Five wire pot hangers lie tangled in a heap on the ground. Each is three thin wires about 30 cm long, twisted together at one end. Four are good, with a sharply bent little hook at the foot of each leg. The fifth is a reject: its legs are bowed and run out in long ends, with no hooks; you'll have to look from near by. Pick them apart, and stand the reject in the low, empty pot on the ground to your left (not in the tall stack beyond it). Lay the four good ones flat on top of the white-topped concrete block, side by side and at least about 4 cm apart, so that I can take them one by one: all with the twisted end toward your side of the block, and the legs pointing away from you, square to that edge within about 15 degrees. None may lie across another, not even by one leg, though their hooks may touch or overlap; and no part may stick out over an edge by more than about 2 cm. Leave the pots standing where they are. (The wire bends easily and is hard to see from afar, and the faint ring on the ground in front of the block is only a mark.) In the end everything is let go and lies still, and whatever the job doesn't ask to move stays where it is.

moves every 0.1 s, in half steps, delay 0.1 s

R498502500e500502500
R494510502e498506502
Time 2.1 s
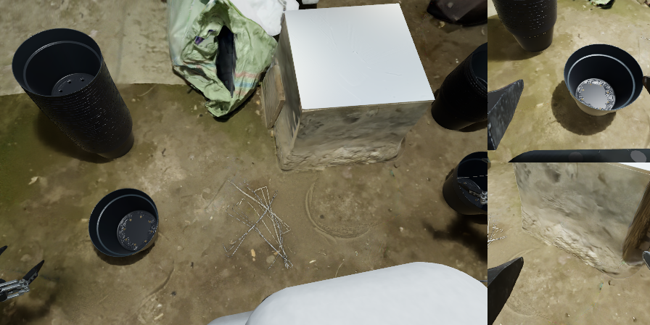C568 R646704328450558564577496563102e647650202 L372703275527559576595498468101e418655159

R484522501498498504500e498512504
R474532502498498506500e495518508
R466542504497498508500e493522510
R458552505497496508500e491528511
R445560506497494508500e489534515
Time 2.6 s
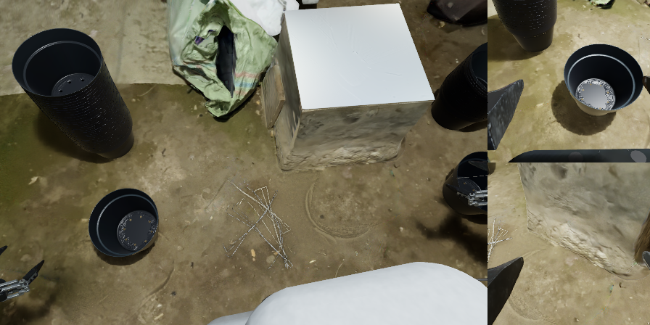C568 R638712328446557562576501565102e645654204 L372703275527559576595498468101e418655159

R433564507497494510500e487538519
R419568508497492512500e484542523
R407572512495488512500e484544531
R395574513495486514500e483548537
R381572514497484514500e479548541
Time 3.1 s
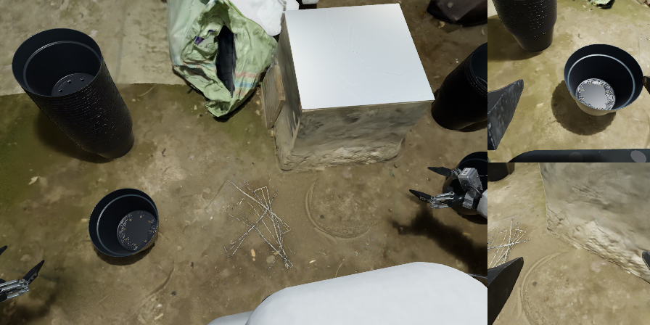C568 R618729331436554555570511571102e642664210 L372703275527559576595498468101e418655159

R367572513497482512500e477550542
R353566512497480512500e475550548
R341560511499478512500e474548554
R333554506499474512500e472546562
R325548502499470510500e469546570
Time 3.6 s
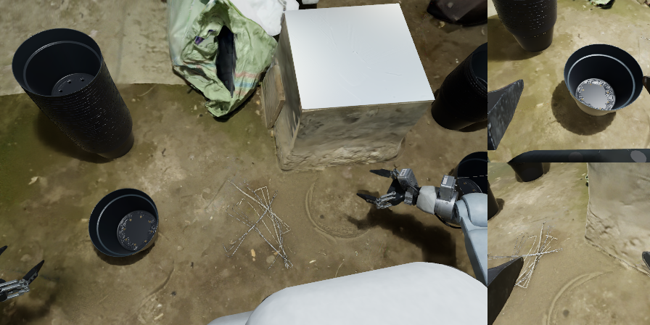C568 R581746332422548540554519582102e636676223 L372703275527559576595498468101e418655159

R320540497501468508500e467542576
R318532491503466508500e466536580
R319526483506462504500e464532584
R325522476506460502500e464526588
R332514468508460501500e464518592
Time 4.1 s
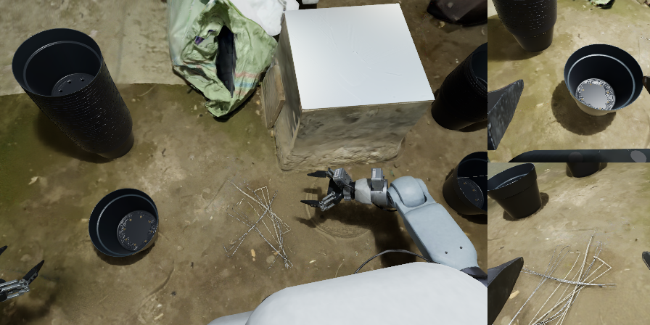C568 R537754329411543515525519595102e627684243 L372703275527559576595498468101e418655159

R344516463510458497500e463510594
R357514456512456495500e461504596
R373516453515456493500e459496595
R393520450517456489500e461488596
R413524452519456487500e461482596
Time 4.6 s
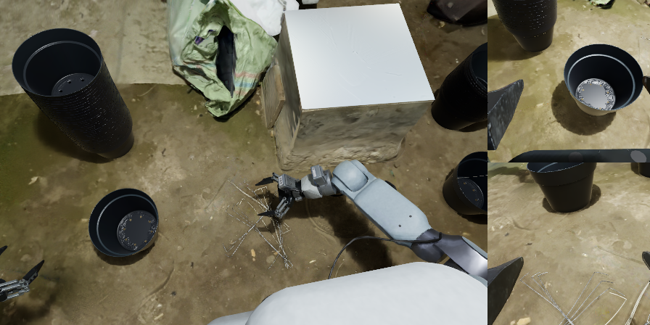C568 R504758318413548487489508599102e618685266 L372703275527559576595498468101e418655159

R433528457519456485500e461474594
R454534463521458483500e462468592
R476538472523460482500e464460588
R495540482523460480500e464456584
R511540493524462478500e462452580
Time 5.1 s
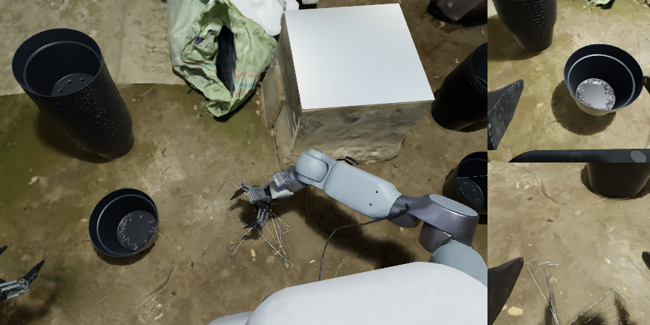C568 R495767310430564468455495589102e608677287 L372703275527559576595498468101e418655159

R526540508524464478500e465448574
R543540519524466476500e467446568
R554538532524468476500e470444562
R559532540524470478500e472442556
R565528549524472478500e472442550
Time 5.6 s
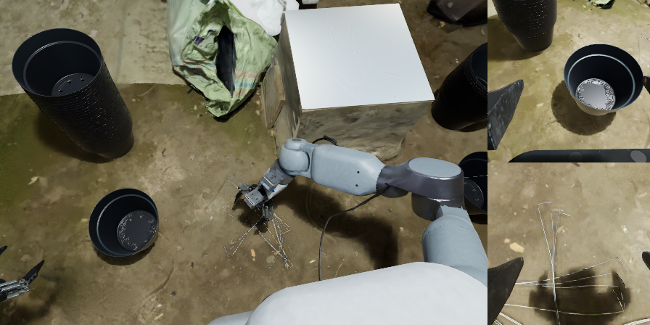C568 R505776316455583466430491570102e601664304 L372703275527559576595498468101e418655159

R570520555522476477500e477444542
R570514559520478477500e477448537
R568508561517482479500e480450533
R562504558517484483500e482454527
R558500554515486485500e486458521
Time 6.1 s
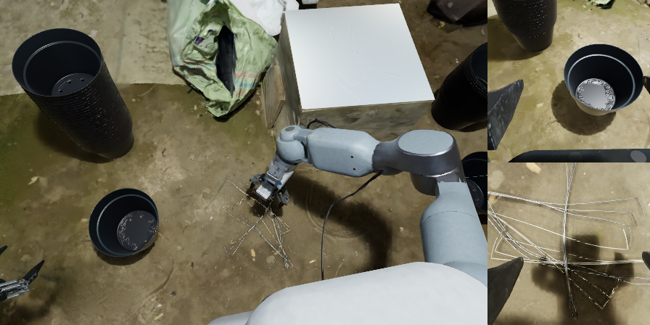C568 R522779330477594475417494556102e595652313 L372703275527559576595498468101e418655159

R551498546511488487500e487466517
R539496539509490489500e489474513
R530496530507492492500e493480510
R517498517504496496500e496488506
R508500507e498494502
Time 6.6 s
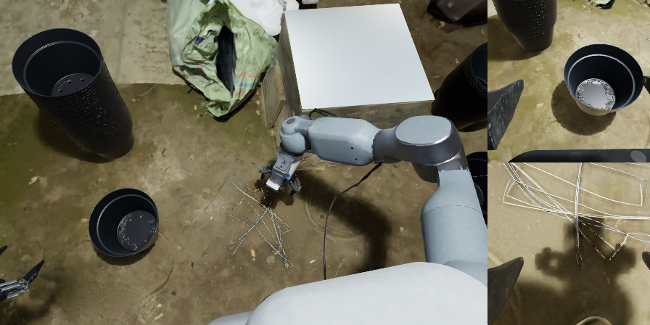C568 R531778339486597481413498549102e593645316 L372703275527559576595498468101e418655159

hold
hold
hold
hold
R500512500500500500460
R500524500500500500460
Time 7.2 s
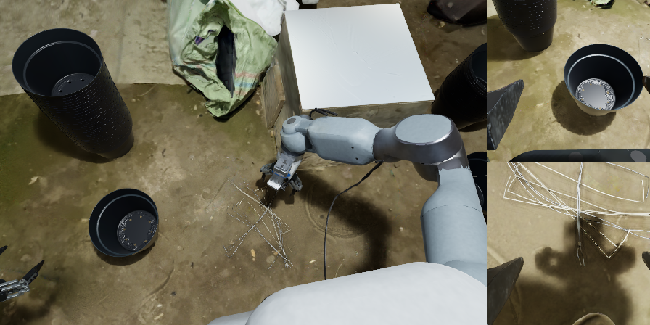C568 R531778339486597481413497549094e592645316 L372703275527559576595498468101e418655159

R500534500500500500460
R502534498500500500460
R502534500500498500460
R502534498498498500470
R500534500498500500485
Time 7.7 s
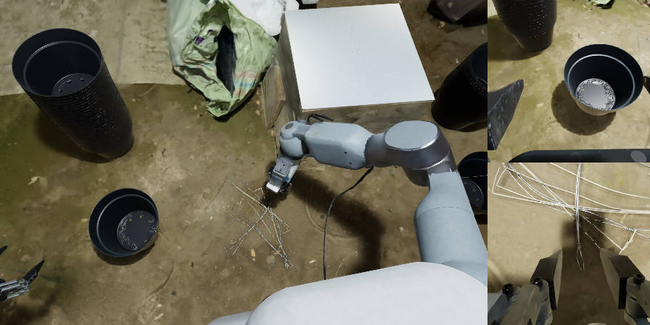C568 R531786339486597481413497549025e589650315 L372703275527559576595498468101e418655159

R502534500
R502534500
R504534500
R502534500
R502534500
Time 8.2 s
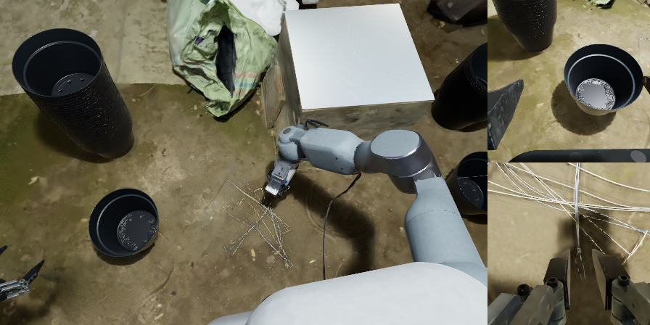C568 R531794339486597481413497549021e584656313 L372703275527559576595498468101e418655159

R502534500
R504532500
R504528500
R504524500
R502516500
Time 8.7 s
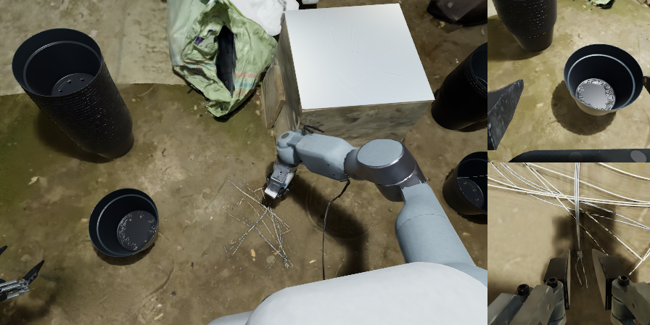C568 R531801339486597481413497549021e579661310 L372703275527559576595498468101e418655159

R502512500
R502508498e503514490
R502506498e505514490
R498504496500500500489
R500502498500500500489
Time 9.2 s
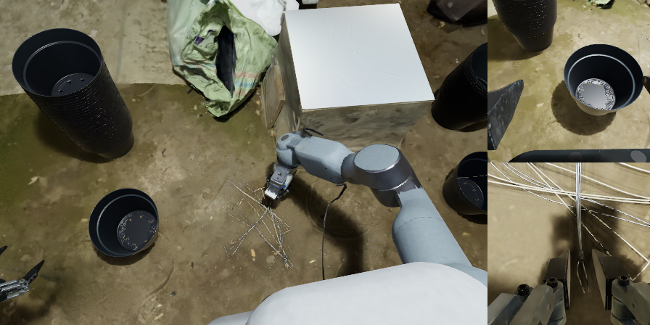C568 R531803339487597481413498549020e578664309 L372703275527559576595498468101e418655159

R500502498500500500483
R500502500500500500488
R500502500500502500495
hold
hold
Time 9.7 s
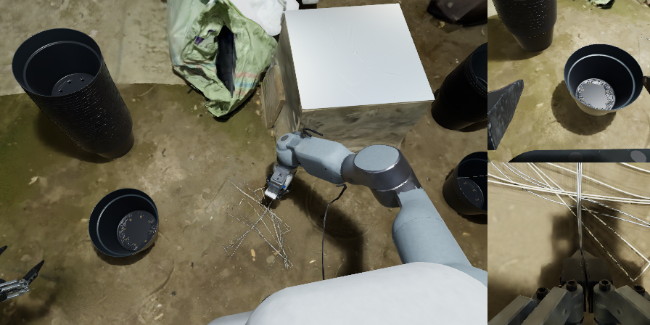C568 R531804339487597481413498549003e579664309 L372703275527559576595498468101e418655159

hold
R500492500
R500484500
R500470500
R496462500
R496446500
R494432498
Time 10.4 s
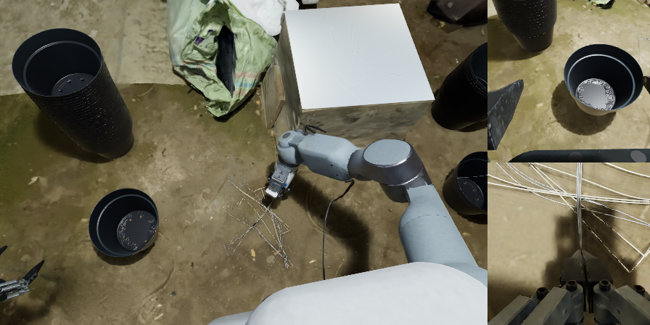C568 R532797339487597482413498550003e584659311 L372703275527559576595498468101e418655159

R494420500
R490414497
R490426497
R492438497
R496466496
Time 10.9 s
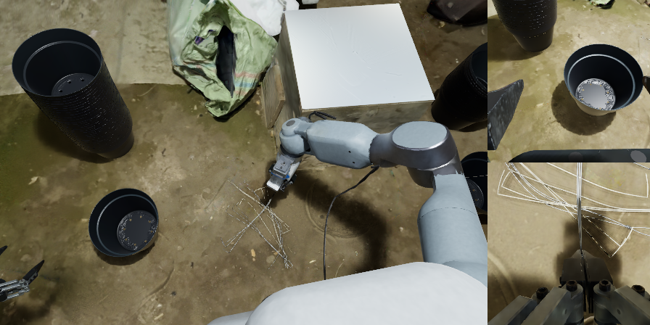C568 R531780339487597482413498550003e593649315 L372703275527559576595498468101e418655159

R496486498
R498496498
hold
Re502508496
Re502508496
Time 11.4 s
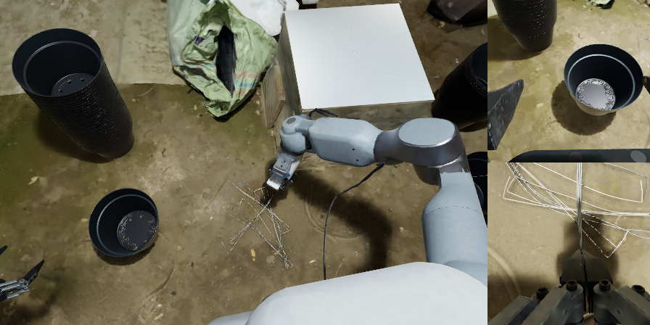C568 R531777339487597481413498549003e595647315 L372703275527559576595498468101e418655159

hold
hold
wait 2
R506484500500506498499
R510468501500512496499
R514440503503522492499
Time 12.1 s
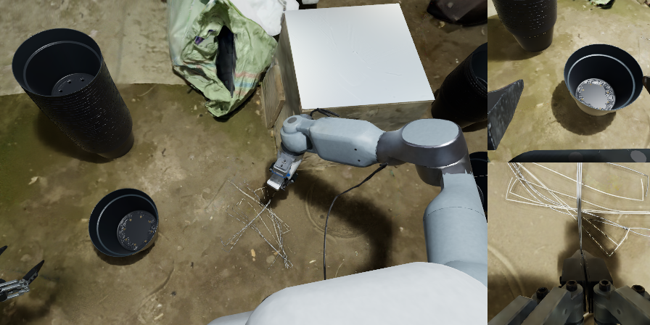C568 R533775339488598482415499553003e598645314 L372703275527559576595498468101e418655159

R514422503505528492499
R516408501505532492499
R520402497505534490499
R518398497505536490499
R518398499505536492499
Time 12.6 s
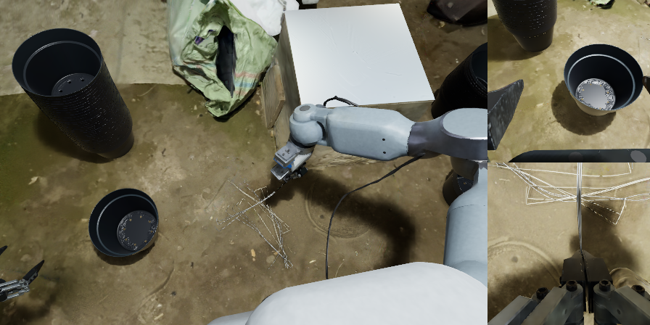C568 R539756339493599488434504575003e609635313 L372703275527559576595498468101e418655159

R520400499507536492499
R522400502507536492499
R518400499506534494499
R520400503508536495499
R522402504508536495499
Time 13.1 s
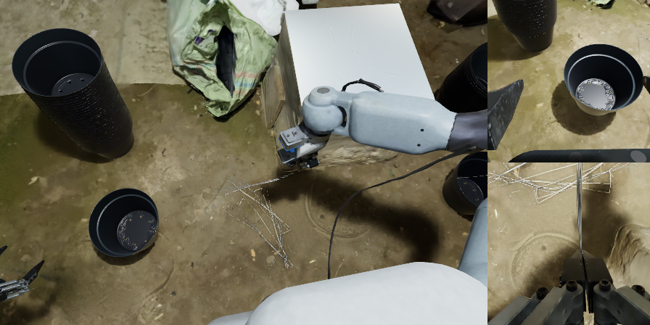C568 R545729338498600495467504594003e618616309 L372703275527559576595498468101e418655159

R529406510511536493499
R552410524513538487499e427270483
R562412532513542485499e432306463
R556422536515538489499
R546434533513536493499
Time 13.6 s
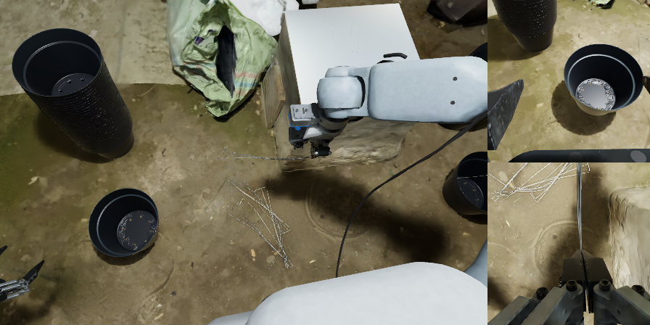C568 R552708341503600503501497600003e608576305 L372703275527559576595498468101e418655159

R548444533510538495499e459414459
R547448541512538495499e454424463
R549458550512536495499
R546464553512536497499
R550472558512538497499e467468484
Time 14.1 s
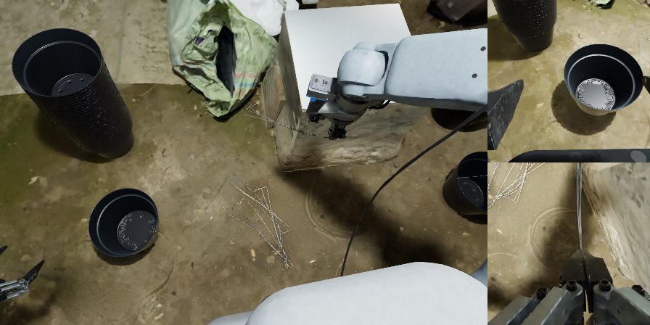C568 R561698348508599508531490595003e601560298 L372703275527559576595498468101e418655159

R552476562514538497499e463472489
R533486546510522499499
R533494548510520499499
R536498557510526501499e465496508
R537498549508524499499e451490507
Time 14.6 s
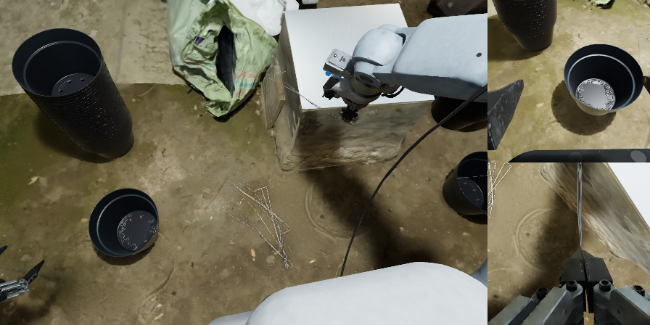C568 R570694359512598513555482582003e595556296 L372703275527559576595498468101e418655159

R536500555510522499499
R538506563512524501499
R540508561512524501499e467510518
R538508559510524501499e461512519
R542508565512524501499
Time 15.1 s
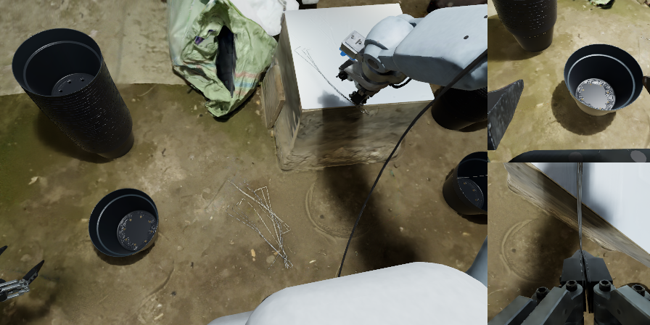C568 R579696372516597517573477565003e588558300 L372703275527559576595498468101e418655159

R542510563512524501499
R540510563512524501499
R542510565512526503499
R544508559510524501499
R544510559510524501499e498532524
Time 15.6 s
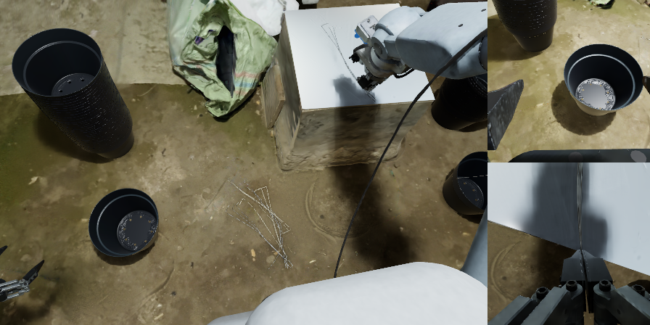C568 R589699386519596522585473544003e587565305 L372703275527559576595498468101e418655159

R542510563512526503499
R538508555512522501499
R529518544510516501499
R523534538508512501499
R514536525506506500499
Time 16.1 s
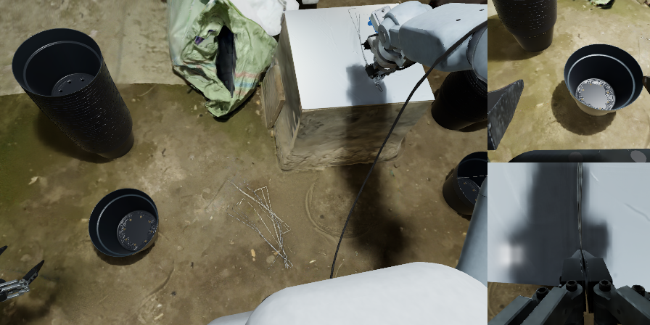C568 R597704397522594525592472527003e588572310 L372703275527559576595498468101e418655159

R503528514
R495518510e514518507
R497516510e516518507
R497516510
R495516508
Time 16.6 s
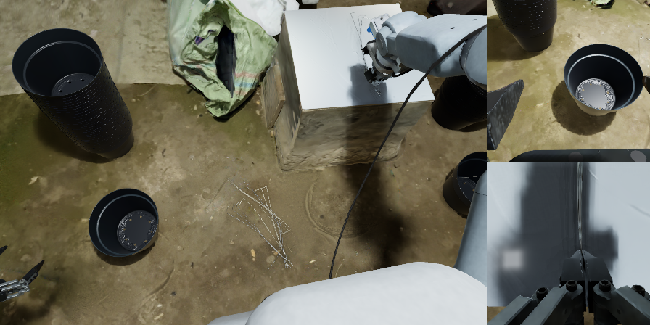C568 R597710398522594525592472526003e590577312 L372703275527559576595498468101e418655159

R497506508502500500519
R497496508502500500519
R498468506502500500515
R498446502502500500505
R502432468
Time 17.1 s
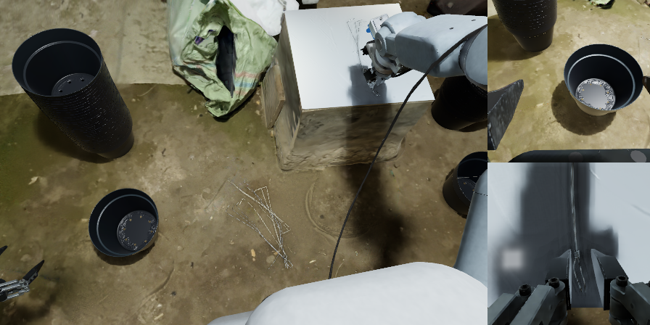C568 R597706398522594526593472525020e591574310 L372703275527559576595498468101e418655159

R507434432
R508440414
R504444414
R503456428
R502464444
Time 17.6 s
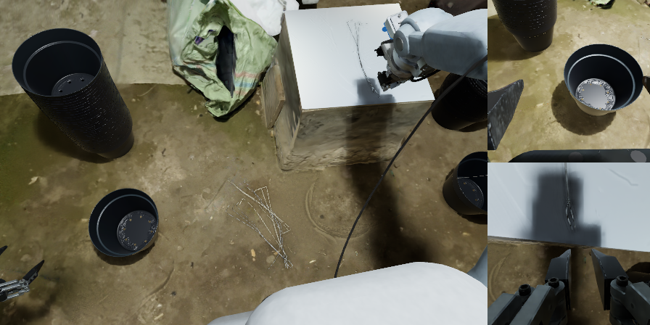C568 R599693382522594526592471525020e595559299 L372703275527559576595498468101e418655159

R502482472
R500494494
R500500504
R500498506
R500498506
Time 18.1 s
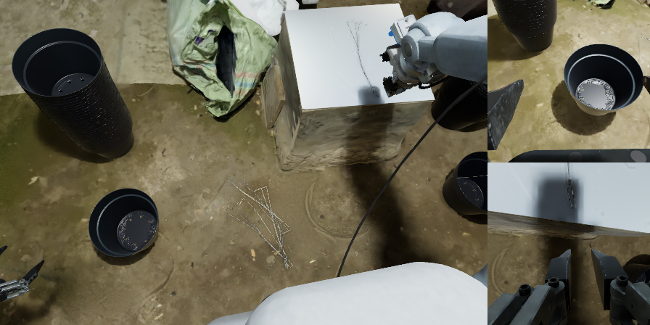C568 R599689376522594526592472526020e597554294 L372703275527559576595498468101e418655159

R500500504
hold
hold
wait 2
R496514496498498500500e502506506
R485550483496492496500e500522522
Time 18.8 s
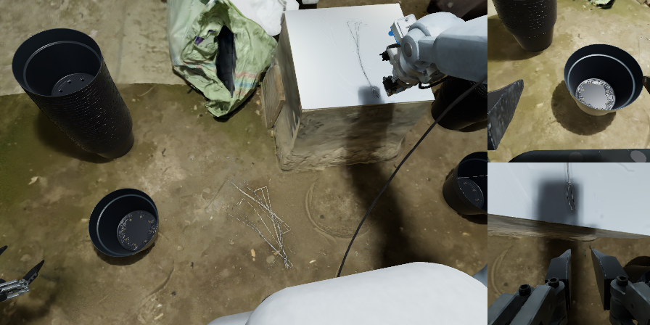C568 R599690376522594526592472526020e597555295 L372703275527559576595498468101e418655159

R467598462493482491500e499544542
R443646430487472489500e498568560
R421678402485466491500e497592572
R399692373484462495500e499612576
R379692343484462503500e501630572
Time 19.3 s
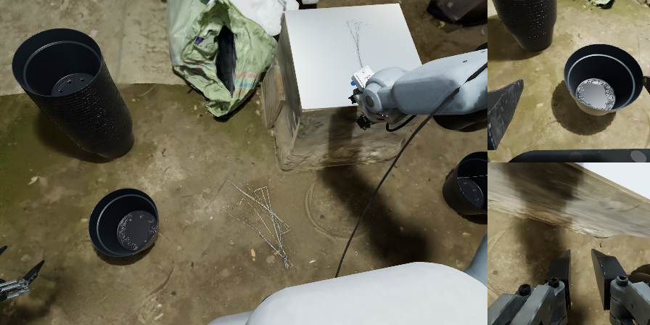C568 R588720363525593525582466546020e596570306 L372703275527559576595498468101e418655159

R363680316485464511500e504644562
R352654299489468517500e506652551
R347622287488474523500e510656535
R351586287488484529500e511650519
R363550304490492531500e514638505
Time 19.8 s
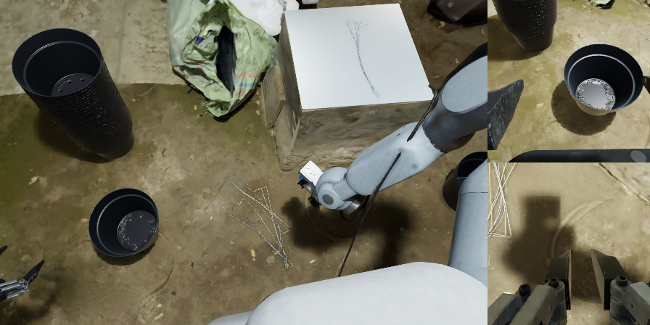C568 R552759314504597523570481569020e598608319 L372703275527559576595498468101e418655159

R382522329492498528500e514624495
R404502359492502524500e513604489
R429494395493504520500e509576487
R458492439495504512500e507544490
R482496475498502506500e502518496
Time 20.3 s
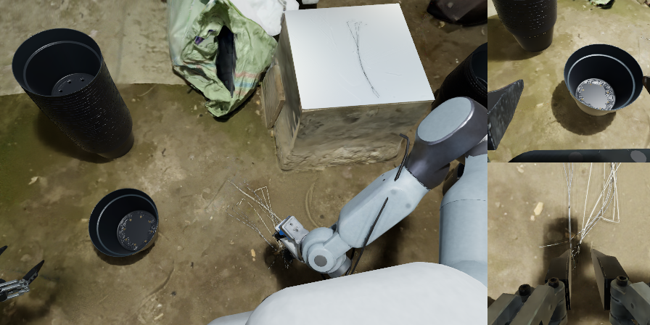C568 R532761284487598518572497569020e600631318 L372703275527559576595498468101e418655159

R490496495
R496498502
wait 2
R498520500
R498542502
R502560502
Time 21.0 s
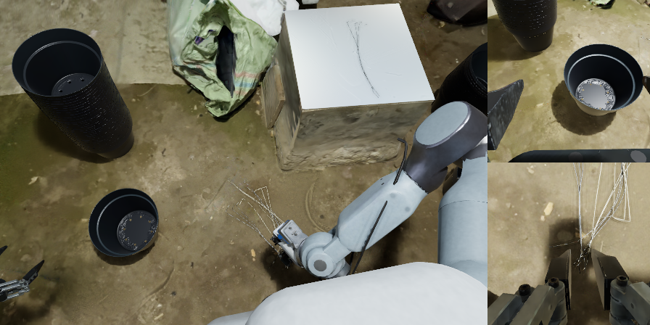C568 R530764283485597518573498569020e600635317 L372703275527559576595498468101e418655159

R504566504
R504568504
R504568504
R502566506
R502566506
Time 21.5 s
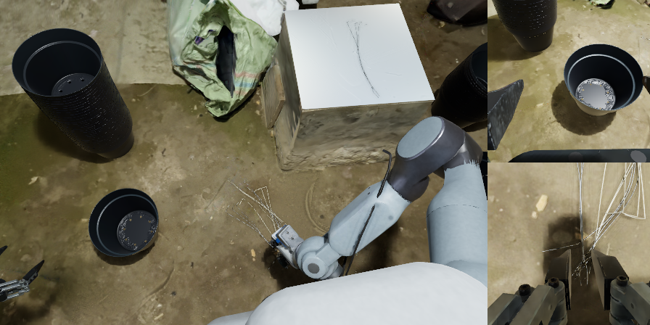C568 R530780284486597518573498569020e596645315 L372703275527559576595498468101e418655159

R502566506
R502568504
R504560504
R504550504
R502536506
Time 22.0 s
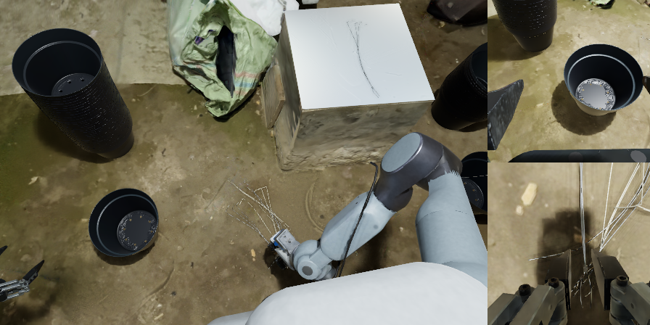C568 R531794284486597518573498569020e592654313 L372703275527559576595498468101e418655159

R500526504
R500516504
R498512502
R498508500
R498506500
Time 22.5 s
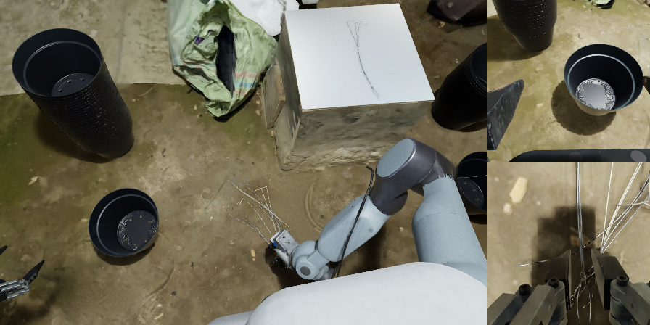C568 R531798284486597518573498569020e591656311 L372703275527559576595498468101e418655159

R498506502500500500490
R498506502500500500490
R498504500500500500483
R498502500500500500489
R498500500500500500496
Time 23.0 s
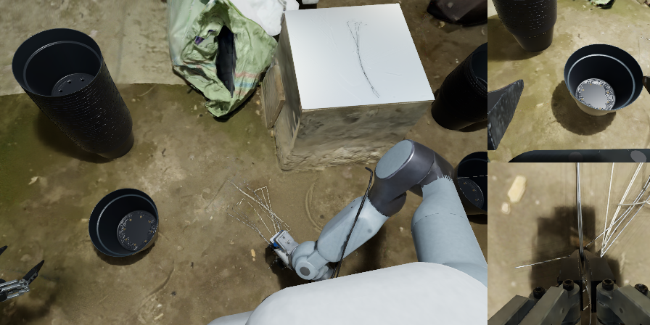C568 R531799285486597518573498569002e591657311 L372703275527559576595498468101e418655159

hold
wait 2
R500492500
R500484500
R500470500
R500464500
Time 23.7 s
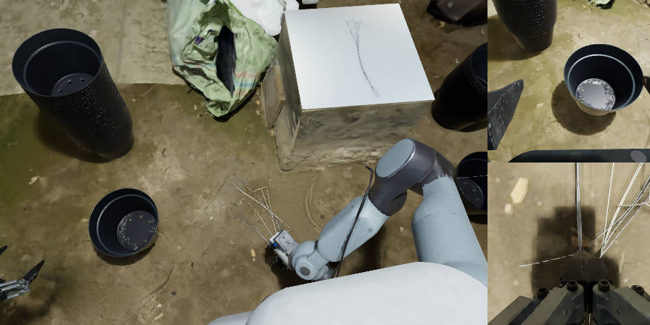C568 R531796285486597518573498568002e592655312 L372703275527559576595498468101e418655159

R498448498
R498434498
R498420496
R498416494
R498426494
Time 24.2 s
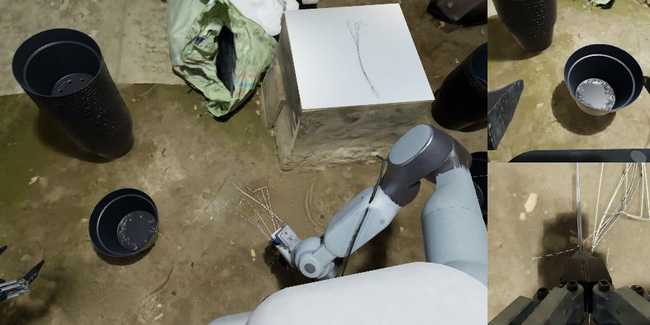C568 R531781285486597519573497568002e595646315 L372703275527559576595498468101e418655159

R498440494
R500466494
R498488496
R502498496
Re508504497
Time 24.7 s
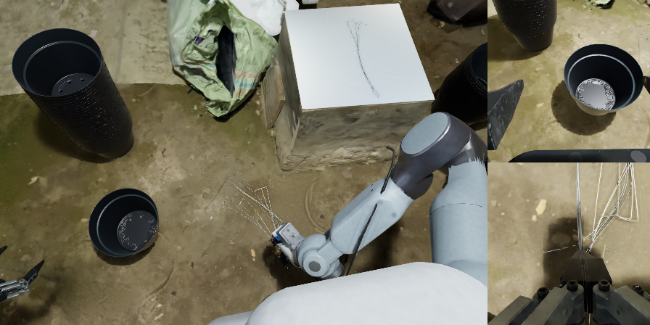C568 R530773285486597518573498568002e598640316 L372703275527559576595498468101e418655159

hold
hold
hold
hold
hold
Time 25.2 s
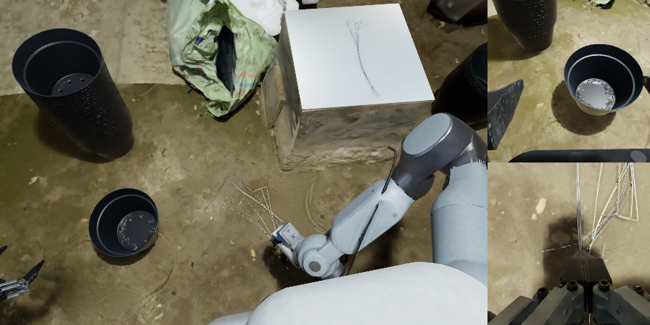C568 R531773284486597518573498568002e599640316 L372703275527559576595498468101e418655159

hold
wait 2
R503482510502502500500
R507462521502504500500
R509436537502508500500
R513420547502512500500
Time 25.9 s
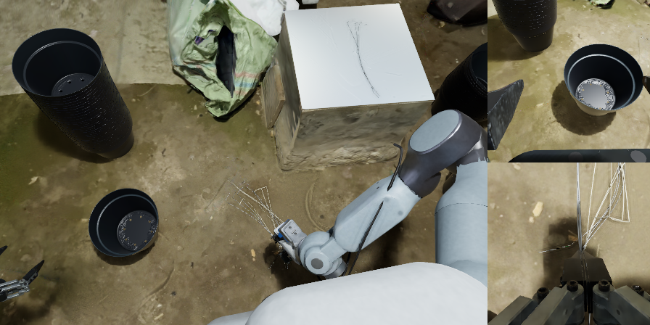C568 R532766288487597519575497566002e603634316 L372703275527559576595498468101e418655159

R514404553502514500500
R514398555502514500500
R514394559504512502500
R514394559504512502500
R516396557504514500500
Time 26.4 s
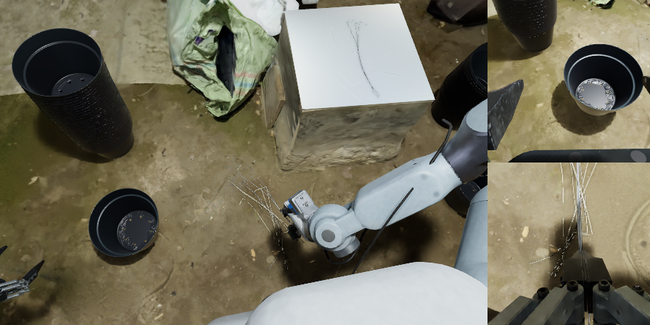C568 R537742302490597522582496556002e616616312 L372703275527559576595498468101e418655159

R514396559504514500500
R515398565504514502500
R519400573504514502500
R522410582506516502500
R524416588506516502500
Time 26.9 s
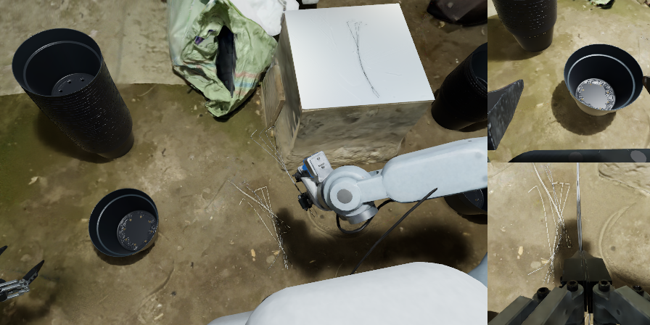C568 R542718317493597525589495546002e628600302 L372703275527559576595498468101e418655159

R529426596506518500500
R533432605506518500500
R529450594506516500500
R526464584506514502500
R525472574504512502500
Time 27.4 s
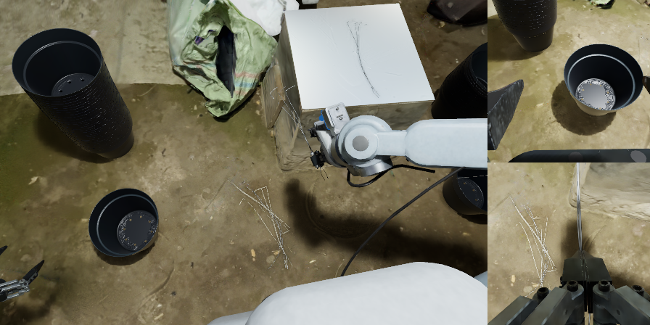C568 R549705338496596529594494534002e634594295 L372703275527559576595498468101e418655159

R516482551502508500500
R514486551502508500500
R520488560502508502500
R525486576504510502500
R518490555502508500500e490484503
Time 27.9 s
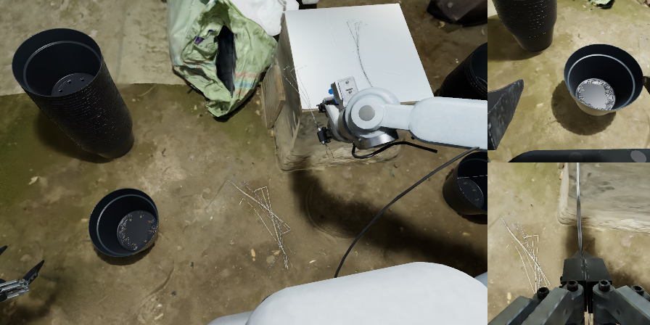C568 R553702351497595530596494528002e634593295 L372703275527559576595498468101e418655159

R516494553502508500500e485484509
R522498562502510500500
R531500574504512500500
R520502552502506502500
R520502552502506502500
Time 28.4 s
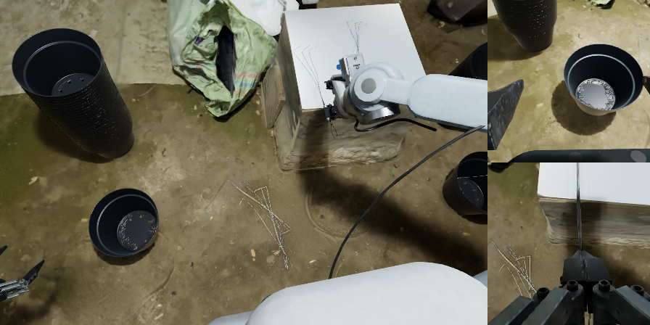C568 R558700366499595533598494521002e631591297 L372703275527559576595498468101e418655159

R522502562502508500500e479490515
R527500576502510500500e473488520
R520500552502508500500
R524500552502508500500
R524504560502508500500
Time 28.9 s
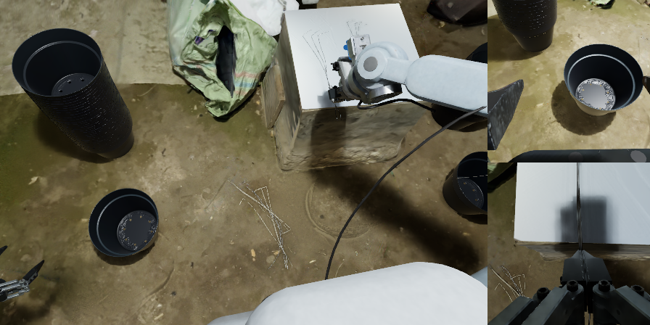C568 R562701379500594534599495515002e627591300 L372703275527559576595498468101e418655159

R529502576504510500500
R520500554502508502500
R518500551502508502500e475492516
R522502564502508502500e466492522
R527502568504510500500
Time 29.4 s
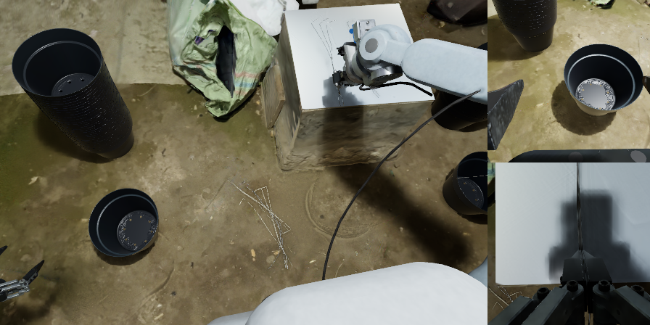C568 R566702392501594535599496510002e623592304 L372703275527559576595498468101e418655159

R526516554504508500500
R517534539502506500500
R512536525
R507528515
R503520508
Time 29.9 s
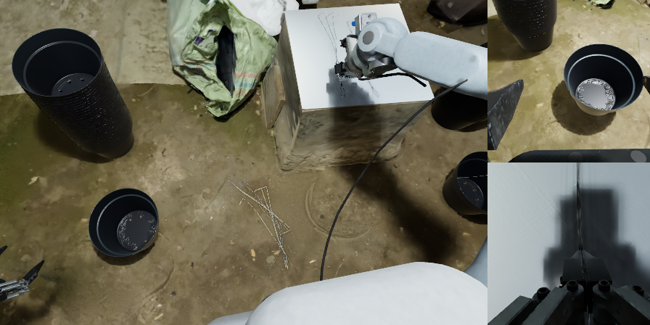C568 R571707402502593536600496505002e618594308 L372703275527559576595498468101e418655159

R500518504e487498507
R500516506e485496507
R502514506
R503504508502502500520
R504498504502502500520
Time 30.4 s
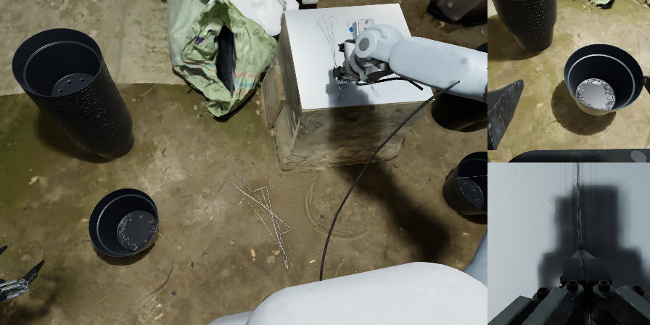C568 R571711402502593536600496505003e616595309 L372703275527559576595498468101e418655159

R500470504502500500516
R498450502502500500505
R484436473
R470436446
R455436427
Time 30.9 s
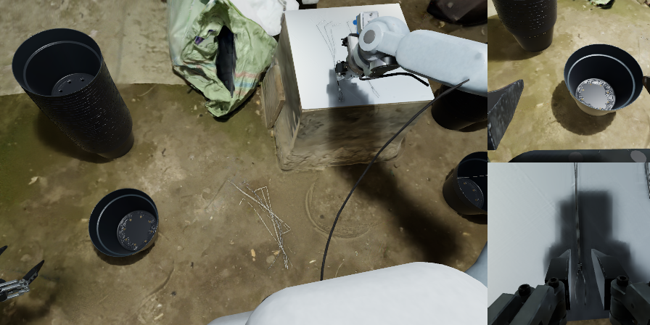C568 R570702398503593536600495505020e618590306 L372703275527559576595498468101e418655159

R451436422
R450438418
R450438418
R450436418
R452436418
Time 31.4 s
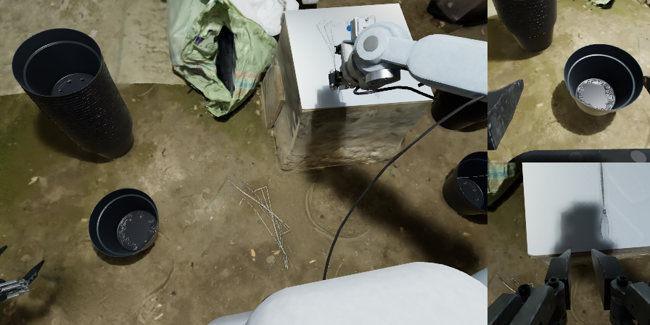C568 R558686377503593536600495505020e625582298 L372703275527559576595498468101e418655159

R455440425e522492475
R461446431e543550491
R466460447
R469472458
R480484477e517560509
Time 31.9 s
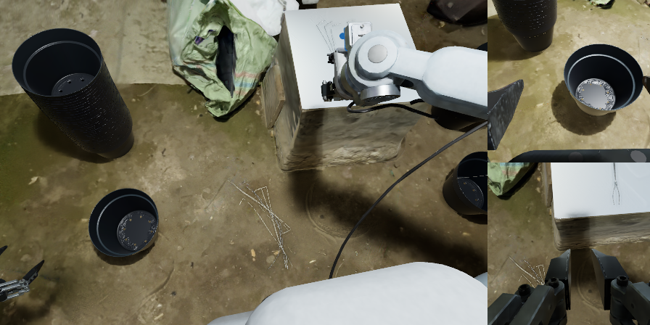C568 R551674362504593537600494505020e632587295 L372703275527559576595498468101e418655159

R489496491e508530505
R496500500
hold
hold
R491508509e493502508
R474534528500494500500e476510526
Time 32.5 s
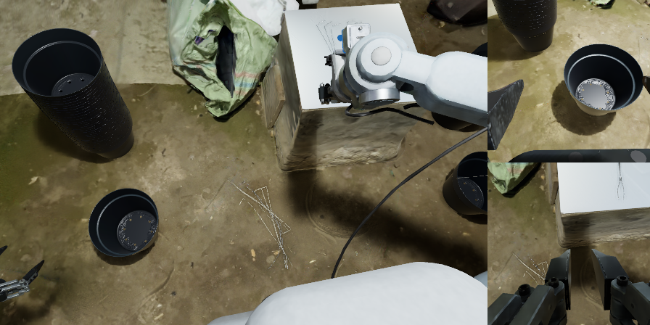C568 R549674361503593537600495506020e630594298 L372703275527559576595498468101e418655159

R446574550500484498500e450522553
R422618559498474496500e425540573
R402662553494468494500e402562583
R387696532491462491500e386586582
R378722499489456491500e375606573
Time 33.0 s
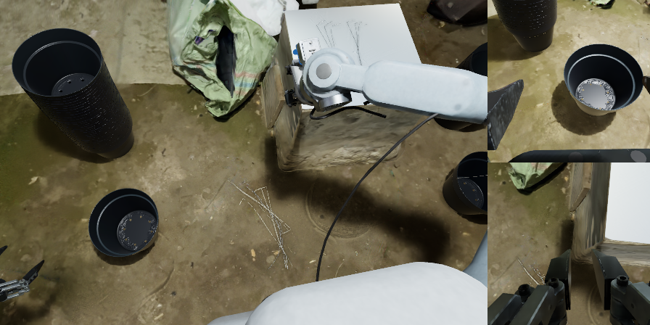C568 R530699373497593537596493527020e616603310 L372703275527559576595498468101e418655159

R374734461484452493500e372622553
R381732426480452493500e375630533
R392712404480458495500e385626514
R411678396482464495500e402610497
R438634407484472495500e427586489
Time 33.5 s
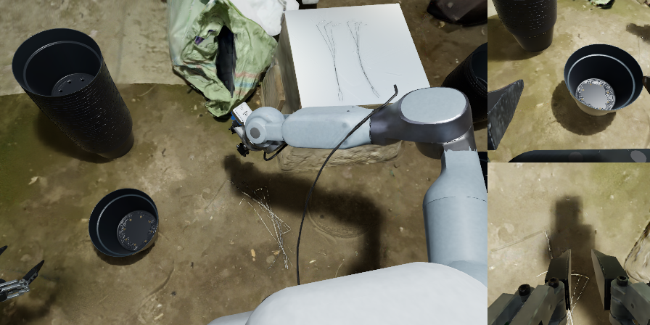C568 R499751357488597522576495565020e587630321 L372703275527559576595498468101e418655159

R466580439490484497500e457552491
R491532479496494498500e484520495
R502508500
hold
hold
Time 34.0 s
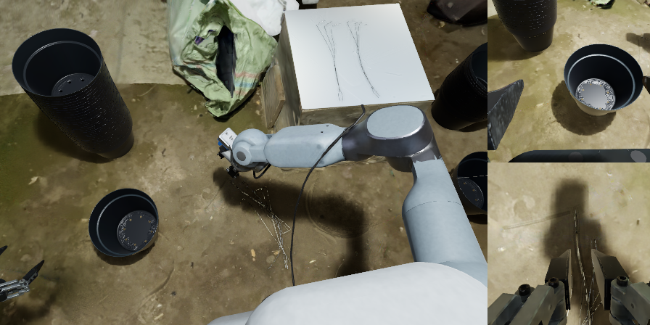C568 R493765347488598515569497572020e577642319 L372703275527559576595498468101e418655159

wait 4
R500522500
R500542500
R502560498
R504564504e464516495
R504566506e460516493
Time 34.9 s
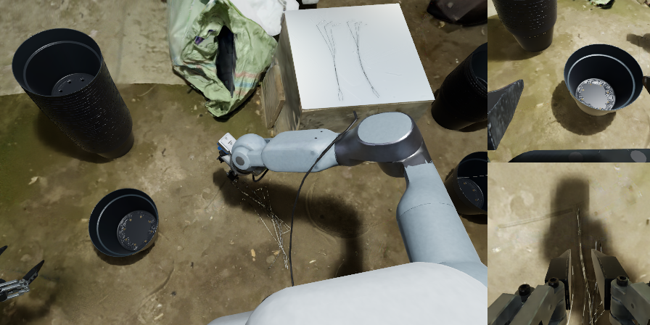C568 R492774346488598514568498573020e574646318 L372703275527559576595498468101e418655159

R505564510
R505564510
R504566506
R503566508
R505566508
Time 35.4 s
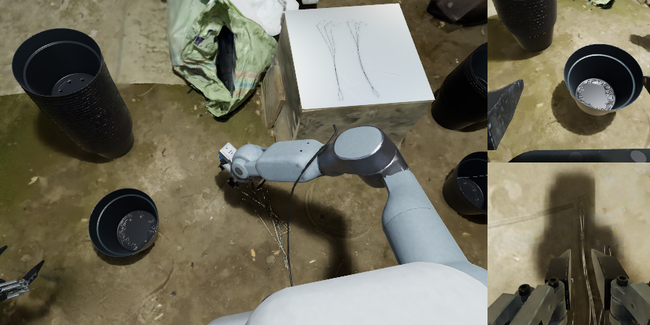C568 R492791346488598514568498573020e565654314 L372703275527559576595498468101e418655159

R505556508
R505548508
R503534510
R503524508
R501514510
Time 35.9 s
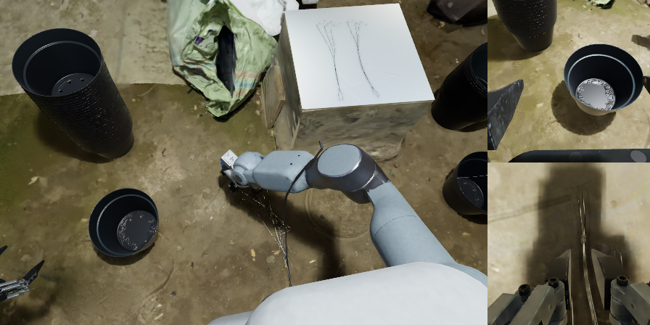C568 R493802347488598514569498573020e559662309 L372703275527559576595498468101e418655159

R499510508
R500506506
R500506504
R498504504502500502490
R496504502502502502490
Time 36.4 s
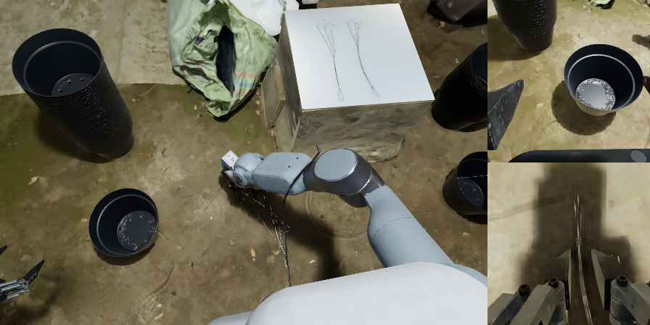C568 R493803347488598515568498573018e558663308 L372703275527559576595498468101e418655159

R500502502502502502483
R502502504502500500488
R502500504500500500495
hold
hold
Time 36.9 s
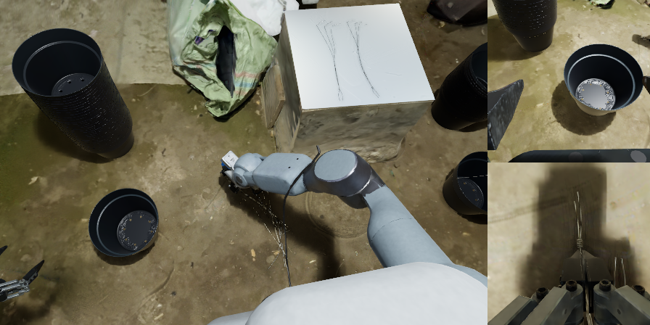C568 R493804347488598515569498573003e558664307 L372703275527559576595498468101e418655159

hold
R500492500
R500484500
R500470500
R498464498
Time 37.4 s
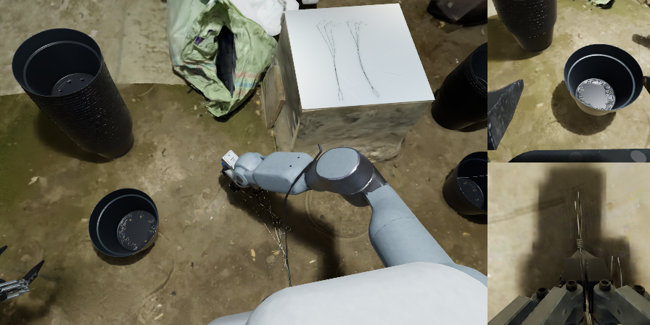C568 R493801348488598515569497572003e561661309 L372703275527559576595498468101e418655159

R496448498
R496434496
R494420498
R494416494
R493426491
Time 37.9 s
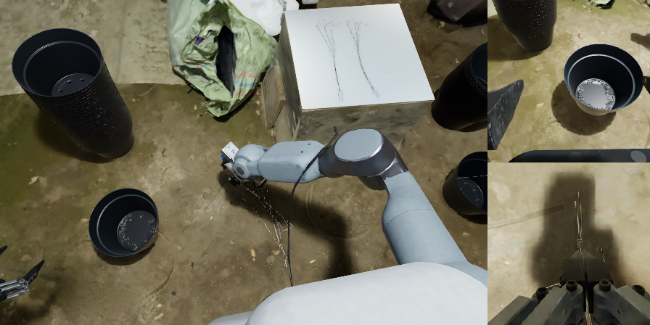C568 R494785348488598516569497572003e568652315 L372703275527559576595498468101e418655159

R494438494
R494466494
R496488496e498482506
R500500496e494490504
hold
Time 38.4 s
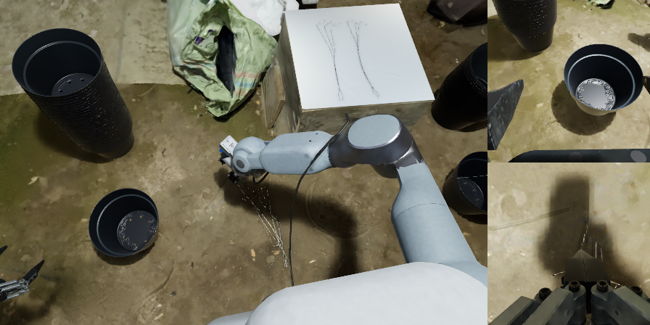C568 R493778347488598515569498572000e571646318 L372703275527559576595498468101e418655159

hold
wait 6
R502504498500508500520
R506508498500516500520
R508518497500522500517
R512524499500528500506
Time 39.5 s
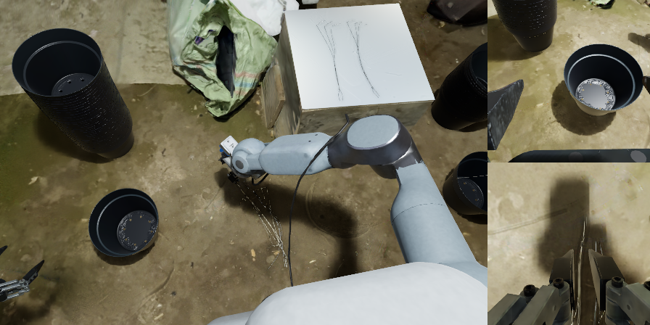C568 R493779348489598516575497566019e571648317 L372703275527559576595498468101e418655159

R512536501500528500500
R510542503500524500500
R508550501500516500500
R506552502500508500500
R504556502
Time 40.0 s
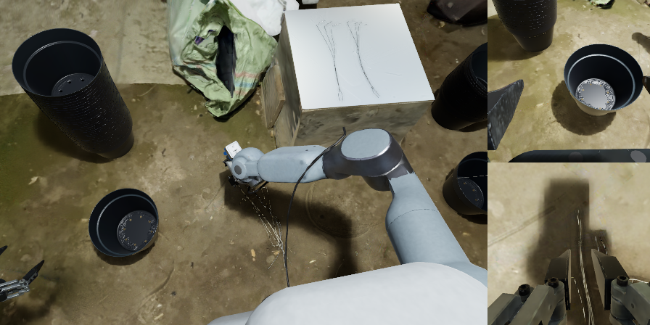C568 R494789347491598518585498553020e569656313 L372703275527559576595498468101e418655159

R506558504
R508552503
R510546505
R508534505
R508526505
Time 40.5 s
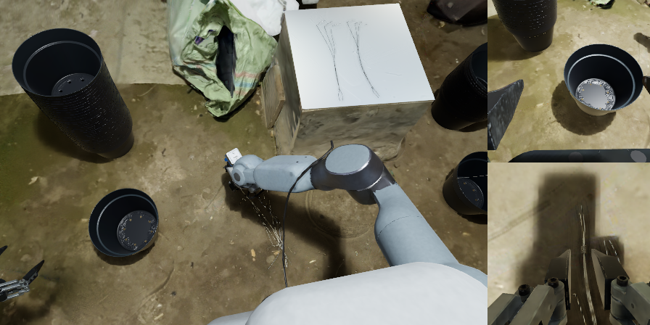C568 R494800347491598518585498552020e563662309 L372703275527559576595498468101e418655159

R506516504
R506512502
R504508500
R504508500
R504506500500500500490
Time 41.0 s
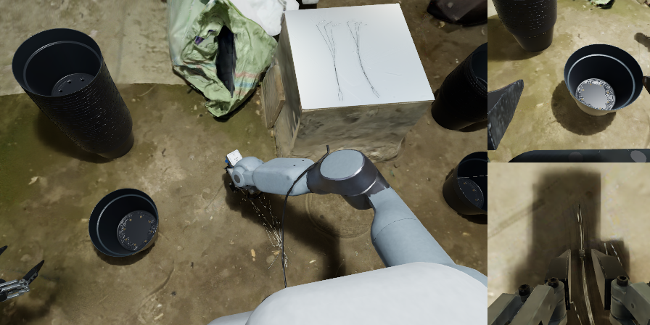C568 R494803348491598518585498552020e561665307 L372703275527559576595498468101e418655159

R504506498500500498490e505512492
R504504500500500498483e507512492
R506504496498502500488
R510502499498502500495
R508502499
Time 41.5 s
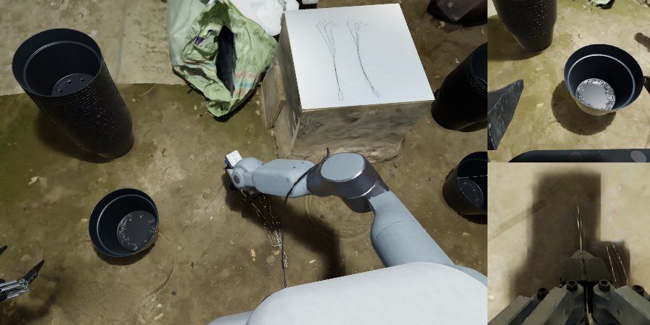C568 R495804348491598518586498552002e562666306 L372703275527559576595498468101e418655159

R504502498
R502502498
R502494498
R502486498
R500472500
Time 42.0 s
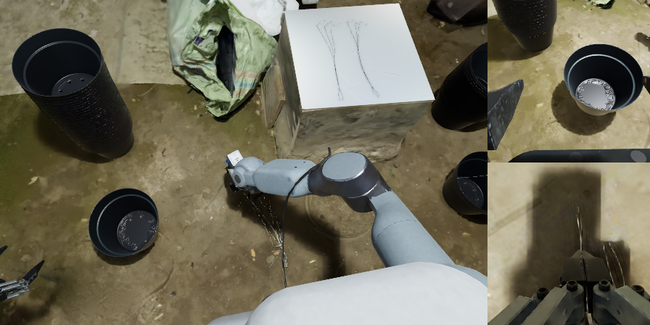C568 R495803348492598518586498552002e563666307 L372703275527559576595498468101e418655159

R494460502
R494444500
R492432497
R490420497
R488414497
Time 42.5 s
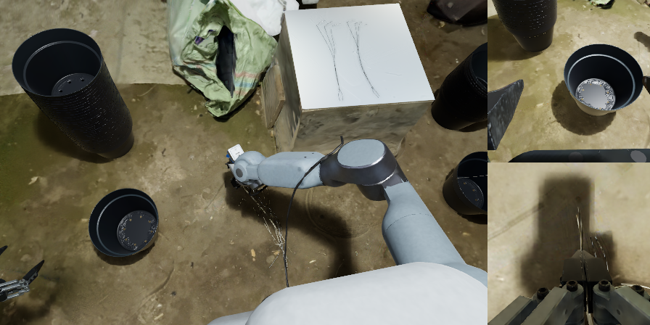C568 R496790348493598518586497551002e570659312 L372703275527559576595498468101e418655159

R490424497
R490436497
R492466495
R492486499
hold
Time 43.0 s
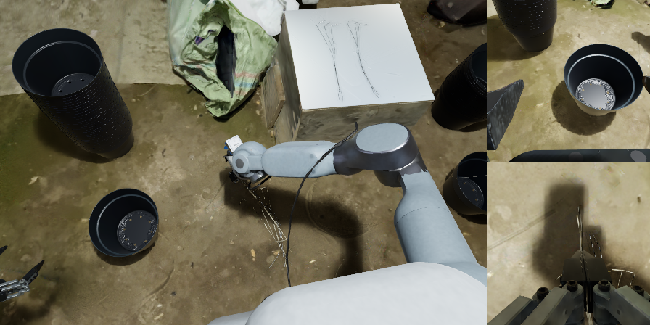C568 R495778348492598518586498552002e576651316 L372703275527559576595498468101e418655159

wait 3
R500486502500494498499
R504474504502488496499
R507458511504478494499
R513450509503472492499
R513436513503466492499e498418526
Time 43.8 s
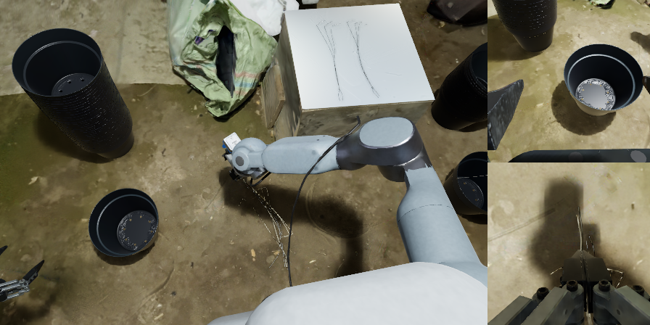C568 R497771349493598518578494563002e577644318 L372703275527559576595498468101e418655159

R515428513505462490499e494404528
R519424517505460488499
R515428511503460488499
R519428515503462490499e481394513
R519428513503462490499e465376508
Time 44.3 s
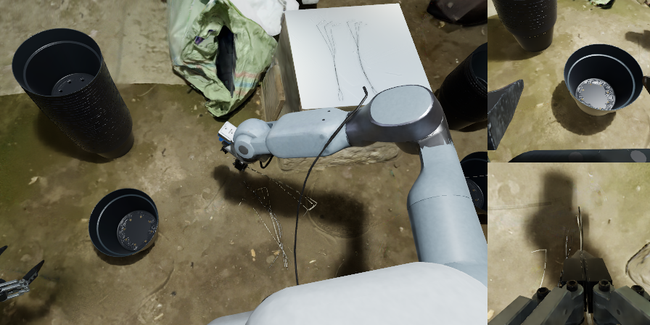C568 R501753351495598517551488585002e575623322 L372703275527559576595498468101e418655159

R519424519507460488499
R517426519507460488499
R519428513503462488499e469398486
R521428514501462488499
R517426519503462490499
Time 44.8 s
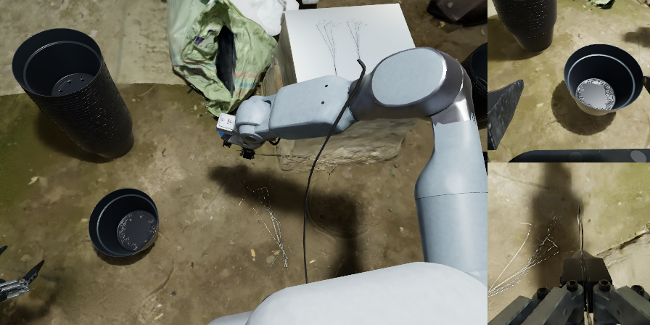C568 R506735355499598519517482597002e568597321 L372703275527559576595498468101e418655159

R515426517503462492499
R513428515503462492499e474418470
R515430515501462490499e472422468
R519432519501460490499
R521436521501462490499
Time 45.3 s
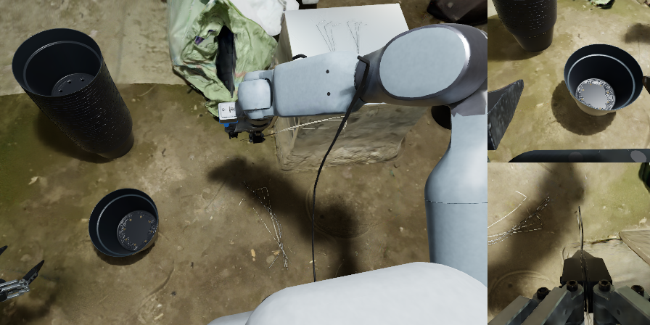C568 R511717359500598519482481597002e565579315 L372703275527559576595498468101e418655159

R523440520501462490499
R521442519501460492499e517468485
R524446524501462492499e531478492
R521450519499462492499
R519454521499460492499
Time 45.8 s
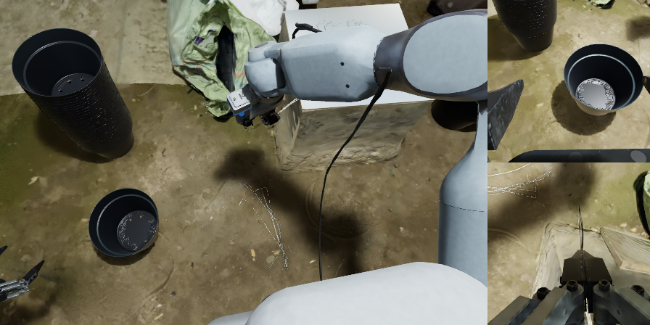C568 R517703365502598520448485584002e568571311 L372703275527559576595498468101e418655159

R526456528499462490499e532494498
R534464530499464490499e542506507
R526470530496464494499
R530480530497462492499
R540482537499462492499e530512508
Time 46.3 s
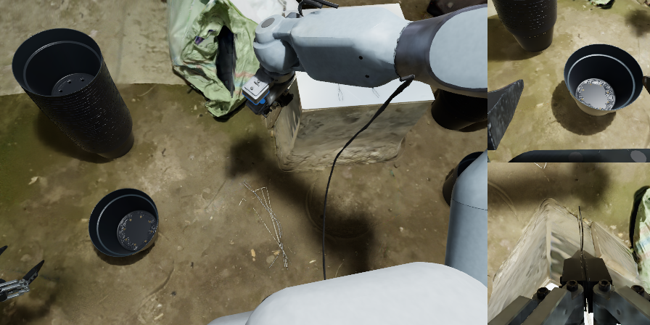C568 R525695373504598519422491561002e573570310 L372703275527559576595498468101e418655159

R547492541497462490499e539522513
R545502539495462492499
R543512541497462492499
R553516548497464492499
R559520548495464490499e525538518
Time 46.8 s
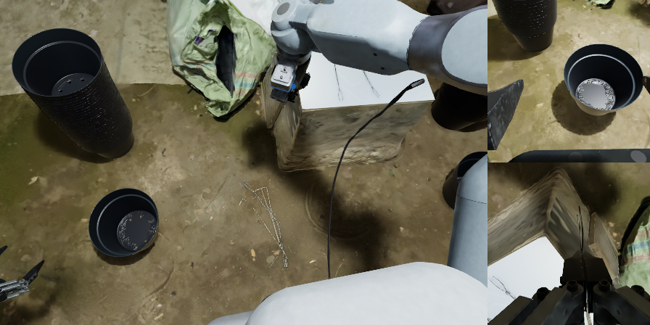C568 R535695383506598519406499534002e578574312 L372703275527559576595498468101e418655159

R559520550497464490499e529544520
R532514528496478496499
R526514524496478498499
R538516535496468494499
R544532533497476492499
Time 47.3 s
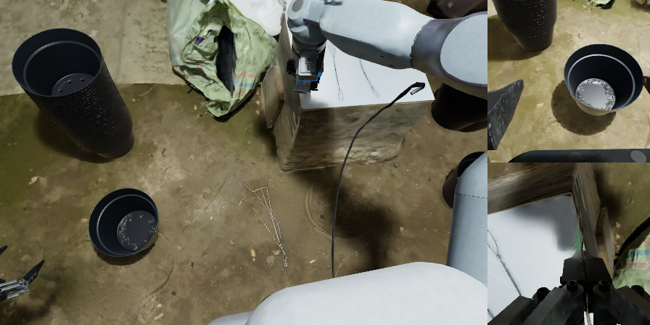C568 R547699395508598519400507504002e582582316 L372703275527559576595498468101e418655159

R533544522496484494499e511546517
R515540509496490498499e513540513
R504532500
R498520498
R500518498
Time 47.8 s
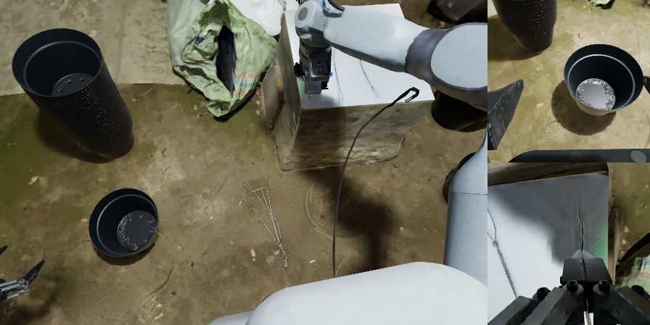C568 R551707398509598518401510497002e584589318 L372703275527559576595498468101e418655159

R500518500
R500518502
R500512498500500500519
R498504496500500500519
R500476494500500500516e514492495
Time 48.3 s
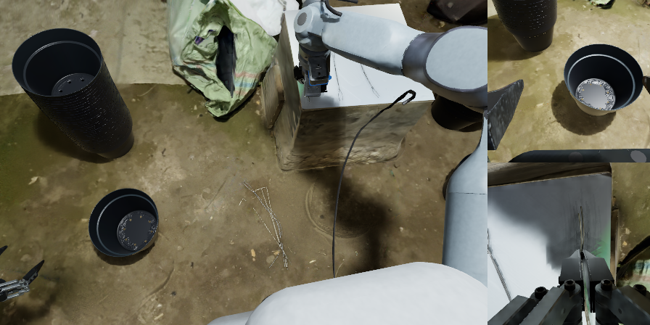C568 R551710398509598518401510497010e584590319 L372703275527559576595498468101e418655159

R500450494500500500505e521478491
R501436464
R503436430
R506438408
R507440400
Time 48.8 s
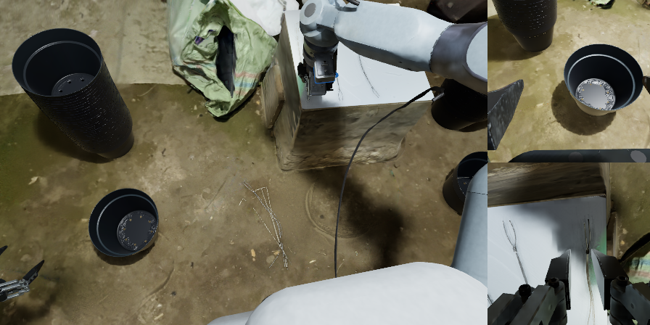C568 R552695388509598519400509498020e592579313 L372703275527559576595498468101e418655159

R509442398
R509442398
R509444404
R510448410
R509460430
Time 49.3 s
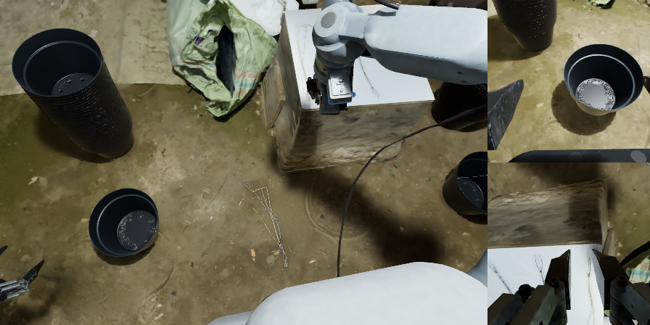C568 R553682367509598518400509497020e603566302 L372703275527559576595498468101e418655159

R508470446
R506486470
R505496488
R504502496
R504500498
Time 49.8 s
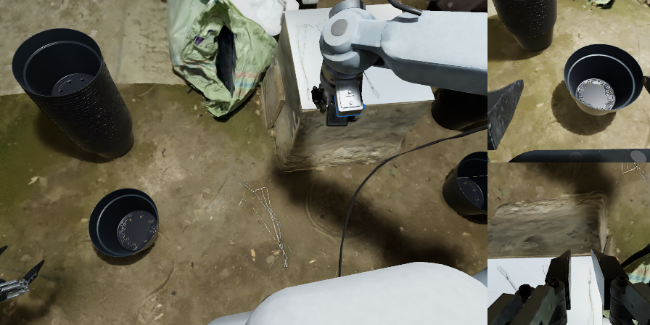C568 R554676358509598518401509496020e607562296 L372703275527559576595498468101e418655159

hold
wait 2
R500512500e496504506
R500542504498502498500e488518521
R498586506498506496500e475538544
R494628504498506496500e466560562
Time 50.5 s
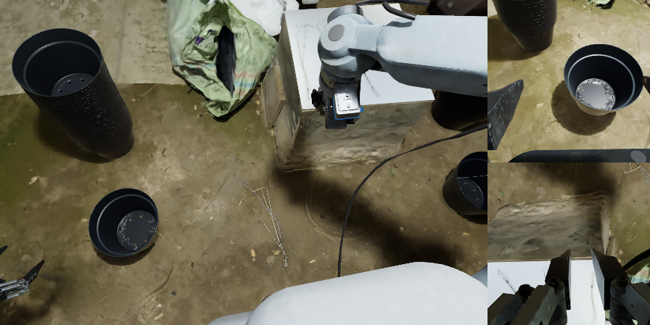C568 R554682358510598518401511498020e605565299 L372703275527559576595498468101e418655159

R492664493500504496500e459580571
R491694479500502496500e453602577
R487712459e447624576
R480722438500496498500e445642568
R474724416500492502500e446654554
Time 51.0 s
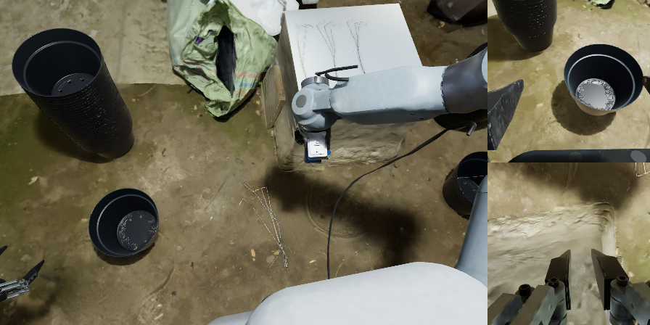C568 R551731354513597521401513500020e594591316 L372703275527559576595498468101e418655159

R464716391500490506500e451660539
R458696377499488510500e456660521
R451672364499488514500e462650505
R453642366499488514500e466634494
R456612379497490514500e473612486
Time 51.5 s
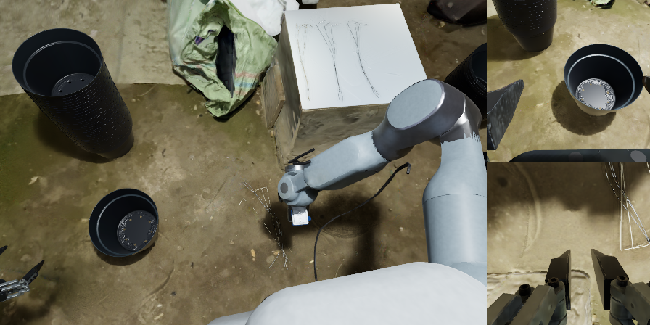C568 R540777325502597523401504490020e584625322 L372703275527559576595498468101e418655159

R465578403497492512500e483584485
R478544442499496508500e491550489
R490518477e494520496
R494504498
R496502504
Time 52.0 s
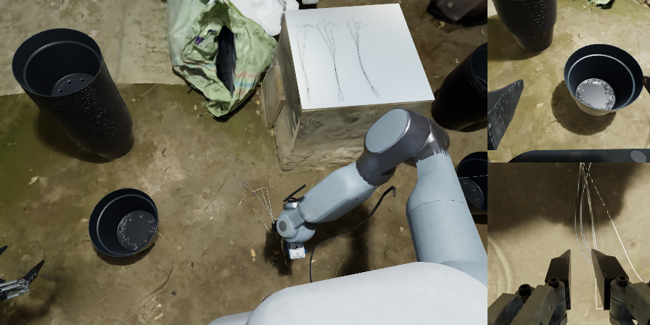C568 R535787312495598522401498487020e580640320 L372703275527559576595498468101e418655159

R496502502
R496502502
R496500502
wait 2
R500516502
R500532500
R504546498
R504550498e513548481
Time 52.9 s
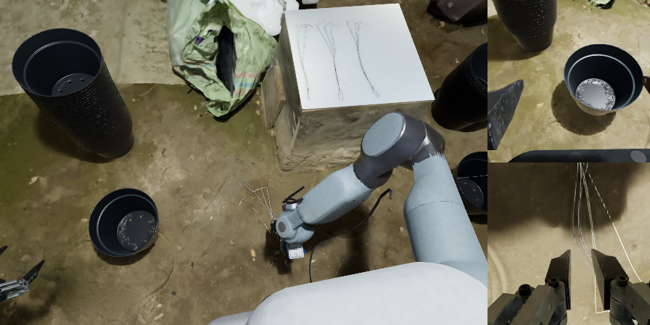C568 R535791312495597522401497487020e580643319 L372703275527559576595498468101e418655159

R506544498e519546481
R506538496
R502528498
R498522498
R498516498
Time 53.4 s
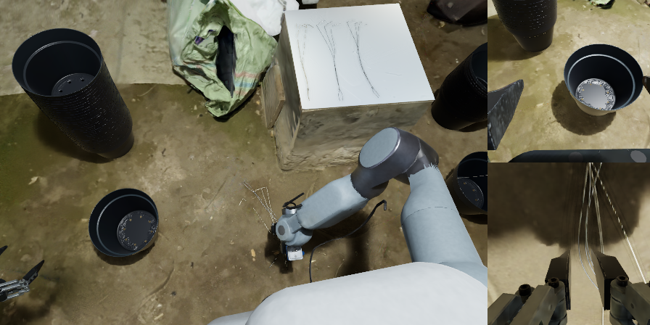C568 R536801313495597523401498487020e581652315 L372703275527559576595498468101e418655159

R498510496e517518489
R498506496e523518490
R500506494
R500506496498500500490
R502506498498500500490
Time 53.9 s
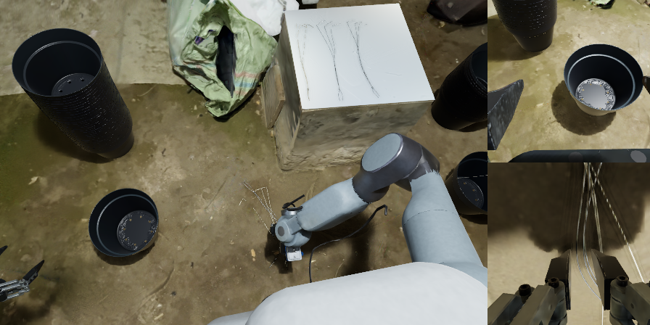C568 R535803313495597523401498487019e583655314 L372703275527559576595498468101e418655159

R500504496498500500483
R498502496498500500489
R498502496498498500495
R498500496
R500500496e508504497
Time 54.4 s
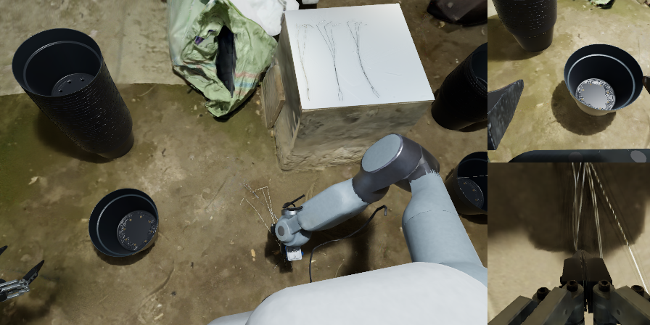C568 R536803313495597522401498487002e583655313 L372703275527559576595498468101e418655159

R500500496e508504497
R506498500498496498499
R510496503496492498499
R521496514498482498499
R529496522500474498499
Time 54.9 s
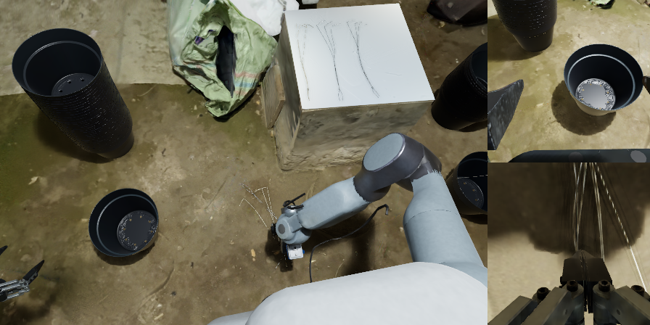C568 R536803313494598520402498480002e585654314 L372703275527559576595498468101e418655159

R538498531500468498499e524478506
R536498533500466500499e526478506
R534500532500472500499
R526500532500476498499
R516498523502484498499
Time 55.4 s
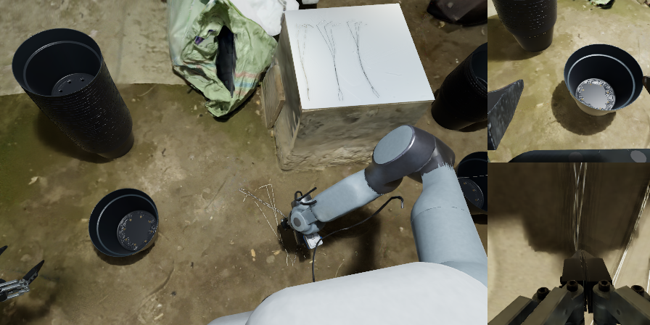C568 R543803320489598517410498455002e588649316 L372703275527559576595498468101e418655159

R513498517502490498499
R506500504500494500519
R502500504500498500519
R502500504500500500516
R502500502500500500506
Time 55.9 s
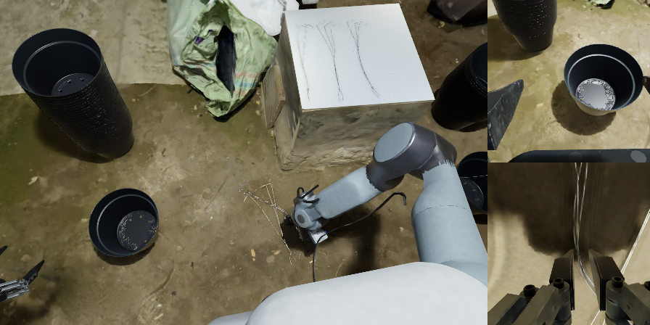C568 R544803322489598517412498452019e588647316 L372703275527559576595498468101e418655159

hold
hold
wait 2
R500476500
R500454500
R494436476
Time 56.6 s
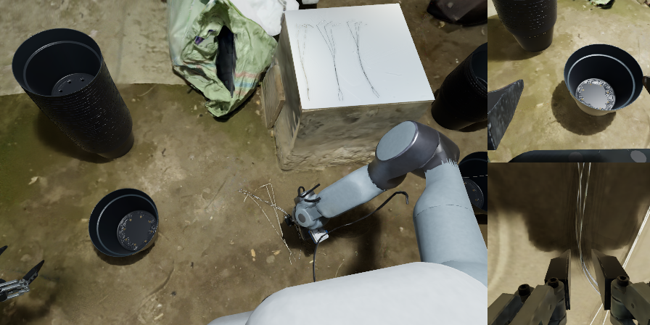C568 R545800322489598517412498452020e589646317 L372703275527559576595498468101e418655159

R488430449502498502500
R483452427
R485478421502498502500
R486492419
R490496445
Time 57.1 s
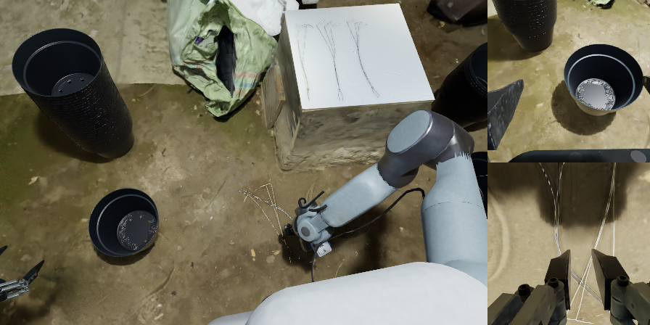C568 R542789308488597519413499451020e591640318 L372703275527559576595498468101e418655159

R491496453502500502500e502516494
R493496457e500520494
R490496443500500504500
R489494459
R494496472
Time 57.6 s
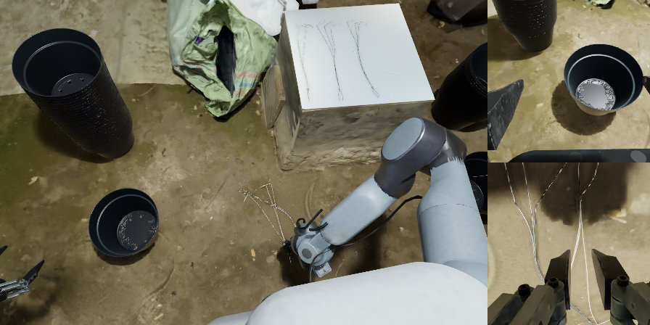C568 R540788297486597520413498450020e590644317 L372703275527559576595498468101e418655159

R496498476
R495498480
R497498480
R497498482
R497500484
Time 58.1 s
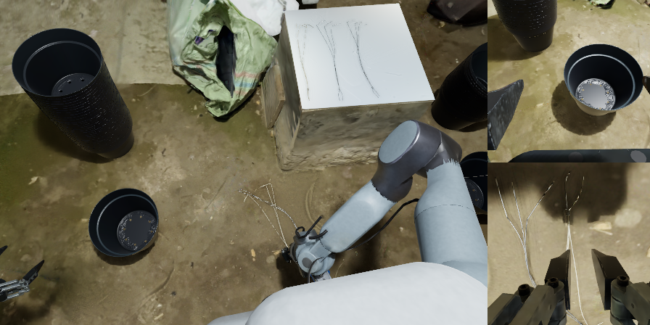C568 R539787293486597520413498450020e589646316 L372703275527559576595498468101e418655159

R497498486502500500500e509514493
R497498486e511516491
R499498488
R498500494
hold
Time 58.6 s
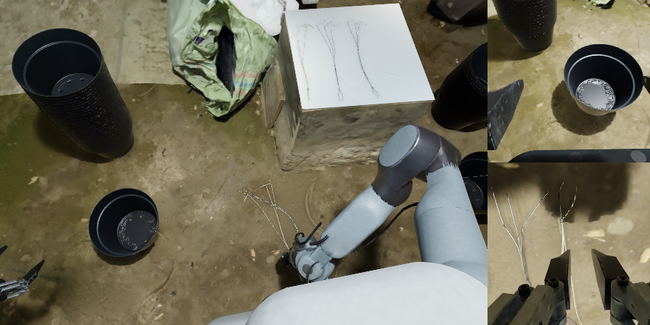C568 R538787290486597520413498450020e590649315 L372703275527559576595498468101e418655159

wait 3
R510514507502506502500
R521528512502510502500
R527542512500510500500
R523548512500510498500
R515546509500506498500
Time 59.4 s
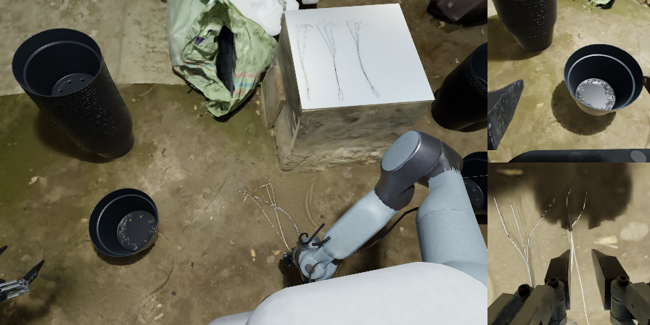C568 R542793291486597521411498455020e592652313 L372703275527559576595498468101e418655159

R506542506
R500532504e503526486
R500526500e505522486
R502516500
R502512500
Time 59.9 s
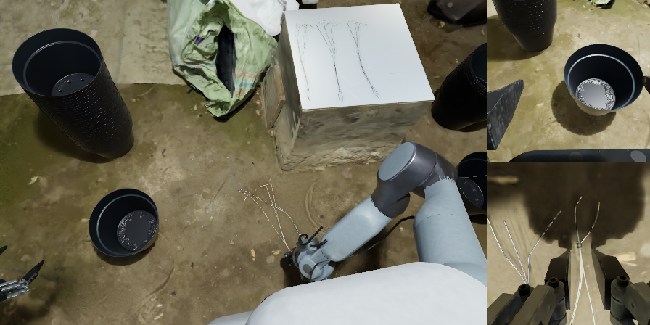C568 R543802292487597522410498457020e592658310 L372703275527559576595498468101e418655159

R498508500
R498506498
R498506498500500502490
R498506498500500502490
R500504500500500500482
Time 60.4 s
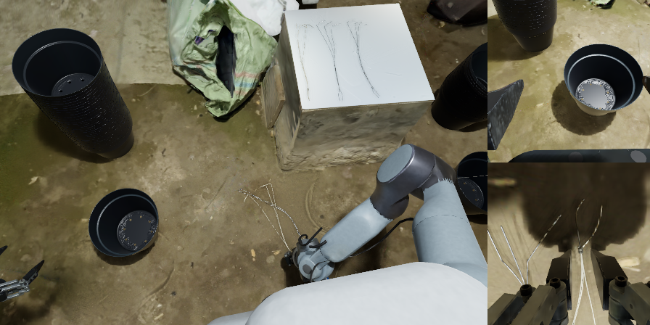C568 R543803292487597522410498457013e592659310 L372703275527559576595498468101e418655159

R498502500500500500488
R498502498500500500495
hold
hold
hold
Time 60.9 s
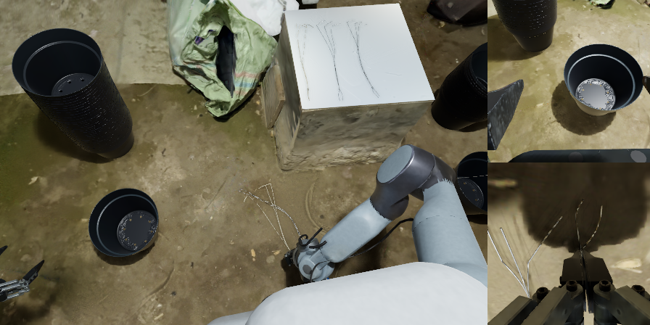C568 R543803292487597522410498457003e592659310 L372703275527559576595498468101e418655159

R498492496
R499484492
R499472490
R501464492
R502448496
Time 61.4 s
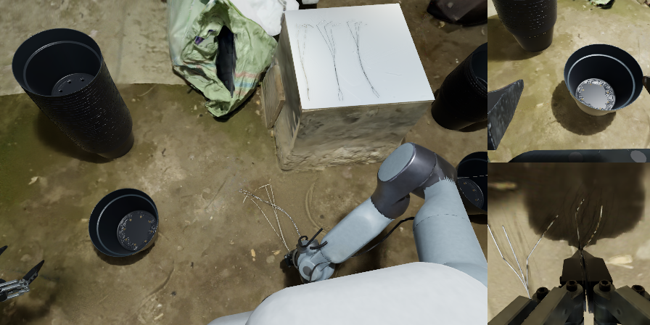C568 R543799290487597522410498457003e594656311 L372703275527559576595498468101e418655159

R500434498
R500422498e531452514
R498416496e533450512
R498426494
R496438496
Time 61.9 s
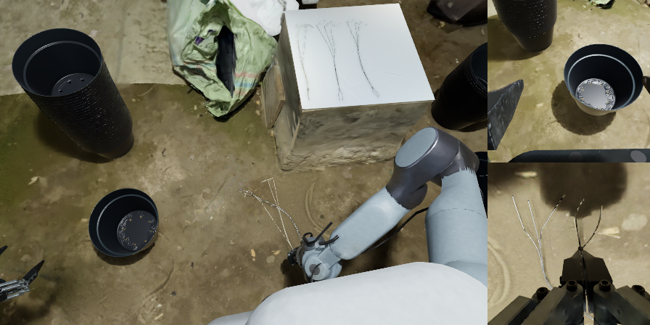C568 R543781291487597523410498457003e598647314 L372703275527559576595498468101e418655159

R500466496
R500488496
R502498496
R502500496
R502500496
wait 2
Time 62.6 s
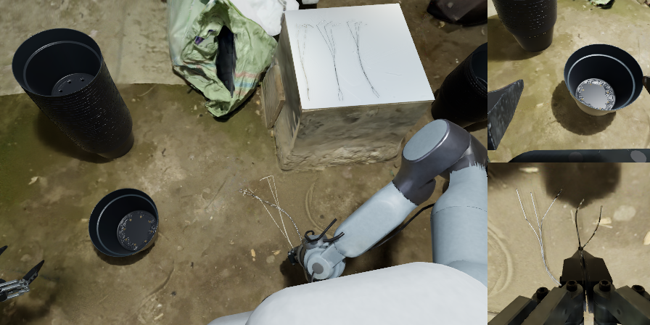C568 R543777290487597523410498457003e600643315 L372703275527559576595498468101e418655159

hold
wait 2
R504480504
R507460509
R511430517500504500499
R513410517
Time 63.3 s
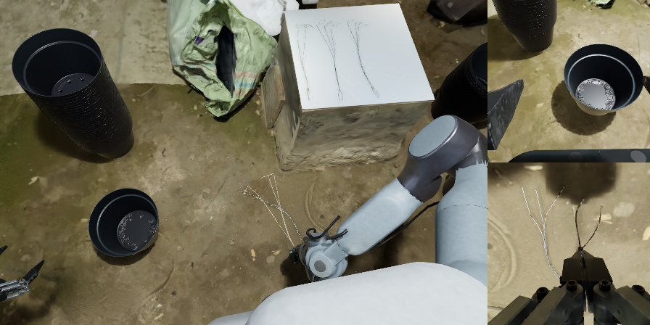C568 R545770292488597522409498458003e604636315 L372703275527559576595498468101e418655159

R511394519500504502499
R511386521498504502499
R513382521498504502499
R508380525502504502499
R510382523502506502499
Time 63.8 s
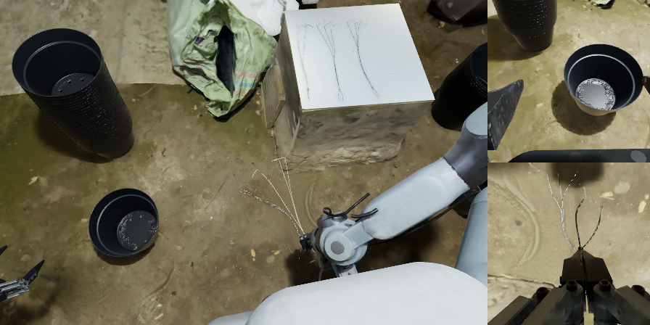C568 R549743297489597521408498462003e618615311 L372703275527559576595498468101e418655159

R508382523
R512382527500504502499
R512384531502504502499
R519386543504506502499e566430418
R525390548502506500499
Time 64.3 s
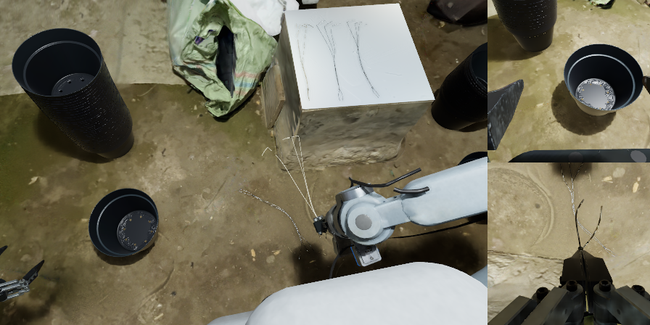C568 R554715302490597520406497466003e634597295 L372703275527559576595498468101e418655159

R536400563502506500499
R541408573504506502499
R543434575504508502499
R539454569504508500499
R542466561502508500499
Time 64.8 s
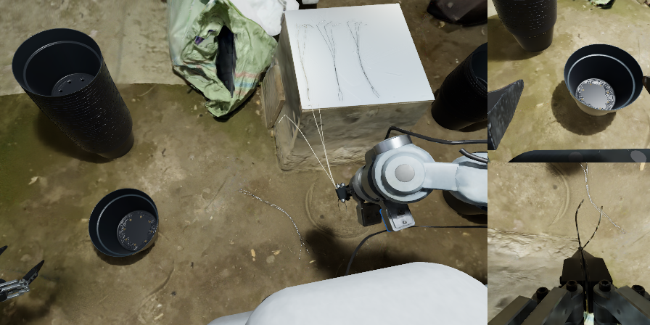C568 R563696316491597521405498470003e648592276 L372703275527559576595498468101e418655159

R529478542
R531486544
R539488551498504500499
R546486565500508500499
R531492546500506500499
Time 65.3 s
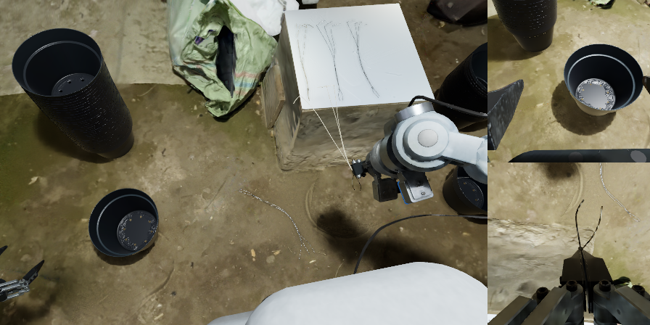C568 R572691328492597521404498473003e651595270 L372703275527559576595498468101e418655159

R531498544
R538502553500504500499
R550504564500508500499
R535504543e496486500
R535506545e494480502
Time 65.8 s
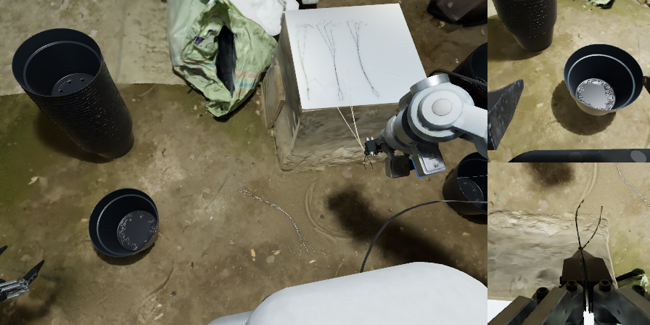C568 R580691339492597521403498476003e652595270 L372703275527559576595498468101e418655159

R540506553
R552508564500506500499
R535506543500506500499
R539504545
R540508553500504500499
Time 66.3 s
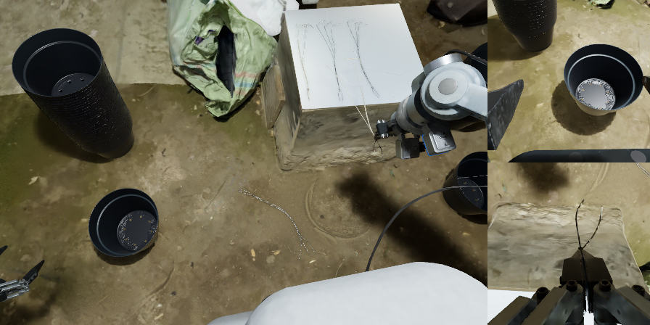C568 R588693350491597521403497476003e648589272 L372703275527559576595498468101e418655159

R556506564500506498499
R541504543e467450520
R543504545500504498499
R546506555502506498499
R556508566500506498499
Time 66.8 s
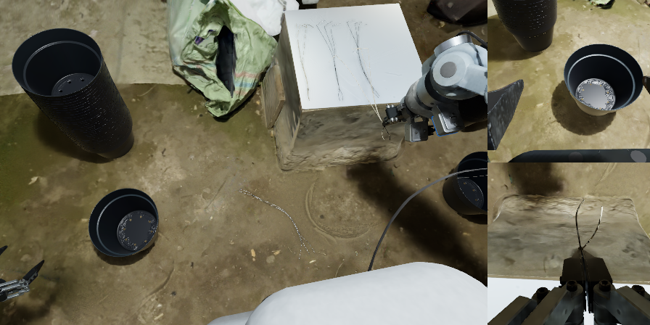C568 R598694363493597521402497479003e641579278 L372703275527559576595498468101e418655159

R537506543e460464529
R543504545500504496499
R546508555502506498499
R552508566502506500499e461490539
R537502545e458480531
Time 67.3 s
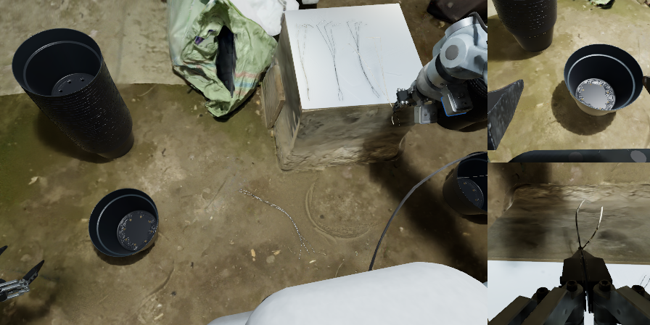C568 R606696375493598520402496481003e633575286 L372703275527559576595498468101e418655159

R543502547
R546506557502504498499
R554508564502506498499e455504547
R537502547e453492537
R543502549
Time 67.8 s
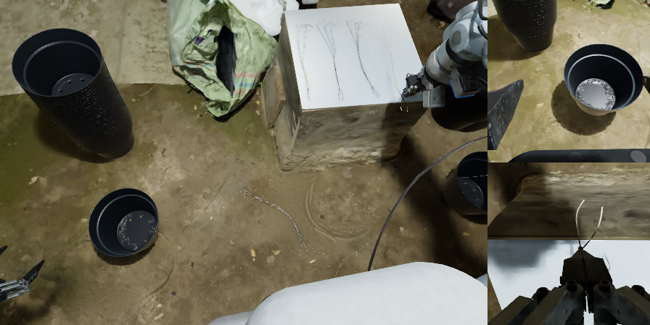C568 R615697386494598520401497484003e623575295 L372703275527559576595498468101e418655159

R546504557502504498499
R556506566500506498499e450526551
R537500547e449510543
R545502547
R548508556502502498499
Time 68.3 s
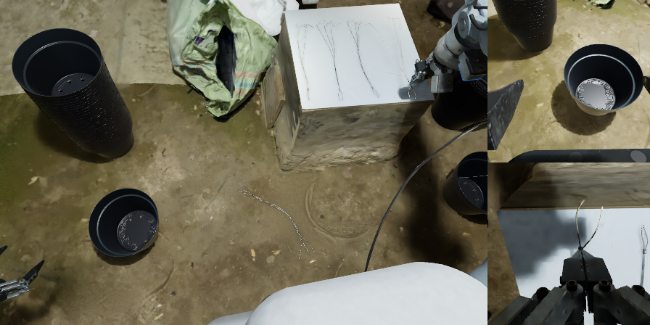C568 R623699397494598520401497486003e614580304 L372703275527559576595498468101e418655159

R548508556
R539520543502504496499
R534536532
R519542515
R507532509
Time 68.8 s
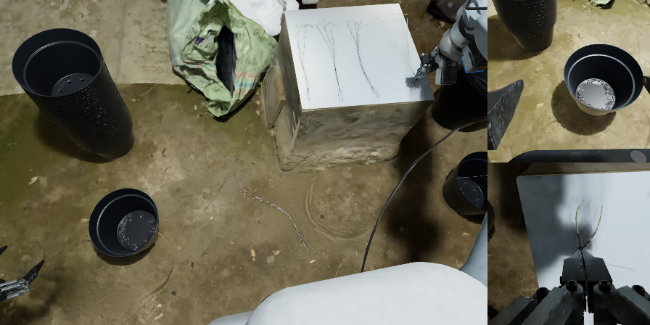C568 R631706405496598520401498488003e608590312 L372703275527559576595498468101e418655159

R501520508
R501516508
R501508508502500500519
R502502506502500500519
R502498506502498498516
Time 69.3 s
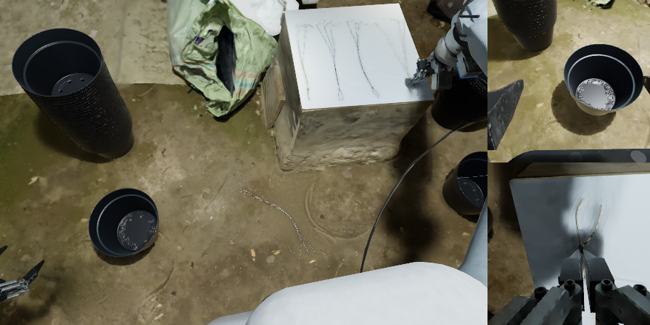C568 R631710405495598520401498489016e608594313 L372703275527559576595498468101e418655159

R500496506502498500505
R500496506
R500498506
R502498504
R502474500
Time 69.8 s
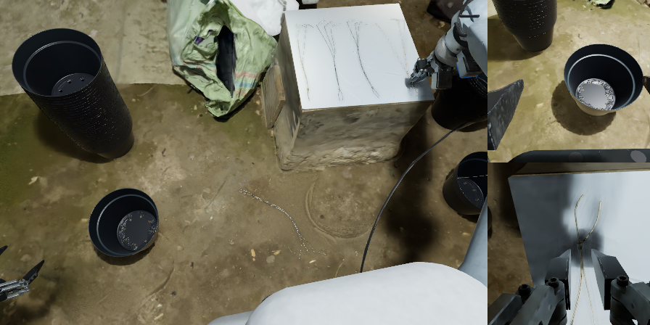C568 R631710406495598521401498488020e608592313 L372703275527559576595498468101e418655159

R502450494
R503436462
R505438424
R507444406
R503448406
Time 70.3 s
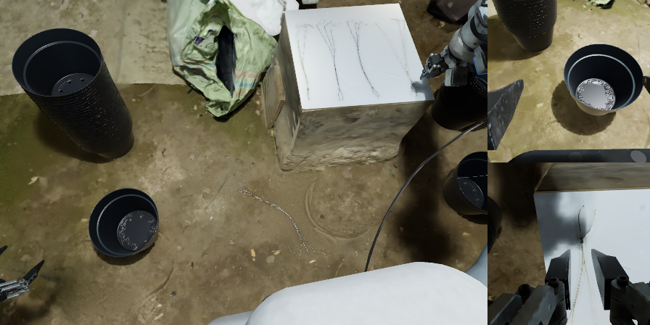C568 R633697398496598522401499488020e612579305 L372703275527559576595498468101e418655159

R499460422
R498468438
R498484466e522480465
R499496486e517496483
R496504494
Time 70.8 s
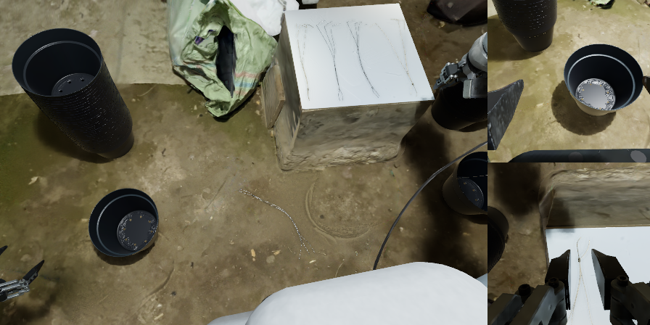C568 R634688384495598522401498488020e619566292 L372703275527559576595498468101e418655159

R496502494
R498502494
R500502494
hold
hold
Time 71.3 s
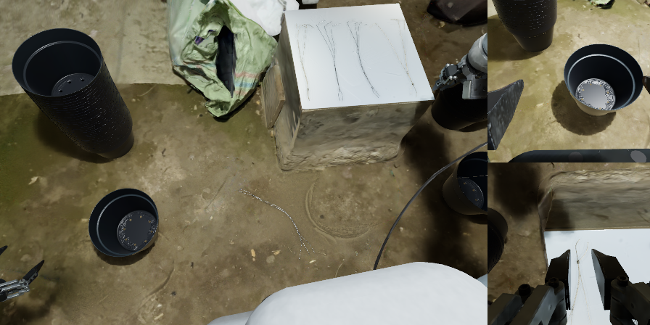C568 R633688384495598521401498488020e619567292 L372703275527559576595498468101e418656159

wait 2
L502502500e500502500
L506510504e502506502
L515522509500500496500e502512506
L525534516499502492500e503518510
L533544520499502490500e503524514
L540552525499502490500e505528516
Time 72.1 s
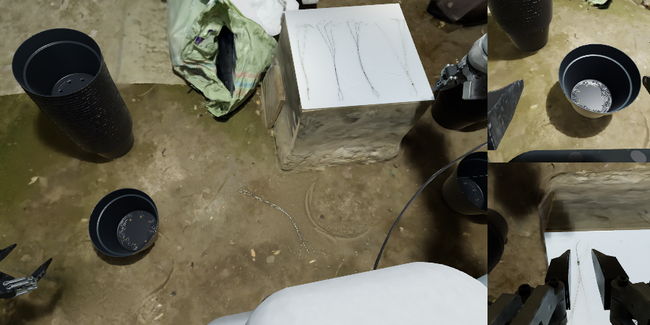C568 R633688384495598521401498488020e619567292 L376709278530558576594494467101e419659161

L550562530499502488500e509532519
L561566538499504488500e508538525
L575572545499506486500e508542531
L589574552499508484500e507544537
L600576559497510484500e507546543
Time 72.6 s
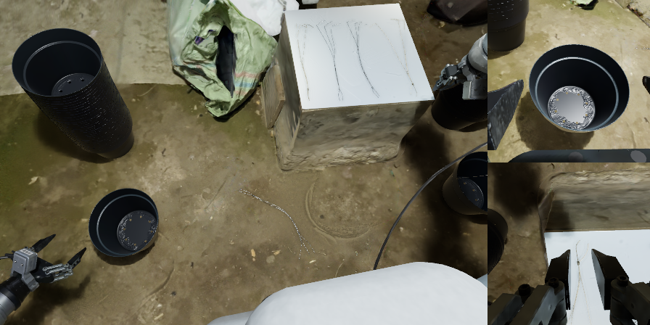C568 R633688384495598521401498488020e619567292 L392725288540555574591483463101e421668167

L614574566499514484500e507548549
L627568571499516484500e508548555
L639566574499518486500e510548559
L651558579499520488500e509548565
L663552580499524488500e509546571
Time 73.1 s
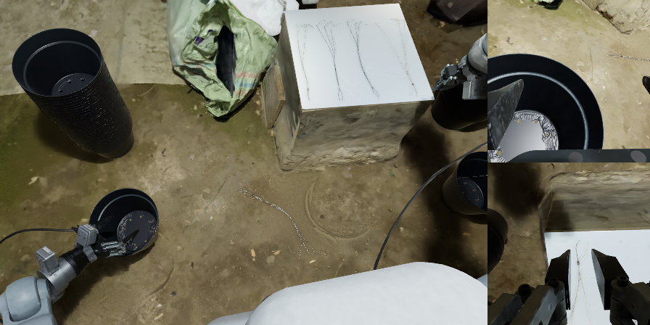C568 R633688384495598521401498488020e619567292 L424742306556550566583472451101e423679181

L673544576501526490500e507542579
L679536573501528492500e508538583
L686528567500532494500e508534589
L686518561502534498500e507530595
L685514551504536502500e507522597
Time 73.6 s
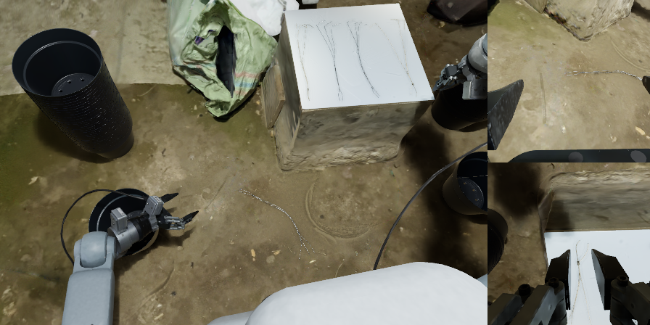C568 R633688384495598521401498488020e619567292 L468751323574546550566468432101e425688201

L682510539506538504500e507516601
L674508528505538508500e507510603
L663508519507540513500e507502605
L652510509509540517500e507496607
L632514503511540519500e507488605
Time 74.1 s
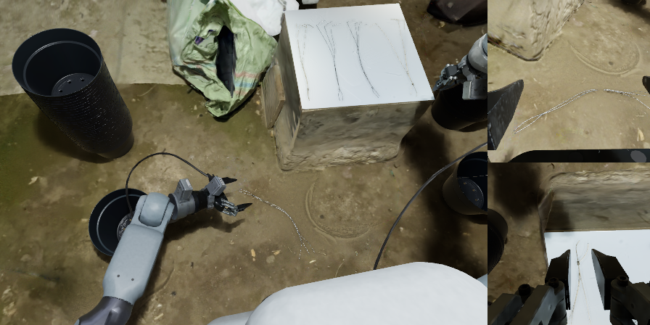C568 R633688384495598521401498488020e619567292 L510753330582551526542477412101e426690226

L615518494512540523500e507480603
L595522493514538525500e505474601
L575526487514538527500e505468599
L555534488514536529500e507462595
L532536494516534531500e508456591
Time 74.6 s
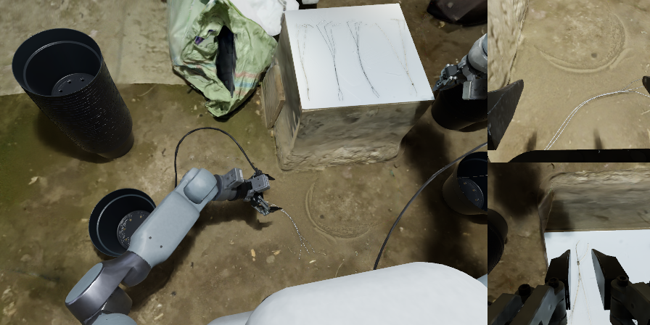C568 R633688384495598521401498488020e619567292 L533759327575566507514495401101e428684251

L514540497518532533500e508454585
L496540504518530533500e507450579
L481540507518528531500e507448573
L465538516518526531500e507446567
L454534521518524531500e508446561
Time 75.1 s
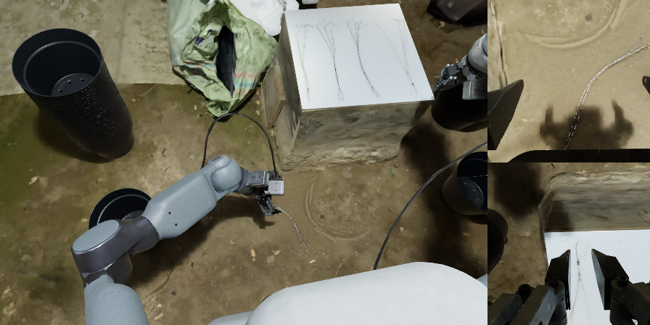C568 R633688384495598521401498488020e619567292 L532769328555583501487510401101e430672270

L450528527518522531500e510448555
L444524530516520529500e509450549
L442520532514518527500e509454541
L441516534514516523500e508458535
L448510532513512521500e506462530
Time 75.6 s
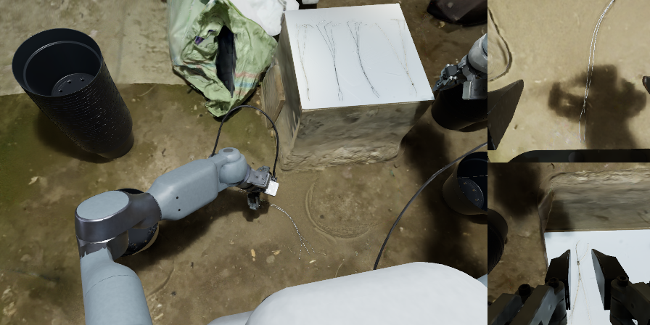C568 R633688384495598521401498488020e619567292 L521774334536593505469517406101e432662280

L452506529509510519500e506466524
L462504525507508515500e505474518
L471502520507506511500e503480512
L481502511504504506500e500488506
L494500504e500494504
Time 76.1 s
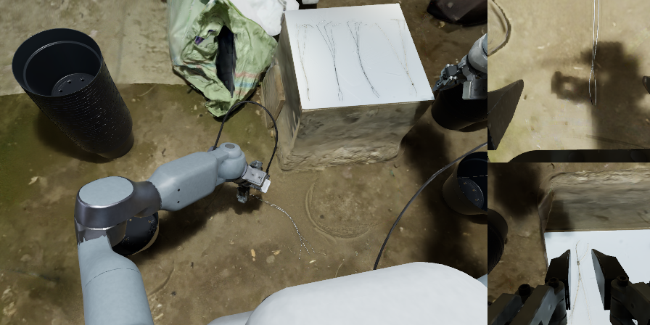C568 R633688384495598521401498488020e619567292 L511776339525596510460519410101e433655285

hold
hold
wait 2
L500512500500500500460
L500526500500500500460
L498536498500500500460
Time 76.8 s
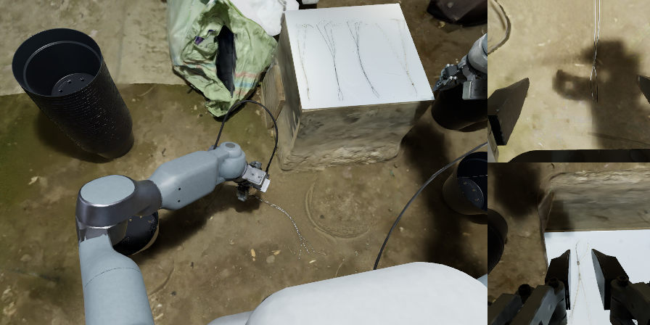C568 R633688384495598521401498488020e619567292 L511777340524596510460519410083e434655286

L496538496500500500460
L496536498500500500460
L496536498500500500470
L498534498500500500486
L496536496
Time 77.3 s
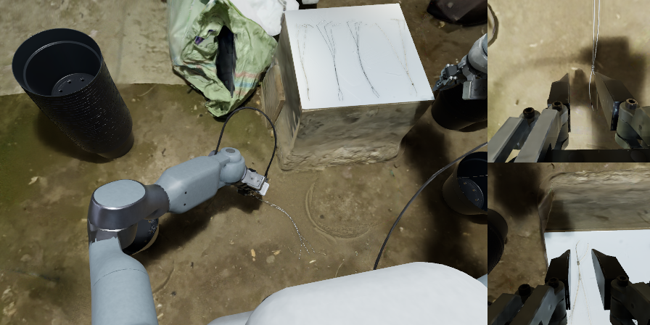C568 R633688384495598521401498488020e619567292 L511786340525596510460520411020e438660285

L498536498
L496536498
L496536498
L496536498e519530485
L496536496e519530485
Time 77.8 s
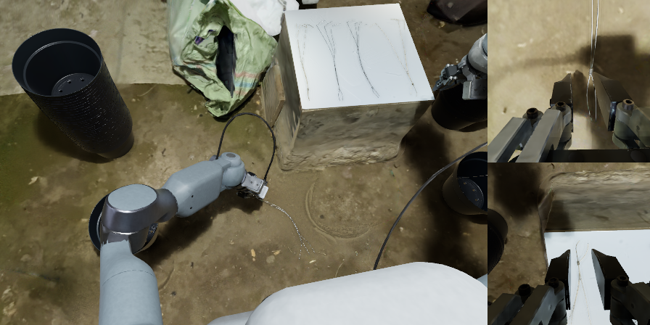C568 R633688384495598521401498488020e619567292 L511793340525596510459520411020e442664284

L500534496
L498528500
L498524500
L496518500
L498514498
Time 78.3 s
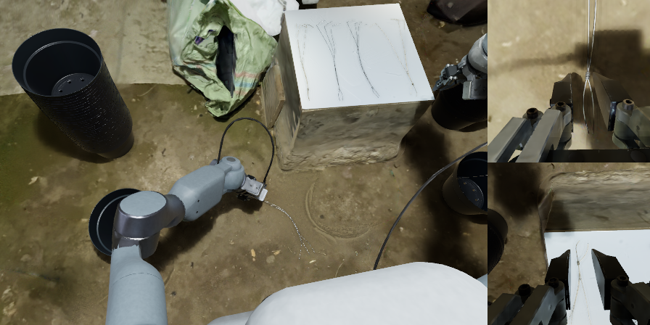C568 R633688384495598521401498488020e619567292 L511800340525596510460520411020e447669282

L498510498
L500508498
L500508498500502500489
L500510498500502500489
L498508498500500502483e503514488
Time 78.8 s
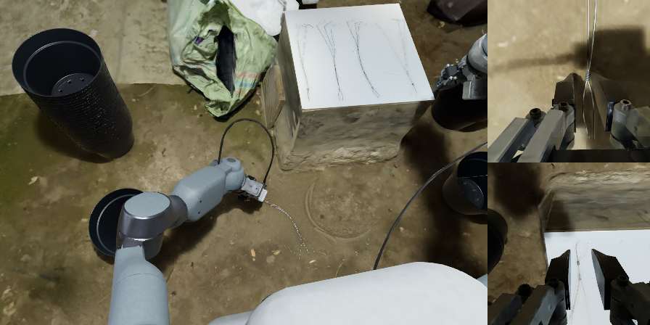C568 R633688384495598521401498488020e619567292 L511801340525596510459520411011e448670281

L498506496500500502489e501514488
L502502496500498498496
hold
L498492498
L500484498
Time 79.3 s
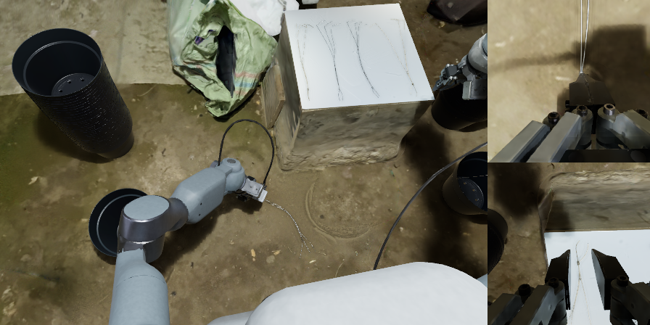C568 R633688384495598521401498488020e619567292 L511802339525596510459520411000e448671280

L500470500
L502462502
L502446502
L506432502
L506418504
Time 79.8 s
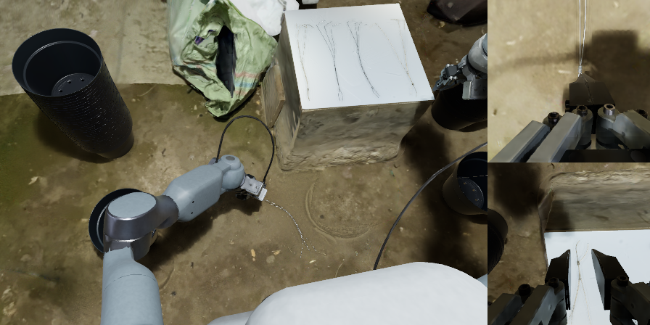C568 R633688384495598521401498488020e619567292 L509792339524597510459519411000e440666281

L508414501
L508424501
L510438501
L506466500
L502486500
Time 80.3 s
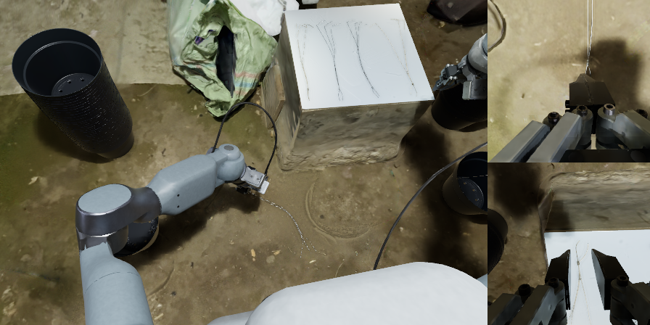C568 R633688384495598521401498488020e619567292 L511776339525596510459520411000e433659282

hold
hold
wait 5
L500522502496500502516
L502544502494500504516
L502562500494500504513
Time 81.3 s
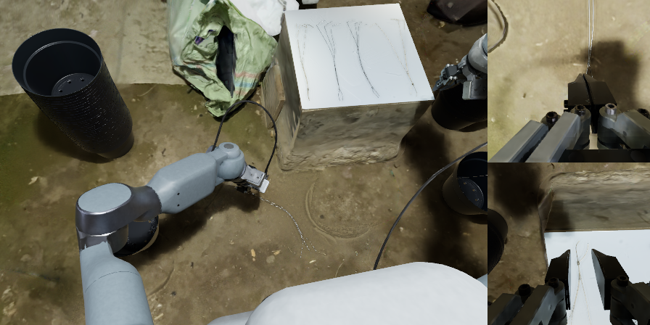C568 R633688384495598521401498488020e619567292 L511778340524597509459519411006e434660283

L498570498492500503500
L494568500492498505500
L494560502494498506500
L494546500
L494538500496500502500
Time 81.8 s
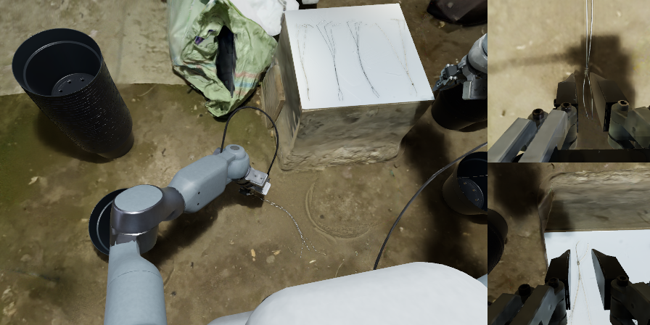C568 R633688384495598521401498488020e619567292 L512792340522598504459512410014e447666284

L496532500
L498530498496500504500
L496524498
L500518498
L498518498e513516489
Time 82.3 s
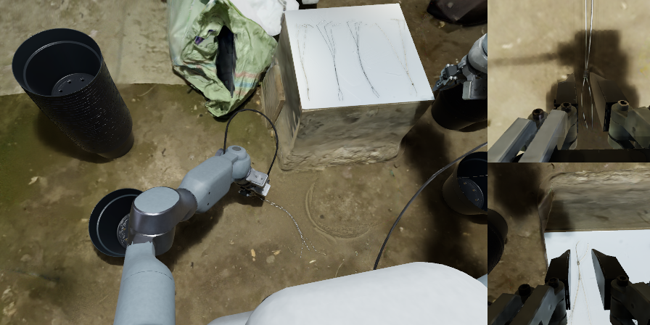C568 R633688384495598521401498488020e619567292 L511798341520598501459509409014e454670284

L500518496e511518489
L504512496
L502510498
L500508498
L502508496
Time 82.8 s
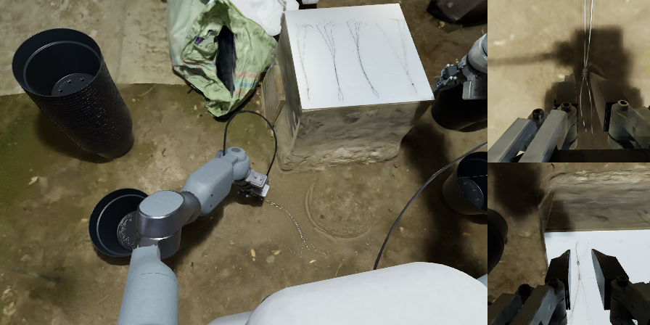C568 R633688384495598521401498488020e619567292 L511801340520598501459509409014e457672283

L502508498500500500494
L504508498500500500494
L502506498500500498495
L502504498
L500502496
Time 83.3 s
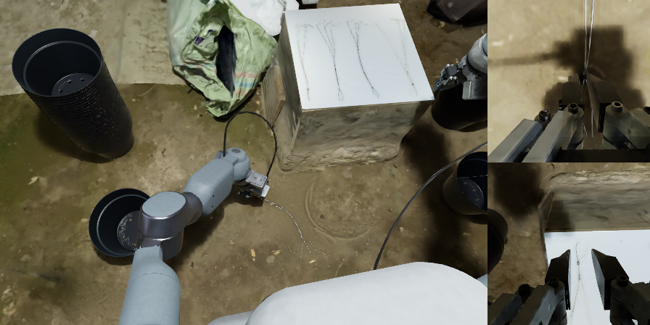C568 R633688384495598521401498488020e619567292 L511802341520598501459509409007e458672282

hold
hold
hold
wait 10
L500502500500500502493
L500502500500500502493
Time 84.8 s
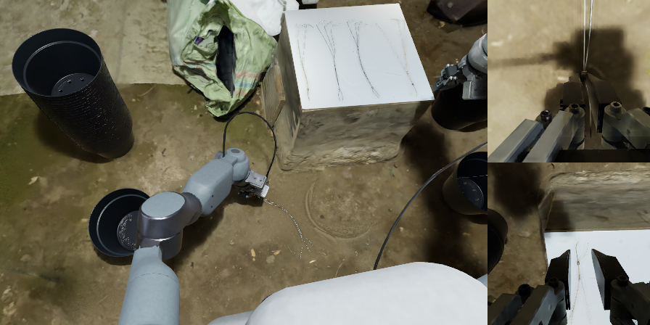C568 R633688384495598521401498488020e619567292 L511802340520598501459509409003e457672282

hold
hold
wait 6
L500492500
L500486500
L500472502
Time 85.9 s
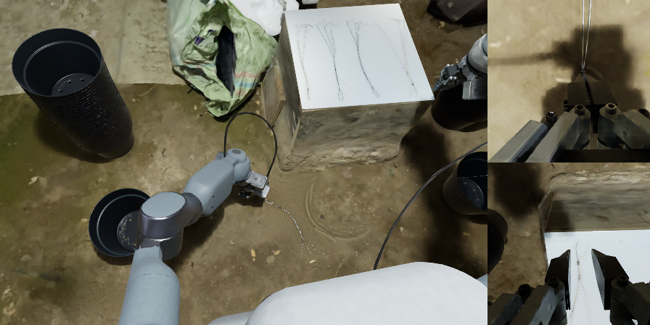C568 R633688384495598521401498488020e619567292 L511801339520598501459509409002e456672282

L500460506
L504442506
L508428505
L510416507
L510410505
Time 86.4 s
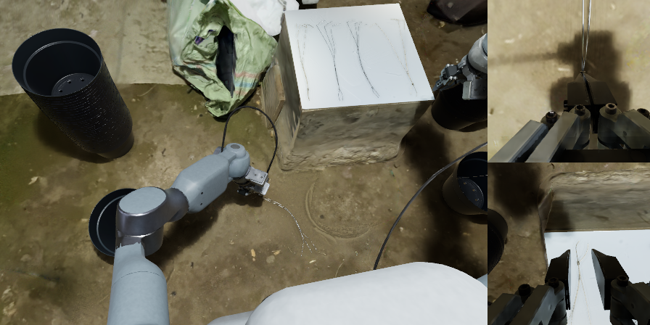C568 R633688384495598521401498488020e619567292 L510789339519598500459508409002e446666284

L510420505
L510434505
L508462503
L504482504
L500494504
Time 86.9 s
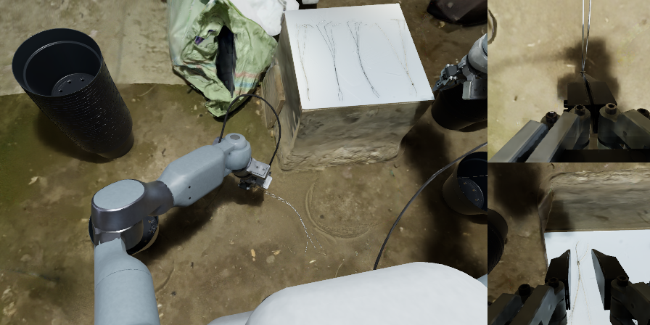C568 R633688384495598521401498488020e619567292 L511777340520598501459509409002e439661285

L498496504e496506496
L500494504e496506496
hold
hold
hold
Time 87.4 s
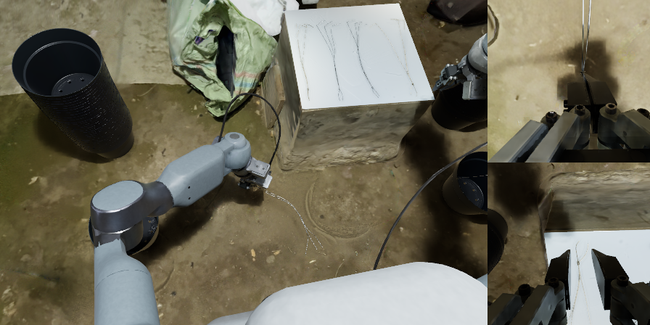C568 R633688384495598521401498488020e619567292 L511776340520598501459509409002e438661284

L486484503504506498499
L472468506506512496499
L451444515512518495499
L443428518516524495499
L433416517519526493499
L433410517519528493499
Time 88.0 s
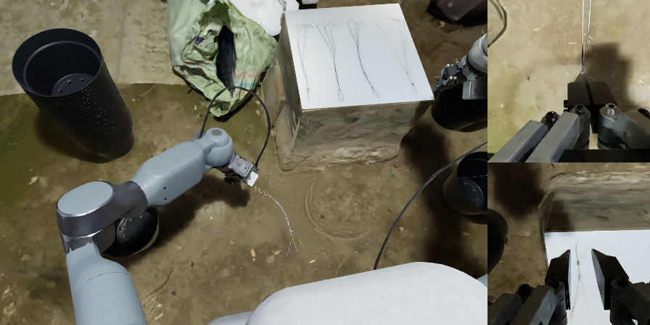C568 R633688384495598521401498488020e619567292 L500765342524597506447518417002e425653281

L429410517518530495499
L431410517520530495499
L429410517522528496499
L427410517522528496499
L427410519520528497499
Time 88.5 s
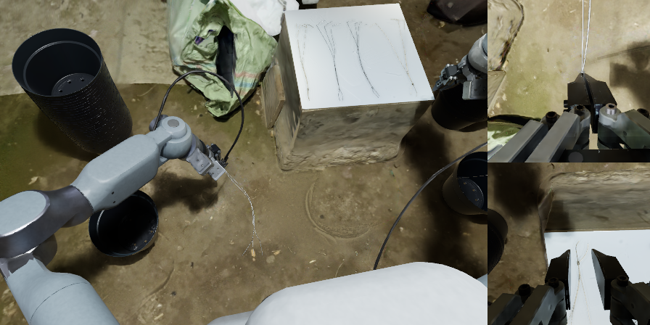C568 R633688384495598521401498488020e619567292 L479742346532593517428536440002e405638270

L424410521522526498499
L422412525524526498499
L418416520524526500499
L416420522524526500499
L412422524524526500499
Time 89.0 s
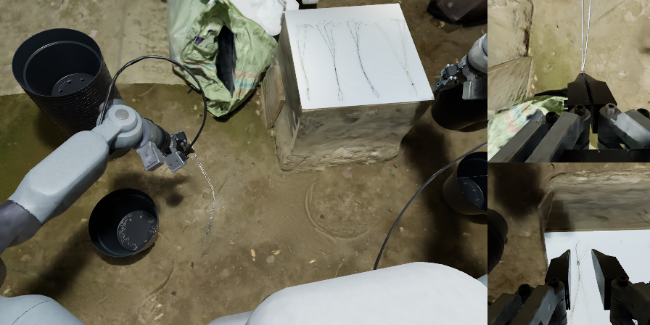C568 R633688384495598521401498488020e619567292 L458721351539588526417546468002e395626258

L416440524522522500499e480450471
L424454523518516499499e491414491
L427466515516516503499
L443480508510510505499
L443490508510510505499
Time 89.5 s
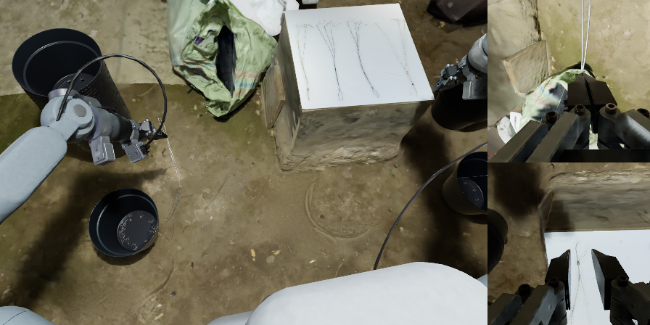C568 R633688384495598521401498488020e619567292 L441710355544583533414550489002e391614253

L435494511514514503499e502474500
L419492518516514503499
L443496514510508503499
L445508510510506503499
L439522506512510503499e507490515
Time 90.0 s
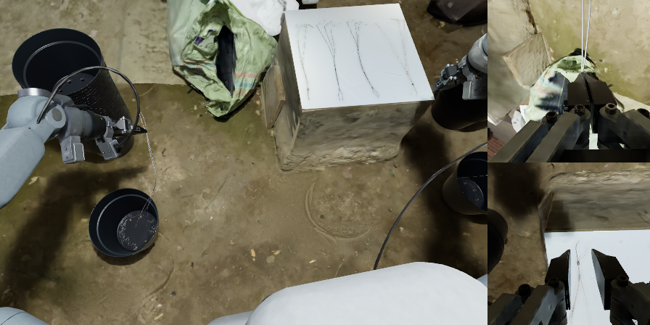C568 R633688384495598521401498488020e619567292 L429709358547580537413549504002e391610253

L425530505512510503499e511488521
L436546494508508505499
L455558487506504504499
L473558480
L483558479
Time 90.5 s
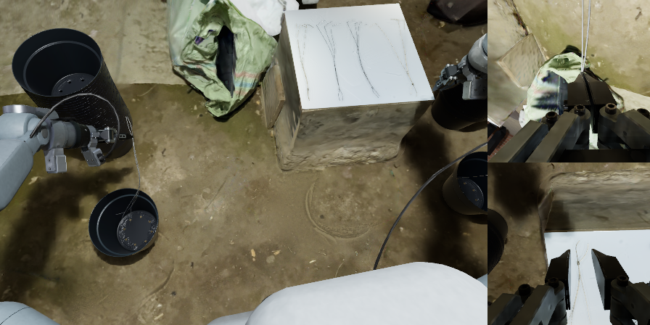C568 R633688384495598521401498488020e619567292 L417719357549578540413548514002e392611255

L487564479e507516515
L492562475e509512517
L492562473
L490564477
L494560476
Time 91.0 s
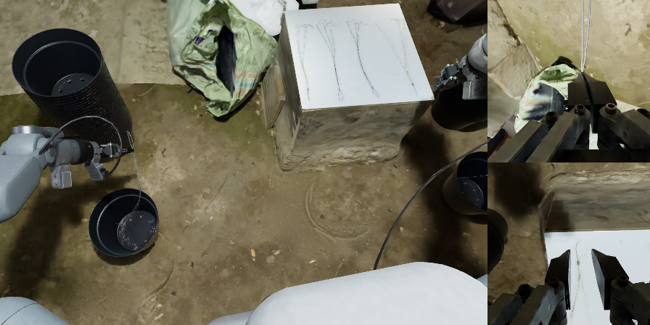C568 R633688384495598521401498488020e619567292 L414734351549578540413547514002e394616258

L493554479
L495550484
L495544484
L497534490
L498528496
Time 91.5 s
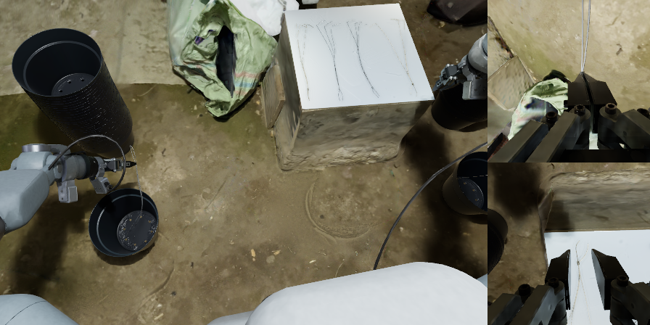C568 R633688384495598521401498488020e619567292 L412745347548578540413547513002e394622259

L498528494
L498516496500500500525
L500506500500500500525
L502498504502500500520
L502498504500500500505
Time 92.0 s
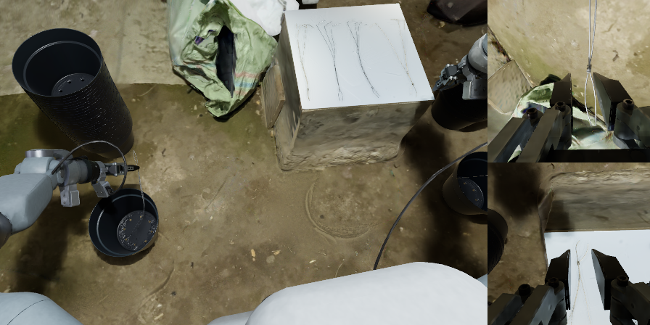C568 R633688384495598521401498488020e619567292 L412749346548578540413547514025e395624260

hold
hold
hold
L492482493
L483464487
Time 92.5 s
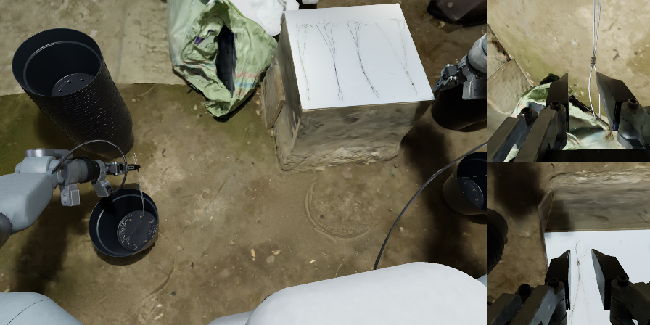C568 R633688384495598521401498488020e619567292 L412748346549578539413547514025e394623258

L471438480
L470422476
L475418480
L481424485
L487442487
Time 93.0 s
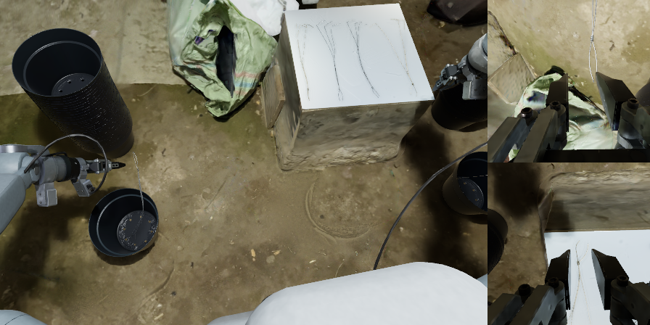C568 R633688384495598521401498488020e619567292 L405730341548578539413547513025e390614250

L489458489
L495480492
L498494496
L500502496
L500502496
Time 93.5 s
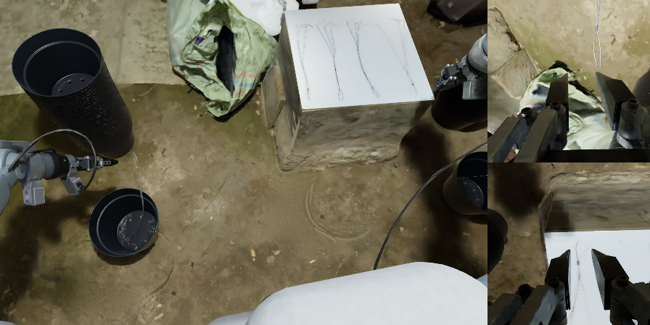C568 R633688384495598521401498488020e619567292 L404725340548578540413547513025e388610245

L500502496
hold
hold
hold
hold
hold
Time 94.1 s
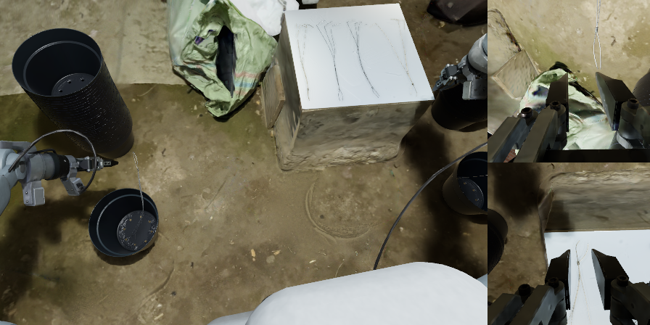C568 R633688384495598521401498488020e619567292 L404725340548578539413547513025e388610245

hold
hold
hold
hold
hold
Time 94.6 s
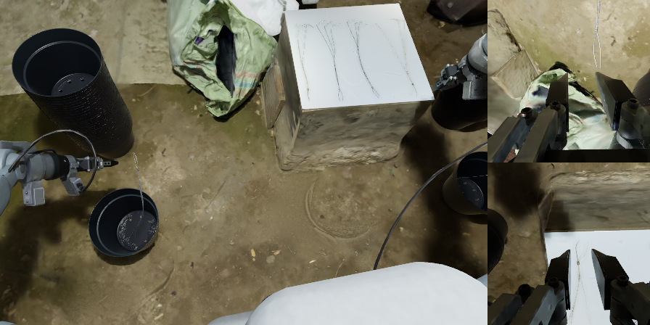C568 R633688384495598521401498488020e619567292 L404725340548578539413547513025e388610245

hold
hold
hold
hold
hold
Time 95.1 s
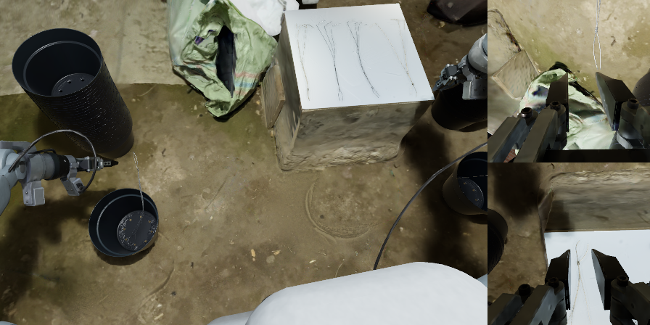C568 R633688384495598521401498488020e619567292 L404725340548578539413547513025e388610245

done
